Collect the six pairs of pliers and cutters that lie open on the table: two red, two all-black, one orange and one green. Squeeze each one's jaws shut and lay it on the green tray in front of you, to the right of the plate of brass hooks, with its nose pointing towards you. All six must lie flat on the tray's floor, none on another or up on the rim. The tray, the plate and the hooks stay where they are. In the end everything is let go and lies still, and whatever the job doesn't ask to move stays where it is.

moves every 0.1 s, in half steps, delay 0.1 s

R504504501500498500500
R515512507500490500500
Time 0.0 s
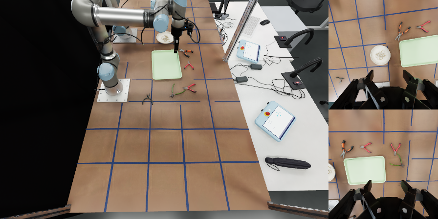C561 R520676469497600498499498400087 L508671594496600503491503400088

R530528514500478500500
R550546524502462500500
R571564534502446500500
R587586543502432500500
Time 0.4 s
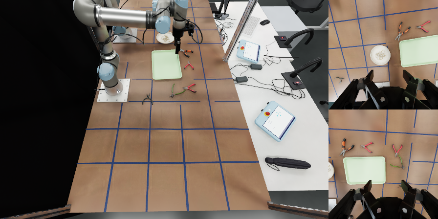C561 R524680471497600497510498401087 L508671594496600503491503400088

R601606556502420500500
R609624566504410499500
R614642575504402499500
R612656583504396499500
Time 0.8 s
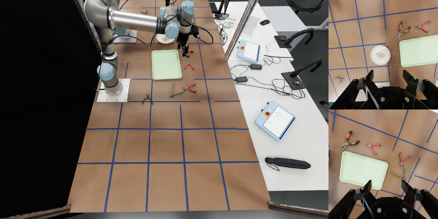C561 R536693477497600498543499410087 L508671594496600503491503400088

R609668588504394499500
R602674591504392499500
R592678593504394499500
R580676591502398498500
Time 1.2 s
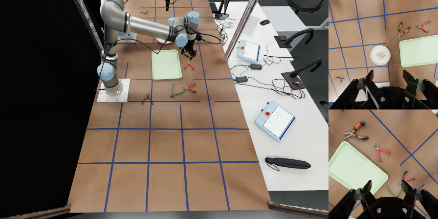C561 R549714487498600499577500437087 L508671594496600503491503400088

R568668589502404498500
R555656582502414498500
R543636572502424498500
R533612559502438498500
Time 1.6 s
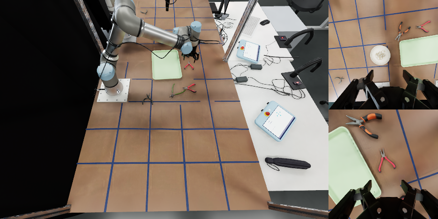C561 R557733498499600499596500471087 L508671594496600503491503400088

R522582543502456498500
R515554529502472498500
R509530518500484500500
R506516509500492500500
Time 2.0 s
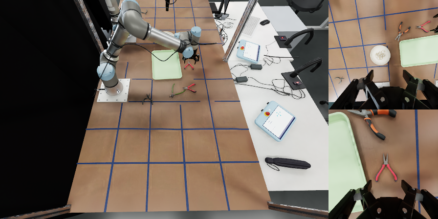C561 R559743502500600500599500488087 L508671594496600503491503400088

R503508505
R504502503
hold
hold
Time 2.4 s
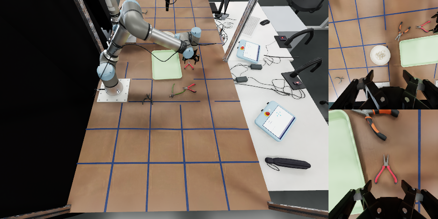C561 R559744503500600500599500490087 L508671594496600503491503400088

hold
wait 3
R499508506
R500516512
R501524516
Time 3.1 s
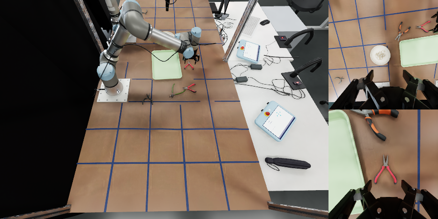C561 R560744503499600500599500490087 L508671594496600503491503400088

R502528521
R503532517
R502536513
R500538508
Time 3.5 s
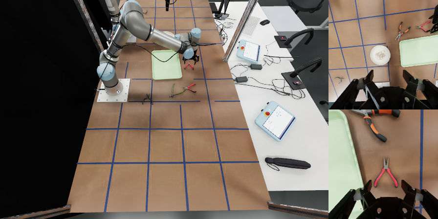C561 R560748505499600500599501490087 L508671594496600503491503400088

R501540504
R500538502
R498536500
R498528500
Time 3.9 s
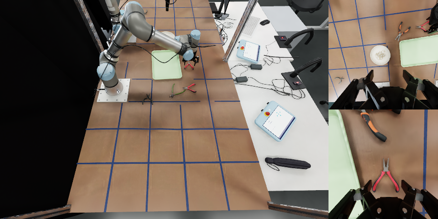C561 R560752506500600500599500490087 L508671594496600503491503400088

R498522500
R498512500500500500490
R498504500500500500490
R498500500500500500481
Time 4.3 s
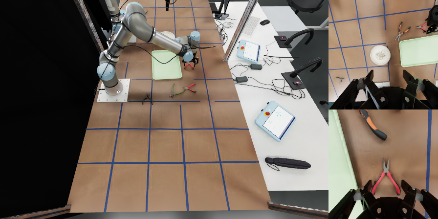C561 R560754506500600500599500490087 L508671594496600503491503400088

R498496500500500500481
R498494500500500500480
R496488499500500500482
R496488499500500500476
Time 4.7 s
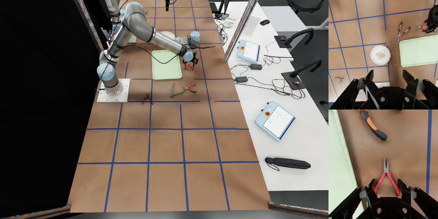C561 R560754506500600500599500490068 L508671594496600503491503400088

R498488500500500500477
R498488500500500500460
R498488500500500500460
R498478500500484500460
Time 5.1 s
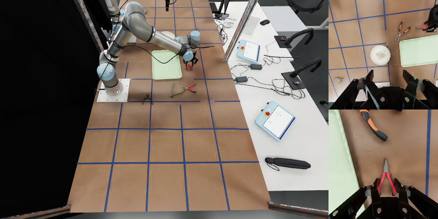C561 R560753506499600500599501490051 L508671594496600503491503400088

R500466500500468498460
R502468500500468498460
R502462500500458498490
R502458500500452500490
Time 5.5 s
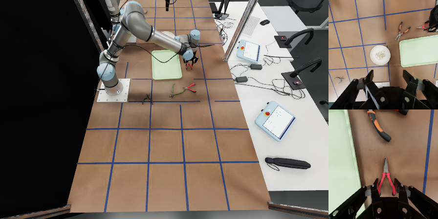C561 R559750506500600500600500501051 L508671594496600503491503400088

R502464500500462500490
R502460500500456500490
R500456500500452500490
R500464500500460498490
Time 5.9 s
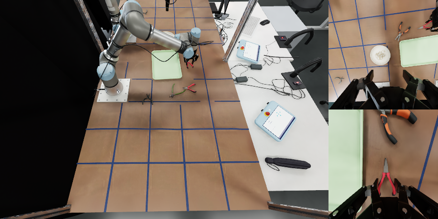C561 R559746506499600500598501519051 L508671594496600503491503400088

R500472500500470498490
R502482500500482498490
R502488500500492500490
R500492500
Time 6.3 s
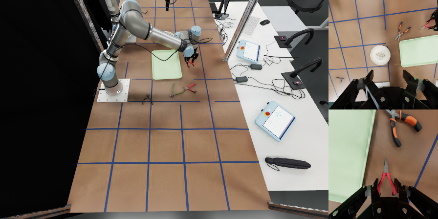C561 R559743506500600500595500531051 L508671594496600503491503400088

R502494500
R500496500
hold
hold
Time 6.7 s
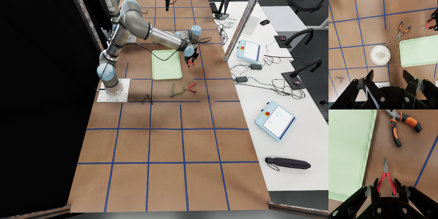C561 R559742506499600499595501531051 L508671594496600503491503400088

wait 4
R495500503500496500490
R480500508500486500490
R458498516500472500490
R430496525500454500490
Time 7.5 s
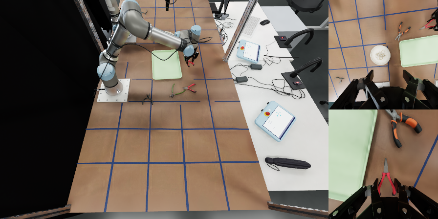C561 R558742507500600500594501534051 L508671594496600503491503400088

R402494534500438500490
R374494541500422500490
R351496542500410500490
R331496543500398500490
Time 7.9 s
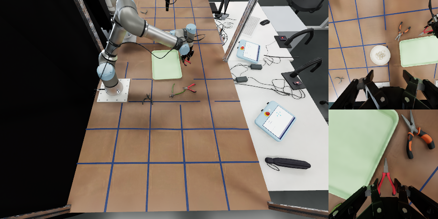C561 R546741511500600499582500558051 L508671594496600503491503400088

R317498540500392500490
R310502534500390500490
R307504528500390500490
R313508521500394500490
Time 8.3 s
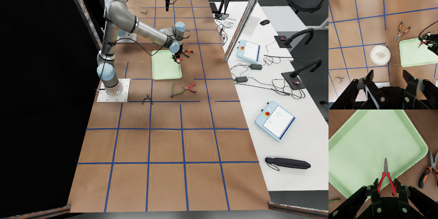C561 R524741516500600500549500587051 L508671594496600503491503400088

R324508513500402500490
R344510506500414500490
R369508503500428500490
R404508500500446500490
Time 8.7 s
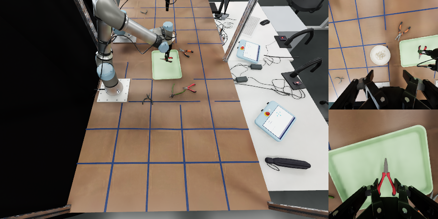C561 R504742517500600500511500599051 L508671594496600503491503400088

R437506500500466500490
R464504499500480502490
R482502500500490502490
R490502500
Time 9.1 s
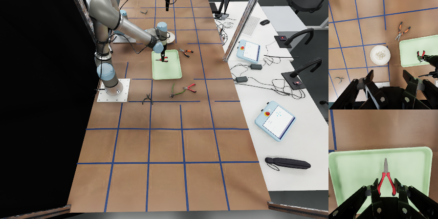C561 R497742517500600500498500600050 L508671594496600503491503400088

R494502499
R496502499
hold
hold
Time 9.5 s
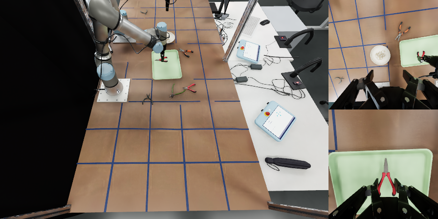C561 R496742517500600500496500600050 L508671594496600503491503400088

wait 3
R500508500
R498516498
R500524498
R500532498
R500534498
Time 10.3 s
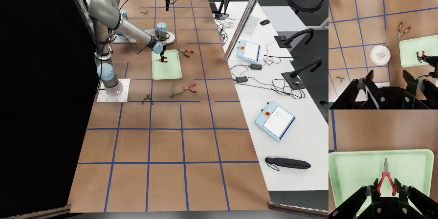C561 R496744517500600500496500600050 L508671594496600503491503400088

R500536500
R500534500
R500534500
R500528500
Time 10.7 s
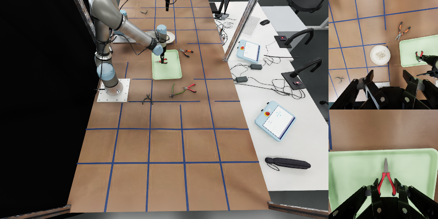C561 R496748517500600500496500600050 L508671594496600503491503400088

R502524500
R502518500500500498514
R502512500500500498508
R500504498500500500508
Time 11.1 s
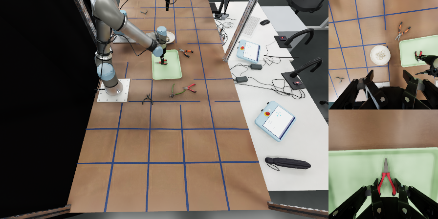C561 R496751517500600500496500600050 L508671594496600503491503400088

R500498498500500500508
R500486498500500500506
R500474498
R502462500500500500529
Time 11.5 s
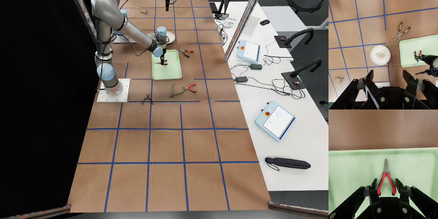C561 R496751517500600500496500600058 L508671594496600503491503400088

R504454501500500500529
R504450501500500500529
R504448501500500498529
R504460501500500498517
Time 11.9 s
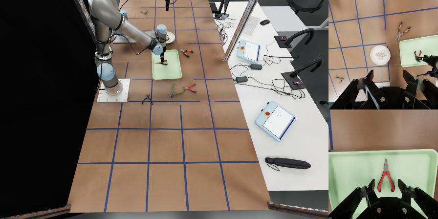C561 R496745517499600500496500600085 L508671594496600503491503400088

R504472501
R504482501
R502490500
R502494500
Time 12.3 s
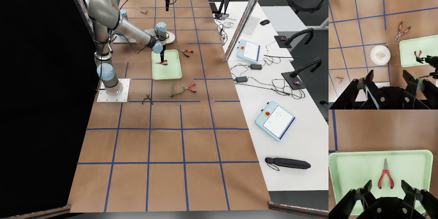C561 R496742517500600500496500600087 L508671594496600503491503400088

R502496500
hold
hold
hold
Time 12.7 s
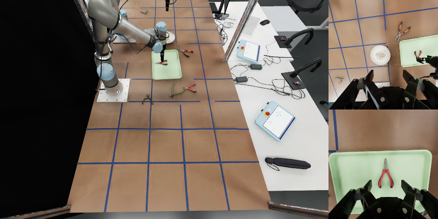C561 R496742517500600500496500600087 L508671594496600503491503400088

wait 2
R523500488
R585500451500502500500
R670500392
R752502313500506502500
R720504331
R663504365
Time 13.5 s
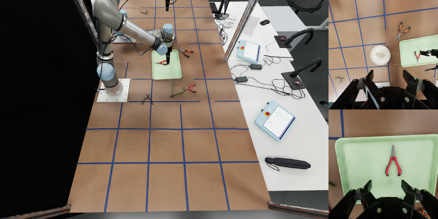C561 R517741504500600500497500600087 L508671594496600503491503400088

R685506312
R637506351
R681510272500504500500
R638510315
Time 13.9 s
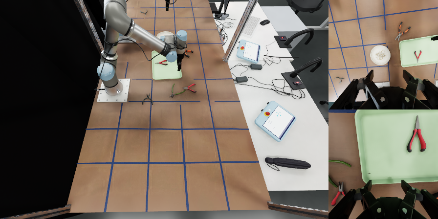C561 R537742485500600500499500600087 L508671594496600503491503400088

R656512255
R613510308
R609512283500504500500
R586512311
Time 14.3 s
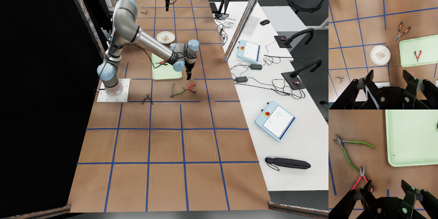C561 R554743460500600500500500600087 L508671594496600503491503400088

R560510357
R537508405
R519506447
R509504473
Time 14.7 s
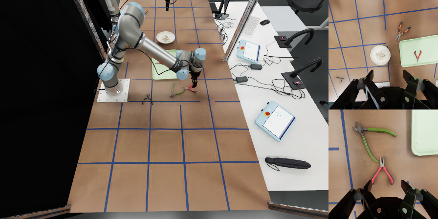C561 R561743443501600500501500600087 L508671594496600503491503400088

R502504488
hold
R497502507
R496500509
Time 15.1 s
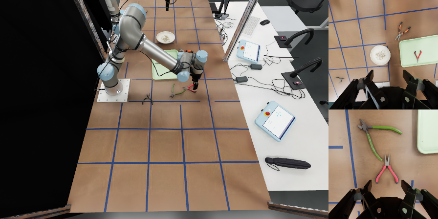C561 R562744440500600500501500600087 L508671594496600503491503400088

R496500509
R496500509
R497500507
R499498504
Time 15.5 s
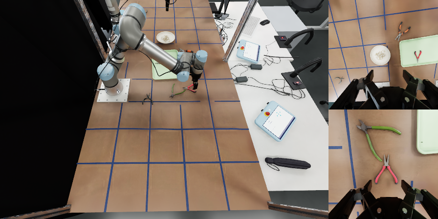C561 R562744441500600500501500600087 L508671594496600503491503400088

R502496502
R502496498
hold
hold
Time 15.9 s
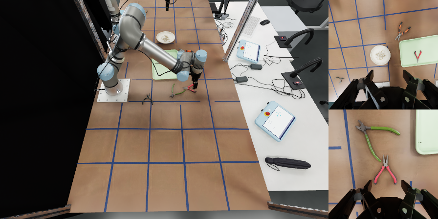C561 R562744442500600500501500600087 L508671594496600503491503400088

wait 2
R494506497
R488514498
R482522499
R478530500
R482534500
R485538501
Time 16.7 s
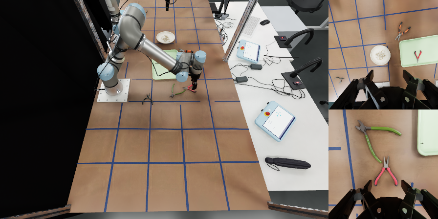C561 R560746441500600500501500600087 L508671594496600503491503400088

R489542502
R491546502
R493544503
R496540501
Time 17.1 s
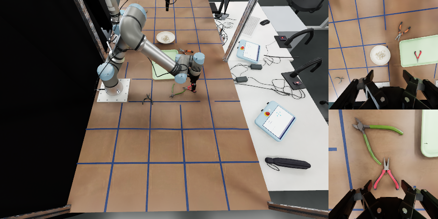C561 R559750441501600500501500600087 L508671594496600503491503400088

R496534501
R496528501
R496518501500500502491
R496508501500500502490
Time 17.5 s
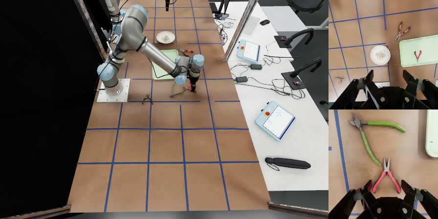C561 R559753441501600500501500600087 L508671594496600503491503400088

R496502501500500502481
R496498501500500502481
R496496501500500502479
R496494501500500502481
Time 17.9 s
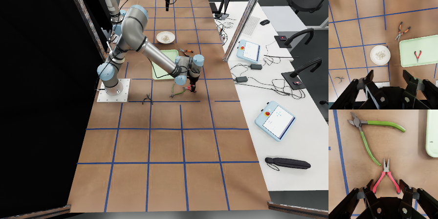C561 R559753442501600500501500600071 L508671594496600503491503400088

R491492504500500502475
R493492505500500502478
R495488505500500502460
R497488506500500500460
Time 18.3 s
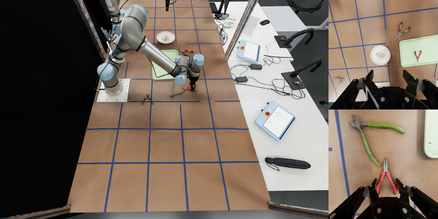C561 R559752442500600500501500600051 L508671594496600503491503400088

R497480506500500500460
R499470504500500500460
R499472504500500500460
R500466502
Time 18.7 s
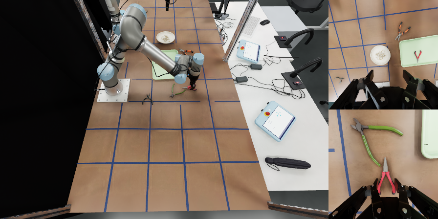C561 R558749442500600500501500600051 L508671594496600503491503400088

R500462502
R500470502
R500466502
R500464502
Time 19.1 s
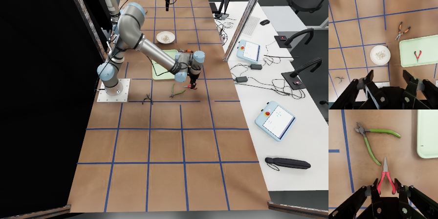C561 R558746442500600500501500600051 L508671594496600503491503400088

R500470502
R500478502
R500486502
R498494502
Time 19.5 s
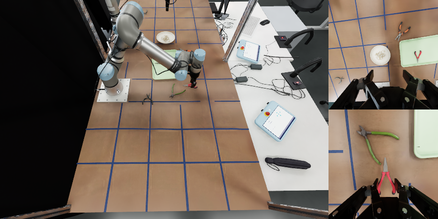C561 R558742442500600500501500600051 L508671594496600503491503400088

R498496502
hold
hold
hold
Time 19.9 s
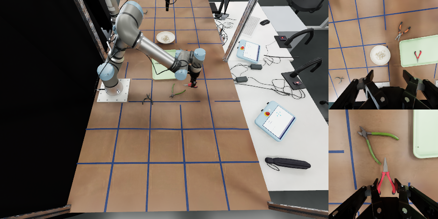C561 R558741442500600500501500600051 L508671594496600503491503400088

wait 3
R489504535
R461504619
R411502727500496500490
R416502712
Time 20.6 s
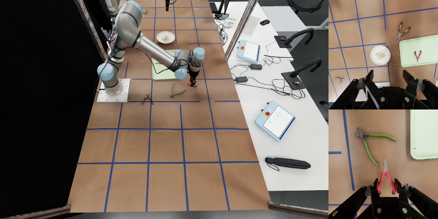C561 R556742450500600500501500600051 L508671594496600503491503400088

R364502779
R390502711
R344502747
R377502684
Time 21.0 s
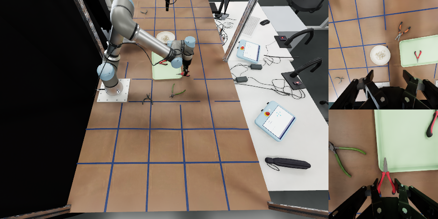C561 R542742480500600500500500600051 L508671594496600503491503400088

R350502695500498500490
R364502663
R395502620
R430500578
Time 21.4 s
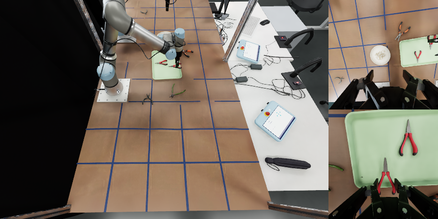C561 R525743502500600499499501600051 L508671594496600503491503400088

R461500541
R482500521
R492500509
R497500504
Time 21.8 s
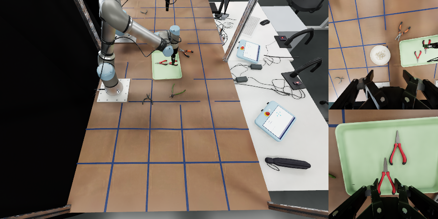C561 R520743507500600499499501600051 L508671594496600503491503400088

hold
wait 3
R500508498
R500516498
R500524498
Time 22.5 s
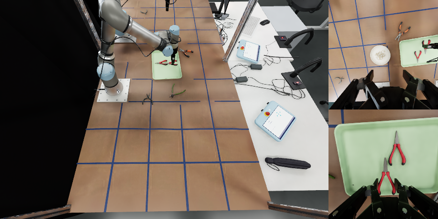C561 R520743508500600500499500600051 L508671594496600503491503400088

R498532498
R498536498
R498536498
R498536498
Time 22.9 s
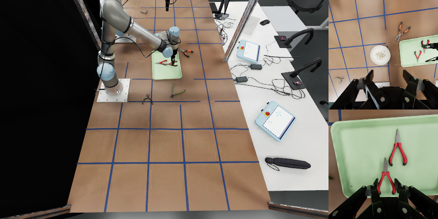C561 R520746507500600500499500600051 L508671594496600503491503400088

R500536498
R500530498
R500526498
R498520498500500500514
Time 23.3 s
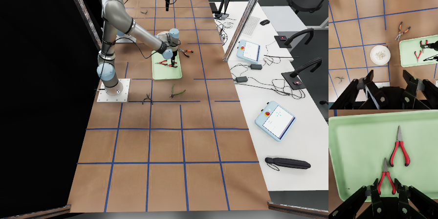C561 R520749507500600500499500600051 L508671594496600503491503400088

R498514498500500500508
R498508500500500500508
R498502500500500500508
R500488500500500500507
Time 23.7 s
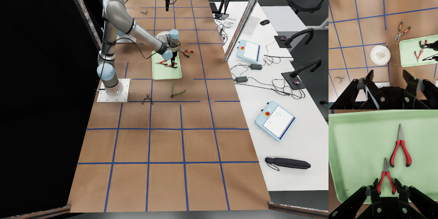C561 R520751507500600500499500600060 L508671594496600503491503400088

R500476500
R500464500500492502529
R500454500500484500529
R502450500500468500529
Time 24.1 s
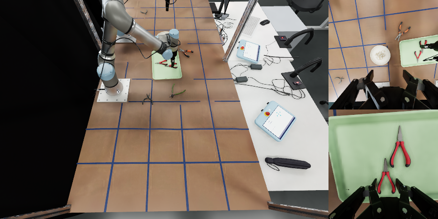C561 R519748507500600500497500600059 L508671594496600503491503400088

R502448500500454500528
R502460498500460500515
R502470498500470500500
R502482498500482500500
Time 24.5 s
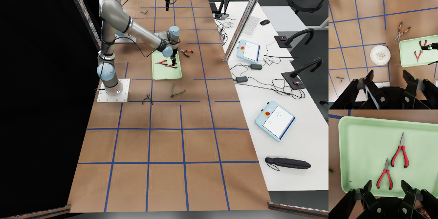C561 R519743507500600500481500598087 L508671594496600503491503400088

R502490498500492500500
R502494498
R502496498
R502496498
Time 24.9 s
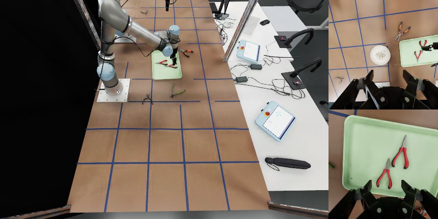C561 R519742507500600500478500597087 L508671594496600503491503400088

hold
hold
hold
hold
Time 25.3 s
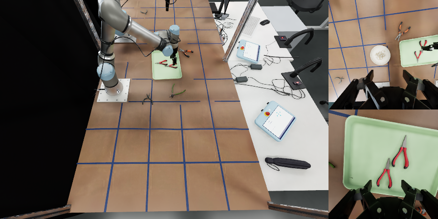C561 R520742507500600500477500597087 L508671594496600503491503400088

hold
R501502496
R505502483500494500500
R514502462500488500500
R521502435500480500500
R526504407500474500500
R531506382500468500500
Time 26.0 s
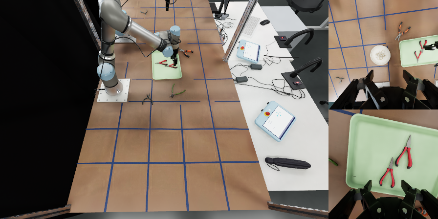C561 R522742502500600500472500596087 L508671594496600503491503400088

R533506360500462500500
R533506341500456500500
R528506326500452500500
R522506315500448500500
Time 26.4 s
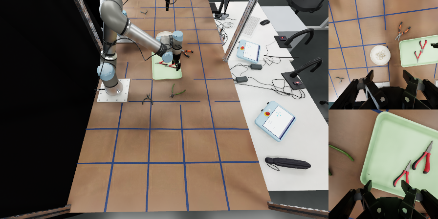C561 R526742485500600500457500590087 L508671594496600503491503400088

R515508309500448500500
R506508310500448500500
R500508313500448500500
R492506321500450500500
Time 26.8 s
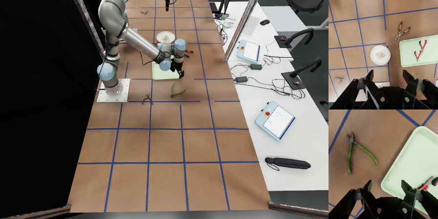C561 R528743462500600500439500579087 L508671594496600503491503400088

R485506334500452500500
R480506351500458500500
R480506372500462500500
R479504396500470500500
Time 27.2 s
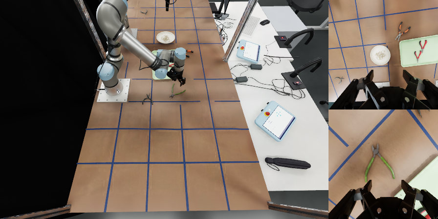C561 R527743442500600500425500566087 L508671594496600503491503400088

R484504426500478500500
R489502453500486500500
R493502474500492500500
R494502487
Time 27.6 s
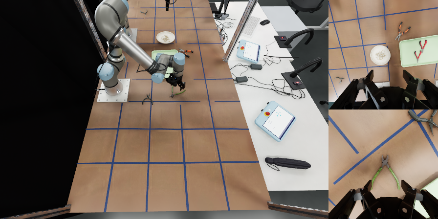C561 R525744434500600500420500559087 L508671594496600503491503400088

R497502495
R496502497
hold
hold
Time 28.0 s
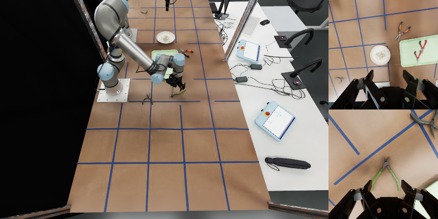C561 R525744433500600500419500559087 L508671594496600503491503400088

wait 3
R498508498
R495516493
R492526488
R491532486
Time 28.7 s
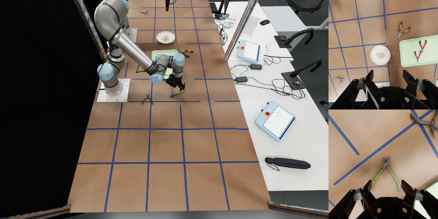C561 R525744433500600500419500559087 L508671594496600503491503400088

R491538486
R492540488
R494542491
R495542495
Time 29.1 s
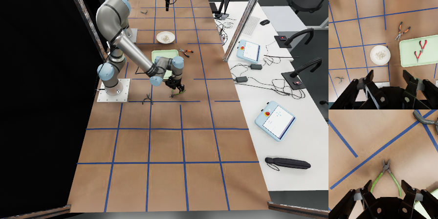C561 R523749431500600500419500559087 L508671594496600503491503400088

R496540497
R498536500
R498530500
R500524500
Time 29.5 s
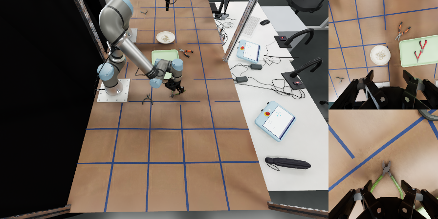C561 R523753431500600500419500559087 L508671594496600503491503400088

R500514500500500502490
R500504500500500502490
R500498500500500502480
R500494500500500500480
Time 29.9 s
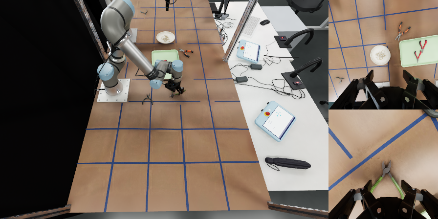C561 R523755431500600500419500559079 L508671594496600503491503400088

R502490500500500500478
R502490500500500500480
R502490500500500500477
R502490500500500500479
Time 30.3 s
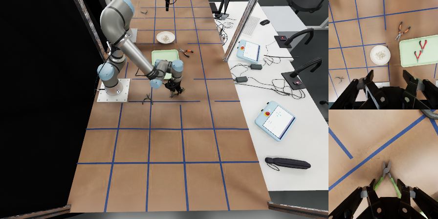C561 R523754430500600500419500559059 L508671594496600503491503400088

R502492500500500500473
R502494500500500500475
R502496500500500500460
R502496500500500500460
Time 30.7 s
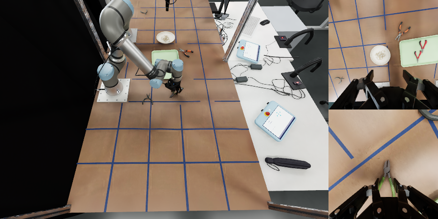C561 R523753430500600500419500559042 L508671594496600503491503400088

R502492500500500500462
R502486500500500500462
R502476500500516500462
R500468500500532500490
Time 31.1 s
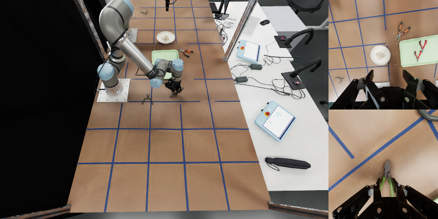C561 R523752431500600500419500559038 L508671594496600503491503400088

R500460500500546500490
R500456500500556500490
R500454500500562500490
R500452500500566500490
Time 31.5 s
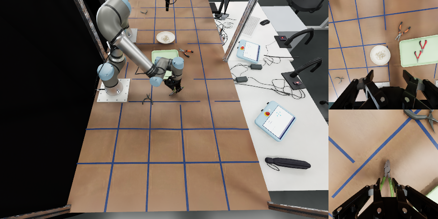C561 R523747431500600500432500574038 L508671594496600503491503400088

R500464500500550500490
R500476500500534500490
R500486500500520500490
R500494500500510500490
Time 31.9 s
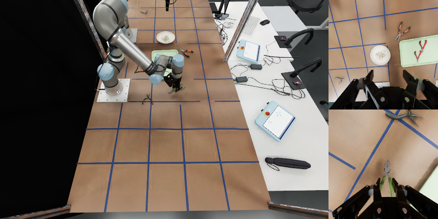C561 R523743431499600500448500586038 L508671594496600503491503400088

hold
hold
hold
hold
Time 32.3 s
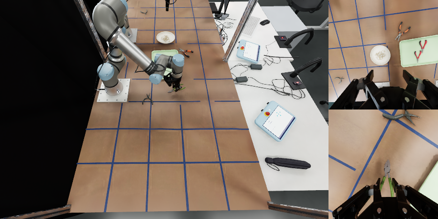C561 R523743431499600500450500587038 L508671594496600503491503400088

R500500508
R500500531500506498490
R496500564500514498490
R490500604500522498490
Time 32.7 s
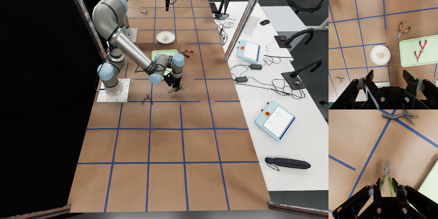C561 R523742432500600500452500588038 L508671594496600503491503400088

R479502641500530500490
R470502667500536500490
R458502685500542500490
R448502692500544500490
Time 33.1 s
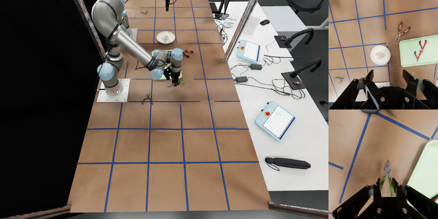C561 R521742449500600500464500593038 L508671594496600503491503400088

R441502686500544500490
R439502669500540500490
R442502643500534500490
R453502607500526500490
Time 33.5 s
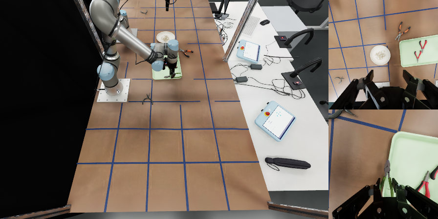C561 R515742471500600500481500598038 L508671594496600503491503400088

R466502569500516500490
R478502541500508500490
R488502520
R492502511
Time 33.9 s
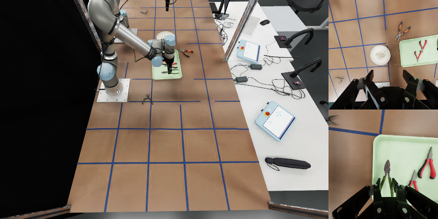C561 R511742479500600500488500599038 L508671594496600503491503400088

R495502505
R497502504
hold
hold
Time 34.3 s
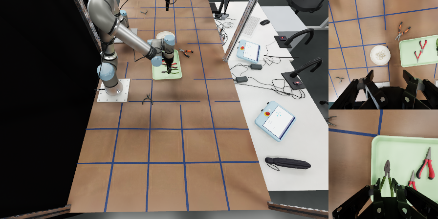C561 R510742480500600500488500599038 L508671594496600503491503400088

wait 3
R500508498
R500518498
R498526498
R498530498
R500532498
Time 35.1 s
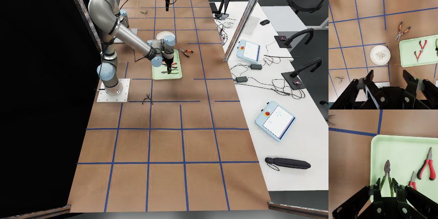C561 R510744480500600500487500599038 L508671594496600503491503400088

R500534498
R500534498
R500532498
R500528498
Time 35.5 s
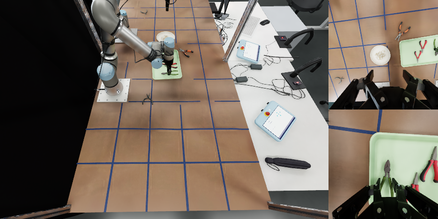C561 R510748480500600500487500599038 L508671594496600503491503400088

R500524498
R500518498500502502514
R500512498500502502508
R500504498500502500508
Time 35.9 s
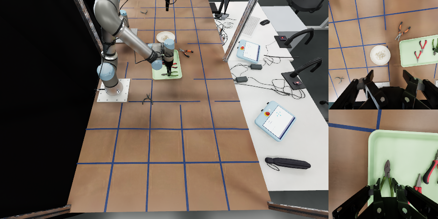C561 R510751480500600500487500599038 L508671594496600503491503400088

R500498498500500500508
R502484498500500500507
R500472498
R500460498500500500540
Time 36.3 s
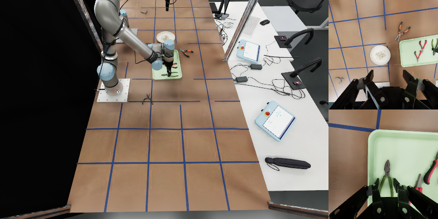C561 R510751480500600500487500599045 L508671594496600503491503400088

R502452498500500500540
R502450498500500500540
R502448498500500500540
R502460498500500500529
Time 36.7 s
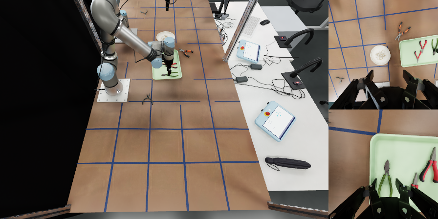C561 R510745480500600500487500599072 L508671594496600503491503400088

R502470498500500500515
R502482498
R502490498
R502494498
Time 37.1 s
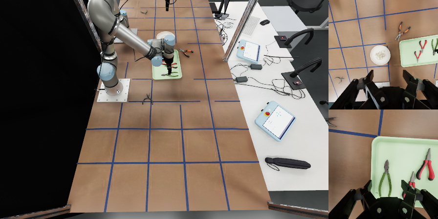C561 R510742480499600500487500599087 L508671594496600503491503400088

R502496498
R502496500
hold
hold
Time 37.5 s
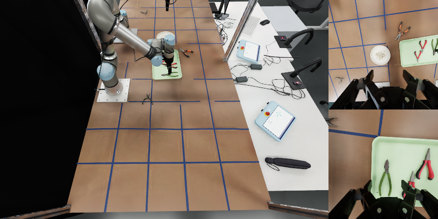C561 R510742480500600500487500599087 L508671594496600503491503400088

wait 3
R498500489500506500500
R496498458500520500500
R487496412500540500500
R472494360500566500500
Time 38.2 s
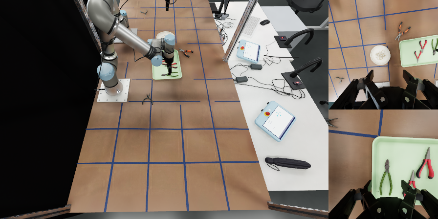C561 R510741477500600500492500600087 L508671594496600503491503400088

R453492314500592500500
R427492278500614500500
R400494259500632500500
R414496312500606500500
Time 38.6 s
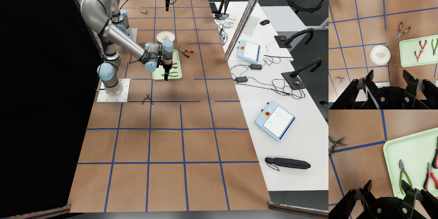C561 R505740454500600500531500595087 L508671594496600503491503400088

R393500314500614500500
R375506323500620500500
R355512323500632500500
R343518335500638500500
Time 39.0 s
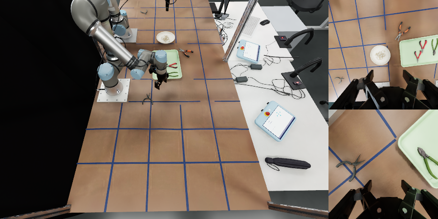C561 R492740431500600500572500569087 L508671594496600503491503400088

R340522359500634500500
R353524388500622500500
R374522416500604500500
R405518445500578500500
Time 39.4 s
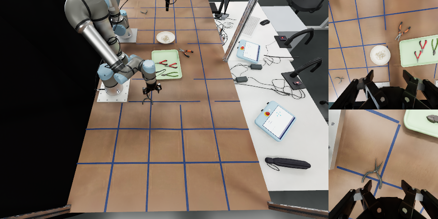C561 R475742415500600500596500527087 L508671594496600503491503400088

R437514467500550500500
R465508483500530500500
R481506492500514500500
R491504496500506500500
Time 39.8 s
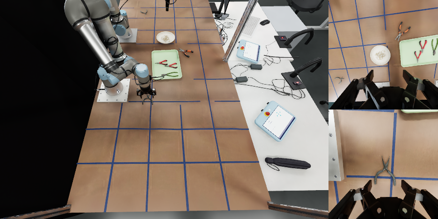C561 R466743410500600500600500501087 L508671594496600503491503400088

R494502499
R496502499
hold
hold
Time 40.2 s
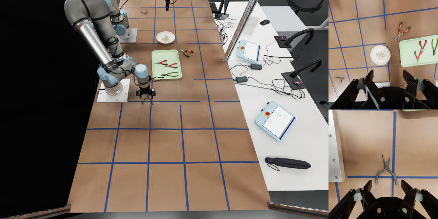C561 R466744410500600500600500500087 L508671594496600503491503400088

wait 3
R501508506
R502516513
R503526517
R502532519
R501536516
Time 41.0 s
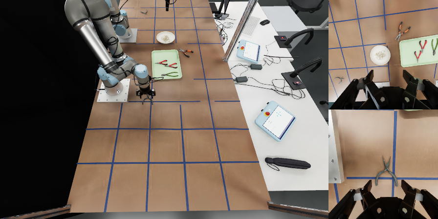C561 R466746411500600500600500500087 L508671594496600503491503400088

R501538515
R500540510
R500540508
R499538504
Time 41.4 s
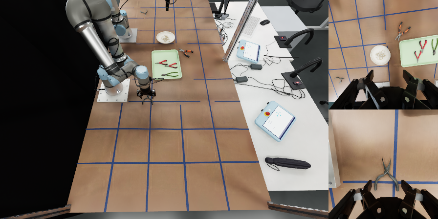C561 R466750412500600500600500500087 L508671594496600503491503400088

R499534504
R500528502
R500522502
R500512502500500500492
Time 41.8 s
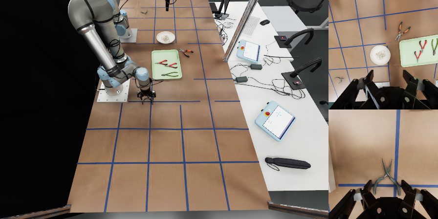C561 R466754413500600500600500500087 L508671594496600503491503400088

R500504502500500500492
R500498500500500500484
R500494500500500500484
R500492500500500500482
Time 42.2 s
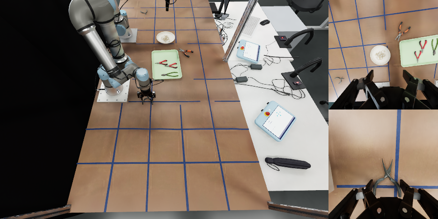C561 R466755413500600500600500500079 L508671594496600503491503400088

R502490500500500500484
R502490500500500500482
R502490498500500500483
R502492500500500500478
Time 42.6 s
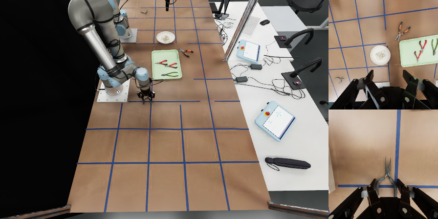C561 R465754413500600500600500500063 L508671594496600503491503400088

R502492498500500500479
R502490500500500500460
R502488498500500500460
R502478498500500500460
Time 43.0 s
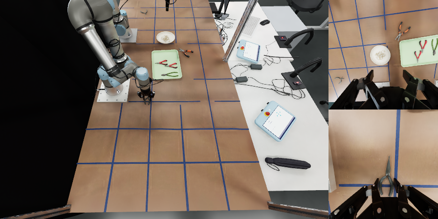C561 R465753413500600500600500500047 L508671594496600503491503400088

R502468498500500500460
R502460498500500500460
R502454498
R500450498
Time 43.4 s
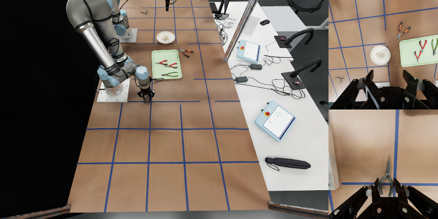C561 R466750413500600500600500500047 L508671594496600503491503400088

R500448500
R500460500
R500472498
R502484498
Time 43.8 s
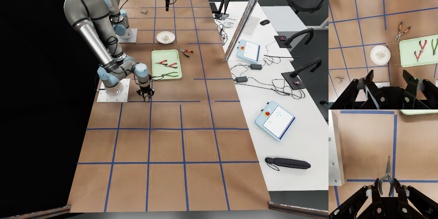C561 R465744413500600500600500500047 L508671594496600503491503400088

R502490498
R502494498
R502496498
hold
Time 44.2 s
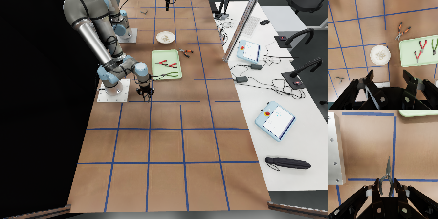C561 R466743413500600500600500500047 L508671594496600503491503400088

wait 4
R503500505500496500490
R518498514500484500490
R541494532500464500490
R567490554500442500490
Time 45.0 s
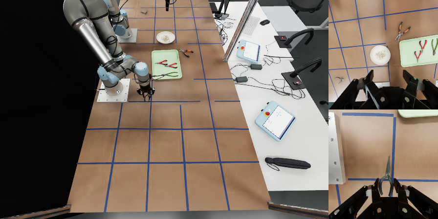C561 R467742414500600500600500504047 L508671594496600503491503400088

R592488583500418500490
R612486614500396500490
R626488649500378500490
R632490682500366500490
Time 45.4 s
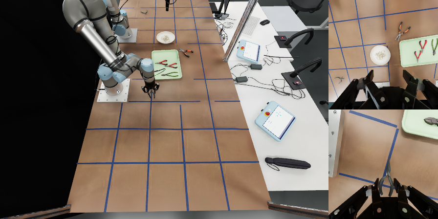C561 R478741424500600500592500538047 L508671594496600503491503400088

R629494717500358500490
R596498676500388500490
R582502695500388500490
R567506711500386500490
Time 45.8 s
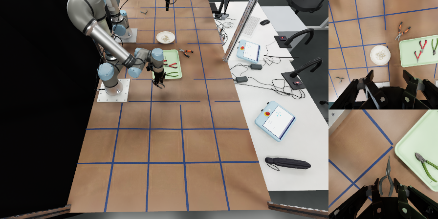C561 R493740447500600500560500580047 L508671594496600503491503400088

R555510733500382500490
R540514744500382500490
R524516733500390500490
R509516704500408500490
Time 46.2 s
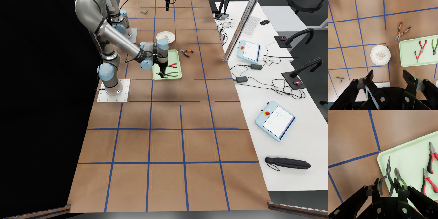C561 R499741474500600500516500599047 L508671594496600503491503400088

R500514655500430500490
R497510601500456500490
R497506558498474500490
R499504528498486500490
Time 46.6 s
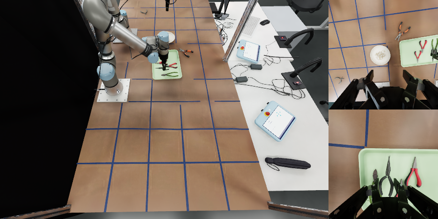C561 R499743492500600500489500599047 L508671594496600503491503400088

R500502512498494500490
R501502504
hold
hold
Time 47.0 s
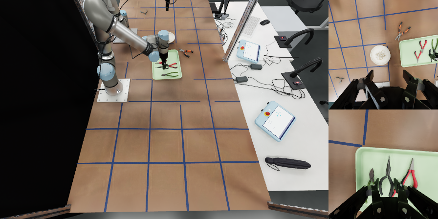C561 R499743493500600500486500599047 L508671594496600503491503400088

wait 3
R498508500
R498516498
R498524498
R496530497
R496534497
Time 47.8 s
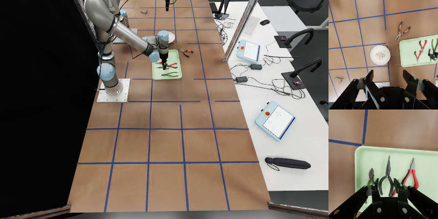C561 R500745493500600499486501599047 L508671594496600503491503400088

R496534499
R496534499
R496534499
R496528499
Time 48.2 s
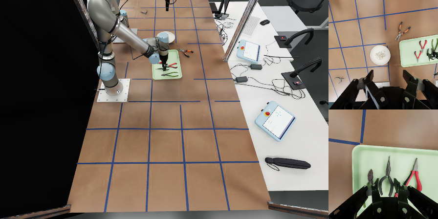C561 R500749493500600499486501599047 L508671594496600503491503400088

R496524499
R498518500502500500514
R498512500502500500508
R498506500502500500508
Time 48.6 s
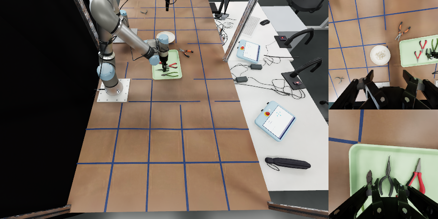C561 R500751493500600500486500599047 L508671594496600503491503400088

R498500500500500500508
R496486499500500500507
R496474499
R496462499500500500532
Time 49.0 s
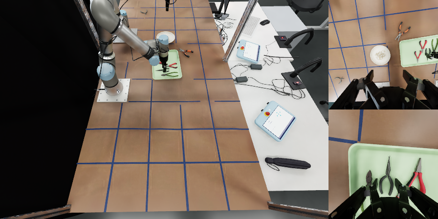C561 R500751493500600500486500599055 L508671594496600503491503400088

R498454500500500500532
R500450500500500500532
R500448500500500500532
R500460500500500500520
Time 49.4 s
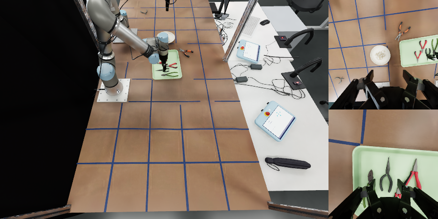C561 R499746493500600500486500599082 L508671594496600503491503400088

R500470500500500500505
R500482500
R502490500
R502494500
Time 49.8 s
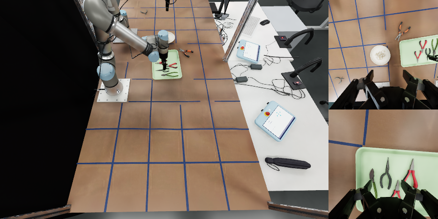C561 R499743493500600500486500599087 L508671594496600503491503400088

R502496500
hold
hold
hold
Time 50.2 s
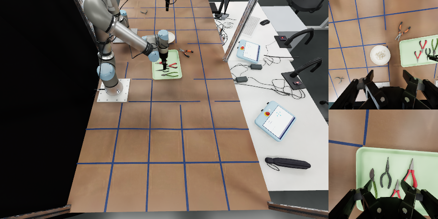C561 R499742493500600500486500599087 L508671594496600503491503400088

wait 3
R514484472500508500500
R540444410500524500500
R558406346500538500500
R559396330500542500500
R543416362500534500500
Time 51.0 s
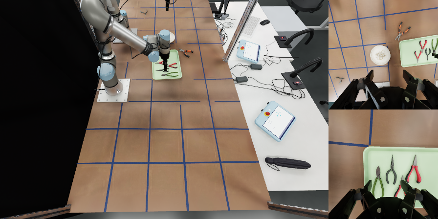C561 R504735482500600500496500600087 L508671594496600503491503400088

R526444407500522500500
R512470449500512500500
R505484476500506500500
R502494488
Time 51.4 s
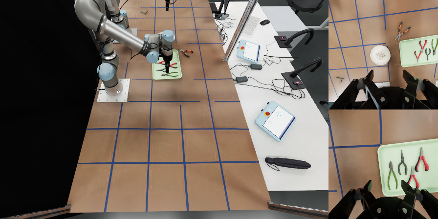C561 R507729471500600500505500600087 L508671594496600503491503400088

R501496496
hold
hold
hold
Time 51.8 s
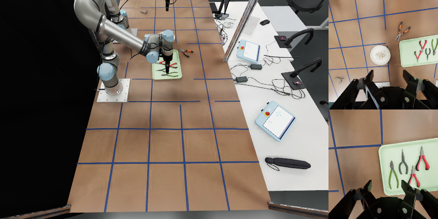C561 R508728470500600500506500600087 L508671594496600503491503400088

hold
L505504507500498500500
L515514529500488500500
L530530567500476500500
L545552613500460500500
L556574664500442498500
L558596715500426498500
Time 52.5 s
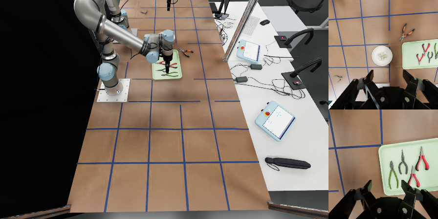C561 R508728470500600500506500600087 L512675603496600503503503400088

L545580680500438498500
L535594717500428498500
L518606752500416498500
L509588707500432498500
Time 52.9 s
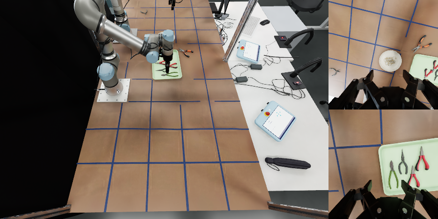C561 R508728470500600500506500600087 L518686628496600502532503405088

L488604750500418498500
L484580686500438498500
L457598730500424498500
L425616769500408498500
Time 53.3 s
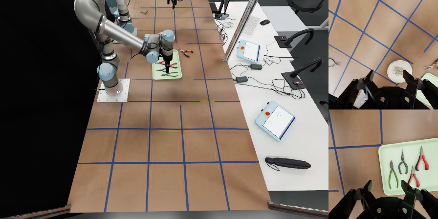C561 R508728470500600500506500600087 L517697654497600501559503419088

L430598723500424498500
L394614752500410498500
L413584685500434498500
L377600712500420498500
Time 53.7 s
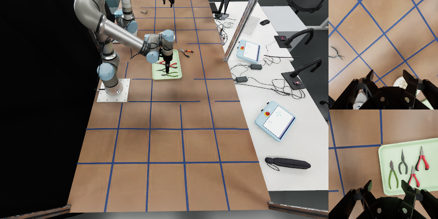C561 R508728470500600500506500600087 L507710684498600500583502444088

L402576656500440498500
L360592685500424498500
L323606698500412498500
L349586660500428498500
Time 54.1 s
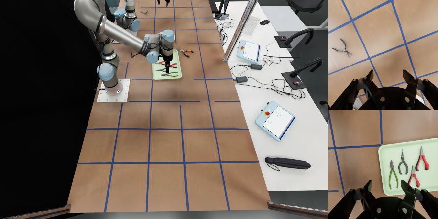C561 R508728470500600500506500600087 L493720706498600500596501471088

L318596662500420498500
L300598651500416498500
L339576615500434500500
L324578606500430500500
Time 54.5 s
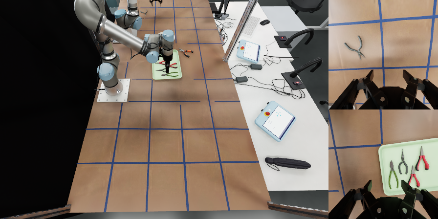C561 R508728470500600500506500600087 L472731725499600500600501504088

L325574592500434500500
L326572580500436498500
L343564565500442498500
L377550545500456498500
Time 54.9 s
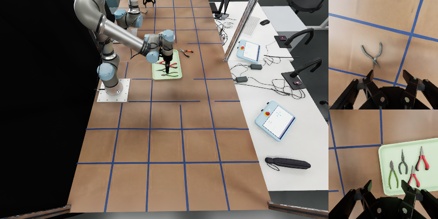C561 R508728470500600500506500600087 L451740736500600500595501531088

L419532527500470500500
L452520515500482500500
L476510508500490500500
L487506502
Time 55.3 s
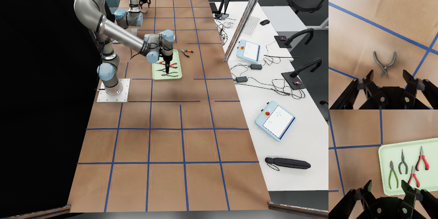C561 R508728470500600500506500600087 L442743740500600500591500542088

L494504501
L496502499
hold
hold
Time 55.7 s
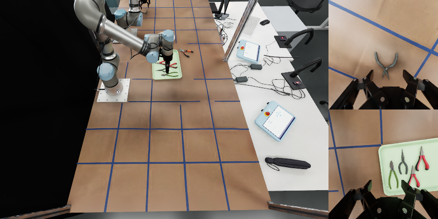C561 R508728470500600500506500600087 L441744740500600500590500543088

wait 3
L499508504500502500500
L497518507500504500500
L494526509
L492532511500506500500
L492534509
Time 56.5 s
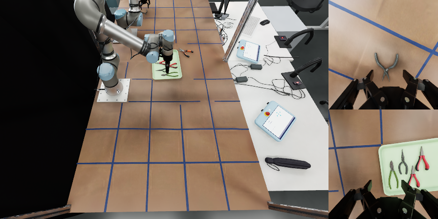C561 R508728470500600500506500600087 L441746741500600500591500542088

L493536507
L495538505
L497540504
L498536502
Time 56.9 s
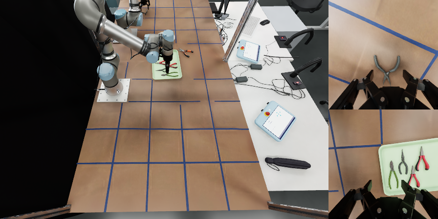C561 R508728470500600500506500600087 L440750741500600500591500541088

L500534502
L500526500
L500522500
L500512500500500500492
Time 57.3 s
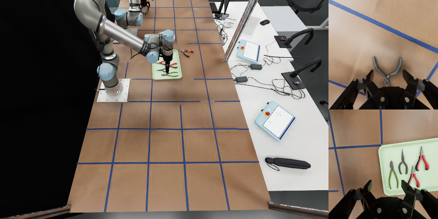C561 R508728470500600500506500600087 L440754741500600500591500541088

L500504500500500500492
L500496500500500500484
L500494500500500500484
L500492500500502500480
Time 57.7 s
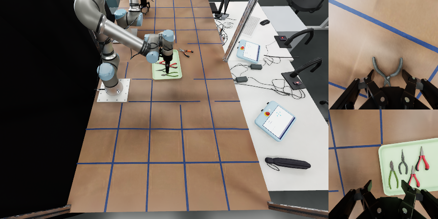C561 R508728470500600500506500600087 L440755741500600500591500541080

L500490500500502500484
L500488502500500500479
L500488502500500500484
L500488502500500500475
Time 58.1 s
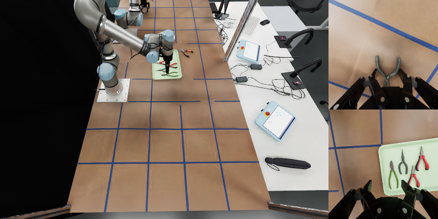C561 R508728470500600500506500600087 L440754741500600499592500540064

L500490502502500500479
L500488502502500500460
L500486502502500500460
L500476502500500500460
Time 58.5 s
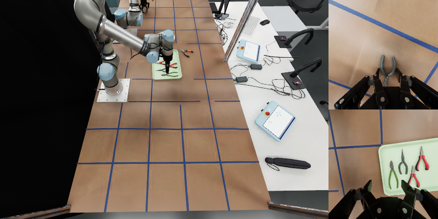C561 R508728470500600500506500600087 L440753741500600500592500540047

L500466502500500500460
L500458502500500500460
L501452504500500500460
L502448502
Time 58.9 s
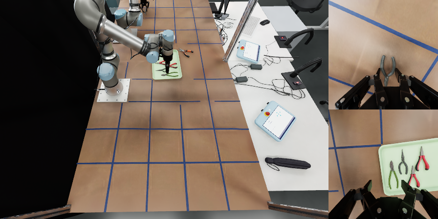C561 R508728470500600500506500600087 L440750741500600499592500540047

L502446502
L502458502
L500470502
L500482502
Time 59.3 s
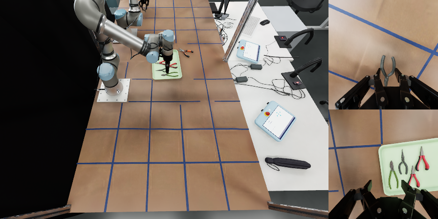C561 R508728470500600500506500600087 L440744741500600499591500540047

L500488502
L500492502
L502494502
L502496502
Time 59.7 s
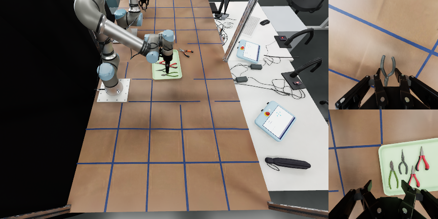C561 R508728470500600500506500600087 L440743741500600499591500540047

hold
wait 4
L507500497500502500490
L525500488500506500490
L556500476500514500490
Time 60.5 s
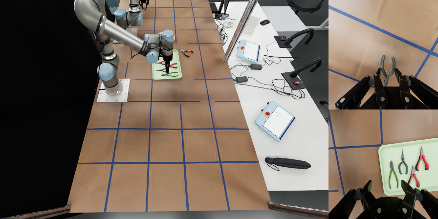C561 R508728470500600500506500600087 L440743741500600500592500540047

L592502459500522500490
L630502438500532500490
L666502412500542500490
L696502381500552500490
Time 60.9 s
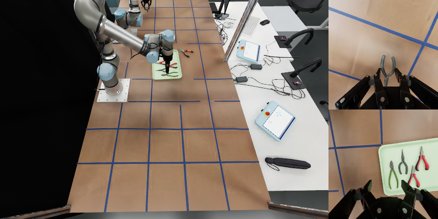C561 R508728470500600500506500600087 L452743736500600500595500530047

L721502349500560500490
L673502375500548500490
L683502346500554500490
L689502315500560500490
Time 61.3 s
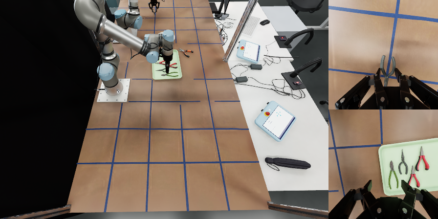C561 R508728470500600500506500600087 L476743720500600500600500508047

L650502346500548500490
L662502305500556500490
L665502267500564500490
L630502305500552500490
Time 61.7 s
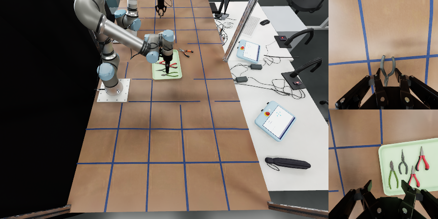C561 R508728470500600500506500600087 L497743699500600500599500485047

L634502263500560500490
L592502320500544500490
L595502274500554500490
L592502226500564500490
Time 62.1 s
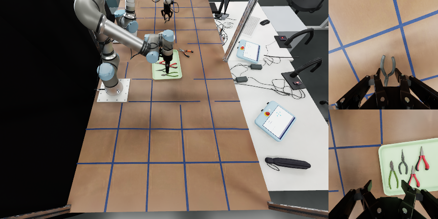C561 R508728470500600500506500600087 L512743673500600500593500464047

L571504271500554500490
L561504229500562500490
L537502299500546500490
L525502256500556500490
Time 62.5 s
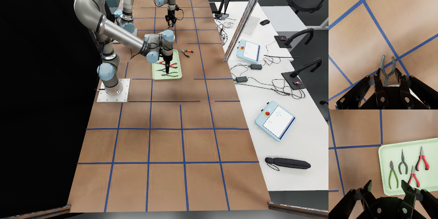C561 R508728470500600500506500600087 L521743643500600500581500442047

L507502220500562500490
L500502268500552500490
L481502240500558500490
L460502225500562500490
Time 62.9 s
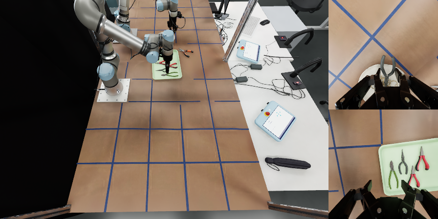C561 R508728470500600500506500600087 L522743614500600500566500425047

L463502283500550500490
L443502267500554500490
L425502267500554500490
L406502260500558500490
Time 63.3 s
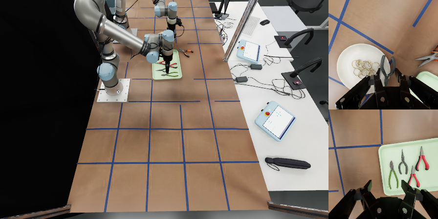C561 R508728470500600500506500600087 L517743585500600500547500412047

L422502314500544500490
L414502324500544500490
L414502343502540500490
L414502355502538500490
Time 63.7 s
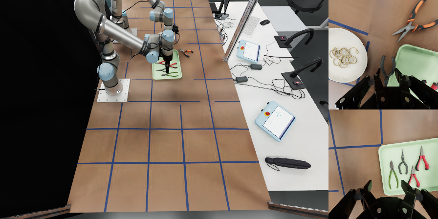C561 R508728470500600500506500600087 L507743561500600500528500404047

L420500376502532500490
L436502408500524500490
L457502441500516500490
L474502466500510500490
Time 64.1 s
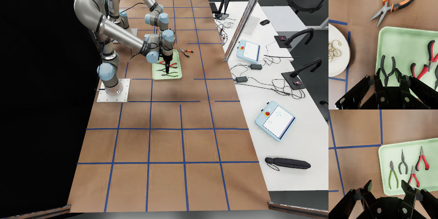C561 R508728470500600500506500600087 L498742547500600500516500401047

L485502483
L491502492
L496502497
hold
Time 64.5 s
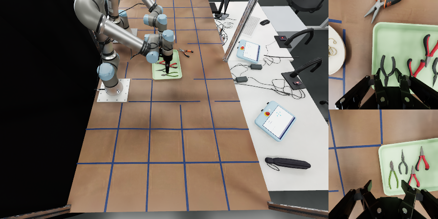C561 R508728470500600500506500600087 L496742544500600500514500401047

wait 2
L498510500
L496518499
L496526499
L498532500
L498534500
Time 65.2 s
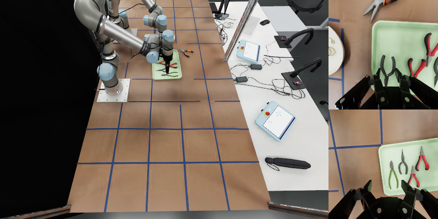C561 R508728470500600500506500600087 L496744544500600500513500401047

L500534500
L500534500
L500532500
L500528500
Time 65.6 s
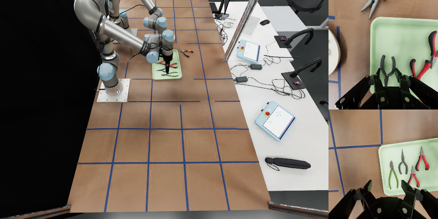C561 R508728470500600500506500600087 L496749544500600500513500401047

L500524500
L500516500500498500514
L500512500500498500508
L500504500500498500508
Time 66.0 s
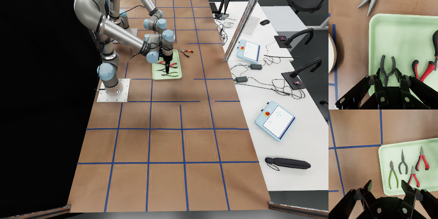C561 R508728470500600500506500600087 L496751544500600500513500401047

L500498500500498500508
L500484500500500500508
L500472500
L500460500500508500533
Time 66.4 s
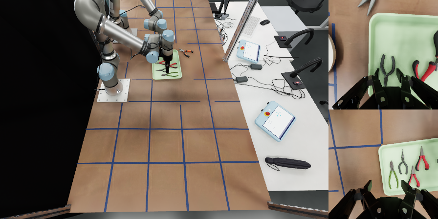C561 R508728470500600500506500600087 L495751544500600500514500401055

L502452498500516500533
L502450498500532500533
L502448498500544500533
L502460498500538500524
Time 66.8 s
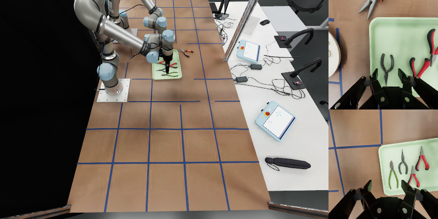C561 R508728470500600500506500600087 L495746544500600500507500400071

L502470500500528500508
L502482500500516500500
L502488500500508500500
L502492500
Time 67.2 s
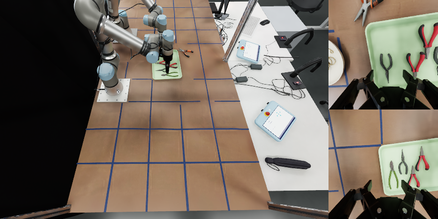C561 R508728470500600500506500600087 L495743544500600500494500400087

L502494500
L502496500
hold
hold
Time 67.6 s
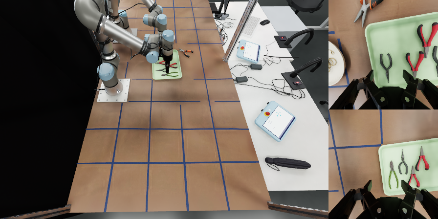C561 R508728470500600500506500600087 L496742544500600500493500400087

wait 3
L510500500500502500500
L536500501500508500500
L577498503500518500500
L621500507500530500500
L664500514500540500500
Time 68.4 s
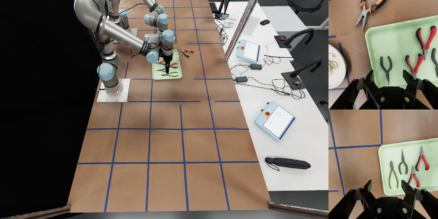C561 R508728470500600500506500600087 L500741544500600500490500401087

L697502522500548500500
L719506534500554500500
L725510546500558502500
L720514555500558502500
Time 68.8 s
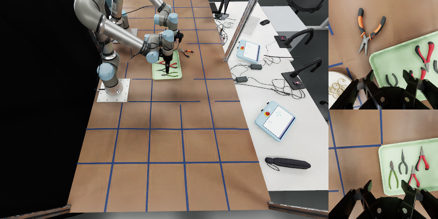C561 R508728470500600500506500600087 L525741547501600500469500405087

L701516557500554502500
L669518555500546500500
L626516545500534500500
L582512530500522500500
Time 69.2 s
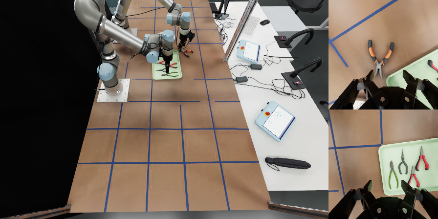C561 R508728470500600500506500600087 L549743554500600500450500414087

L546510517502514500500
L523508509502508500500
L509506504
L504506503
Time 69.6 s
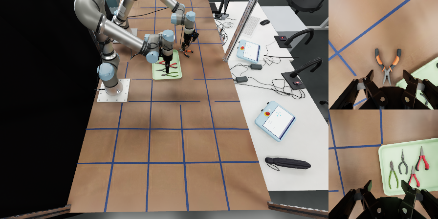C561 R508728470500600500506500600087 L554743556500600500445500416087

L500504502
L500504500
hold
hold
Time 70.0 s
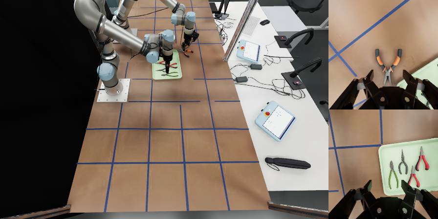C561 R508728470500600500506500600087 L555744556500600501444501417087

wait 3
L503506494
L508512489
L511520488
L513526486
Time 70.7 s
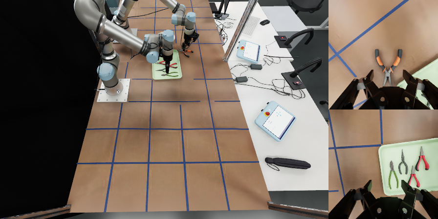C561 R508728470500600500506500600087 L555745555500600501444500417087

L511532488
L508536491
L505538495
L503538496
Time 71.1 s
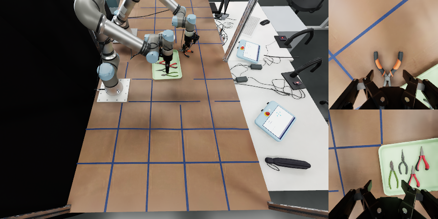C561 R508728470500600500506500600087 L556749554500600501444501417087

L502536498
L500534500
L498528500
L498522500
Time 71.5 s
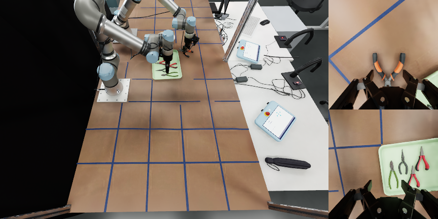C561 R508728470500600500506500600087 L557753554500600501444501417087

L498512500500500502490
L498504500500500502490
L500498500498500500481
L500494500500500500481
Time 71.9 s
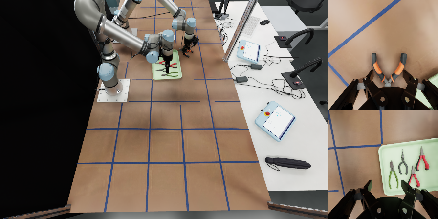C561 R508728470500600500506500600087 L556754554500600500444500417083

L502492500500500500477
L502490500500500500483
L502488500500500500477
L502488500500500500482
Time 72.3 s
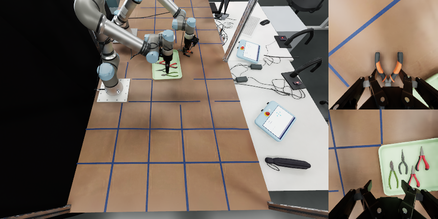C561 R508728470500600500506500600087 L556754554499600500444500417067

L502488500498500500473
L502488500498500498478
L502486500498500498460
L502486500500500498460
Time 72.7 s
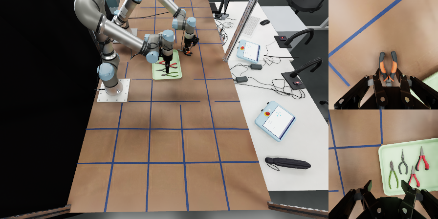C561 R508728470500600500506500600087 L556753554499600500444500417047

L500476502500484500460
L500466500500468500460
L500468500500470500460
L502460500500460500490
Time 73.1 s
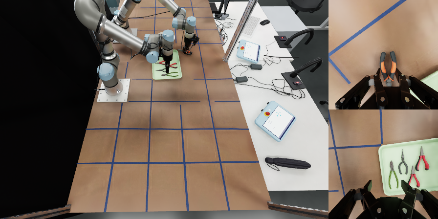C561 R508728470500600500506500600087 L556751554499600500450500413047

L502458500500454498490
L502464500500460498490
L502460500500454498490
L502456500500450498490
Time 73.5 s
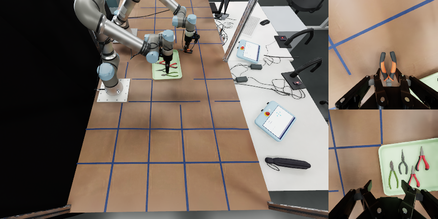C561 R508728470500600500506500600087 L556747554499600500466500406047

L502464500500460500490
L502472500500472500490
L502480500500484500490
L502488500500492500490
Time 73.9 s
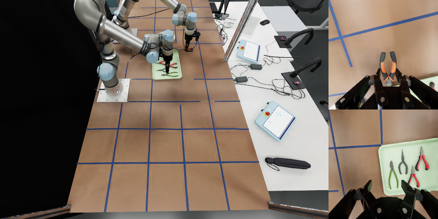C561 R508728470500600500506500600087 L556743554499600500481500402047

L502490500
L502492500
L502494500
L502496500
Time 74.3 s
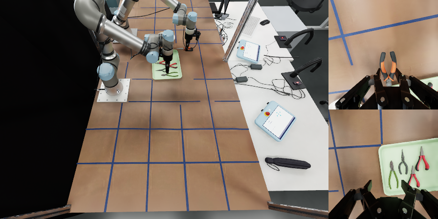C561 R508728470500600500506500600087 L556743554499600500483500402047

hold
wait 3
L477500483500496500490
L418500441500490500490
L337500395500478500490
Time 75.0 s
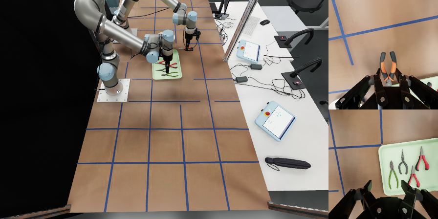C561 R508728470500600500506500600087 L555742553499600500483500401047

L262502362500470500490
L292502384500474500490
L278504394500474500490
L313506423500478500490
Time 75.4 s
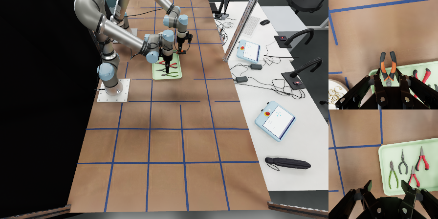C561 R508728470500600500506500600087 L531742538500600500494500400047

L362506447500484500490
L408504468500490500490
L449504482
L473502491
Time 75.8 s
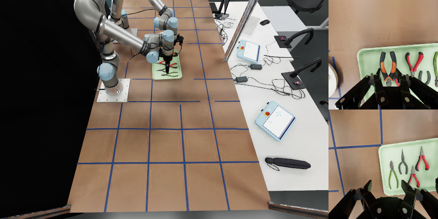C561 R508728470500600500506500600087 L516742532500600500500500400047

L487502495
L492502498
L496502499
hold
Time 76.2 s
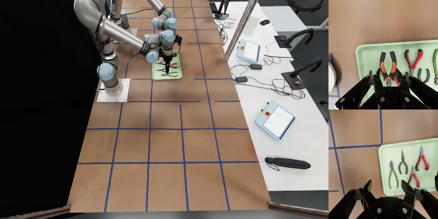C561 R508728470500600500506500600087 L514742532500600500501500400047

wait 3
L502508500
L500516498
L500524498
L498532498
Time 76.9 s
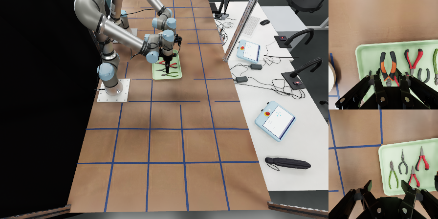C561 R508728470500600500506500600087 L514743532500600500501500400047

L498536500
L498536500
L498536500
L498534500
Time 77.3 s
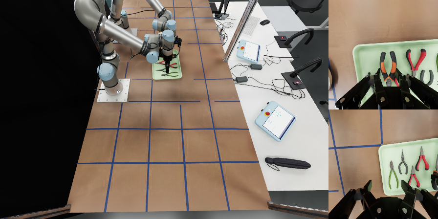C561 R508728470500600500506500600087 L514747531500600500501500400047

L498530500
L500526500
L500520500500500500514
L500514500500500500508
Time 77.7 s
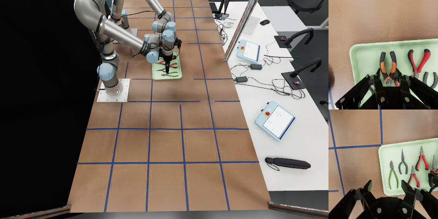C561 R508728470500600500506500600087 L514750531500600500501500400047

L498506502500500500508
L498500502500500500508
L498486502500500500508
L500474502
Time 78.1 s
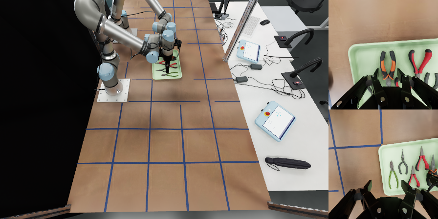C561 R508728470500600500506500600087 L514751531500600500501500400056

L500462500500500500533
L500456500500500500533
L502452500500500500533
L500450500500500500533
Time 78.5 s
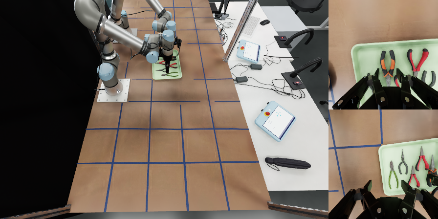C561 R508728470500600500506500600087 L514746531500600500501500400064

L500448500500500500524
L500448500500500500508
L500448500
L500448500
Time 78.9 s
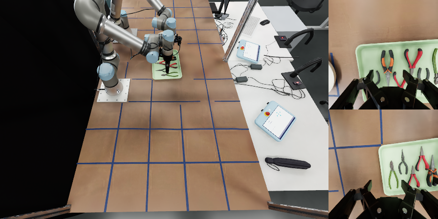C561 R508728470500600500506500600087 L514740532500600500501500400087

L500448500
L502448500
L502460498
L502472498
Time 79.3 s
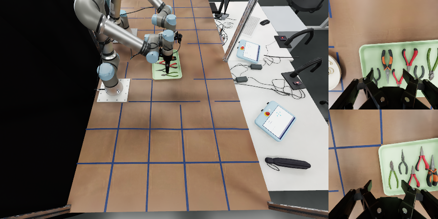C561 R508728470500600500506500600087 L514735532500600500501500400087

L500482500
L500490500
L500494500
hold
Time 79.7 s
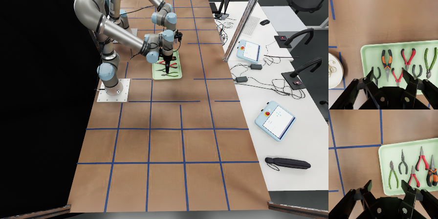C561 R508728470500600500506500600087 L514733532500600500501500400087

hold
hold
hold
hold
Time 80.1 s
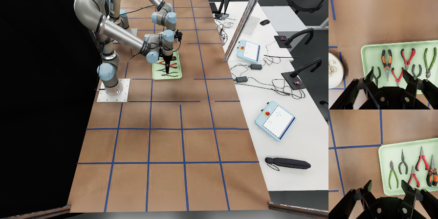C561 R508728470500600500506500600087 L514732531500600500501500400087

hold
hold
hold
hold
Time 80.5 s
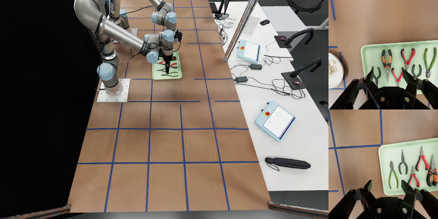C561 R508728470500600500506500600087 L514732531500600500501500400087

hold
hold
hold
hold
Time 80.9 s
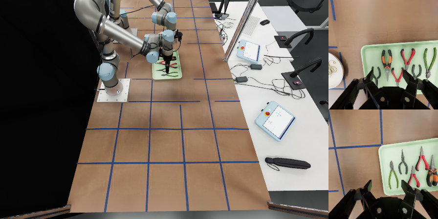C561 R508728470500600500506500600087 L514732531500600500501500400087

hold
hold
hold
hold
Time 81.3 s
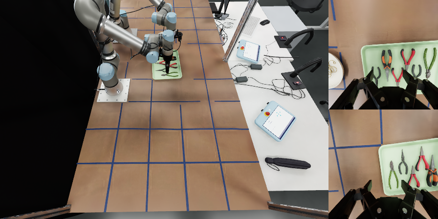C561 R508728470500600500506500600087 L514732531500600500501500400087

done
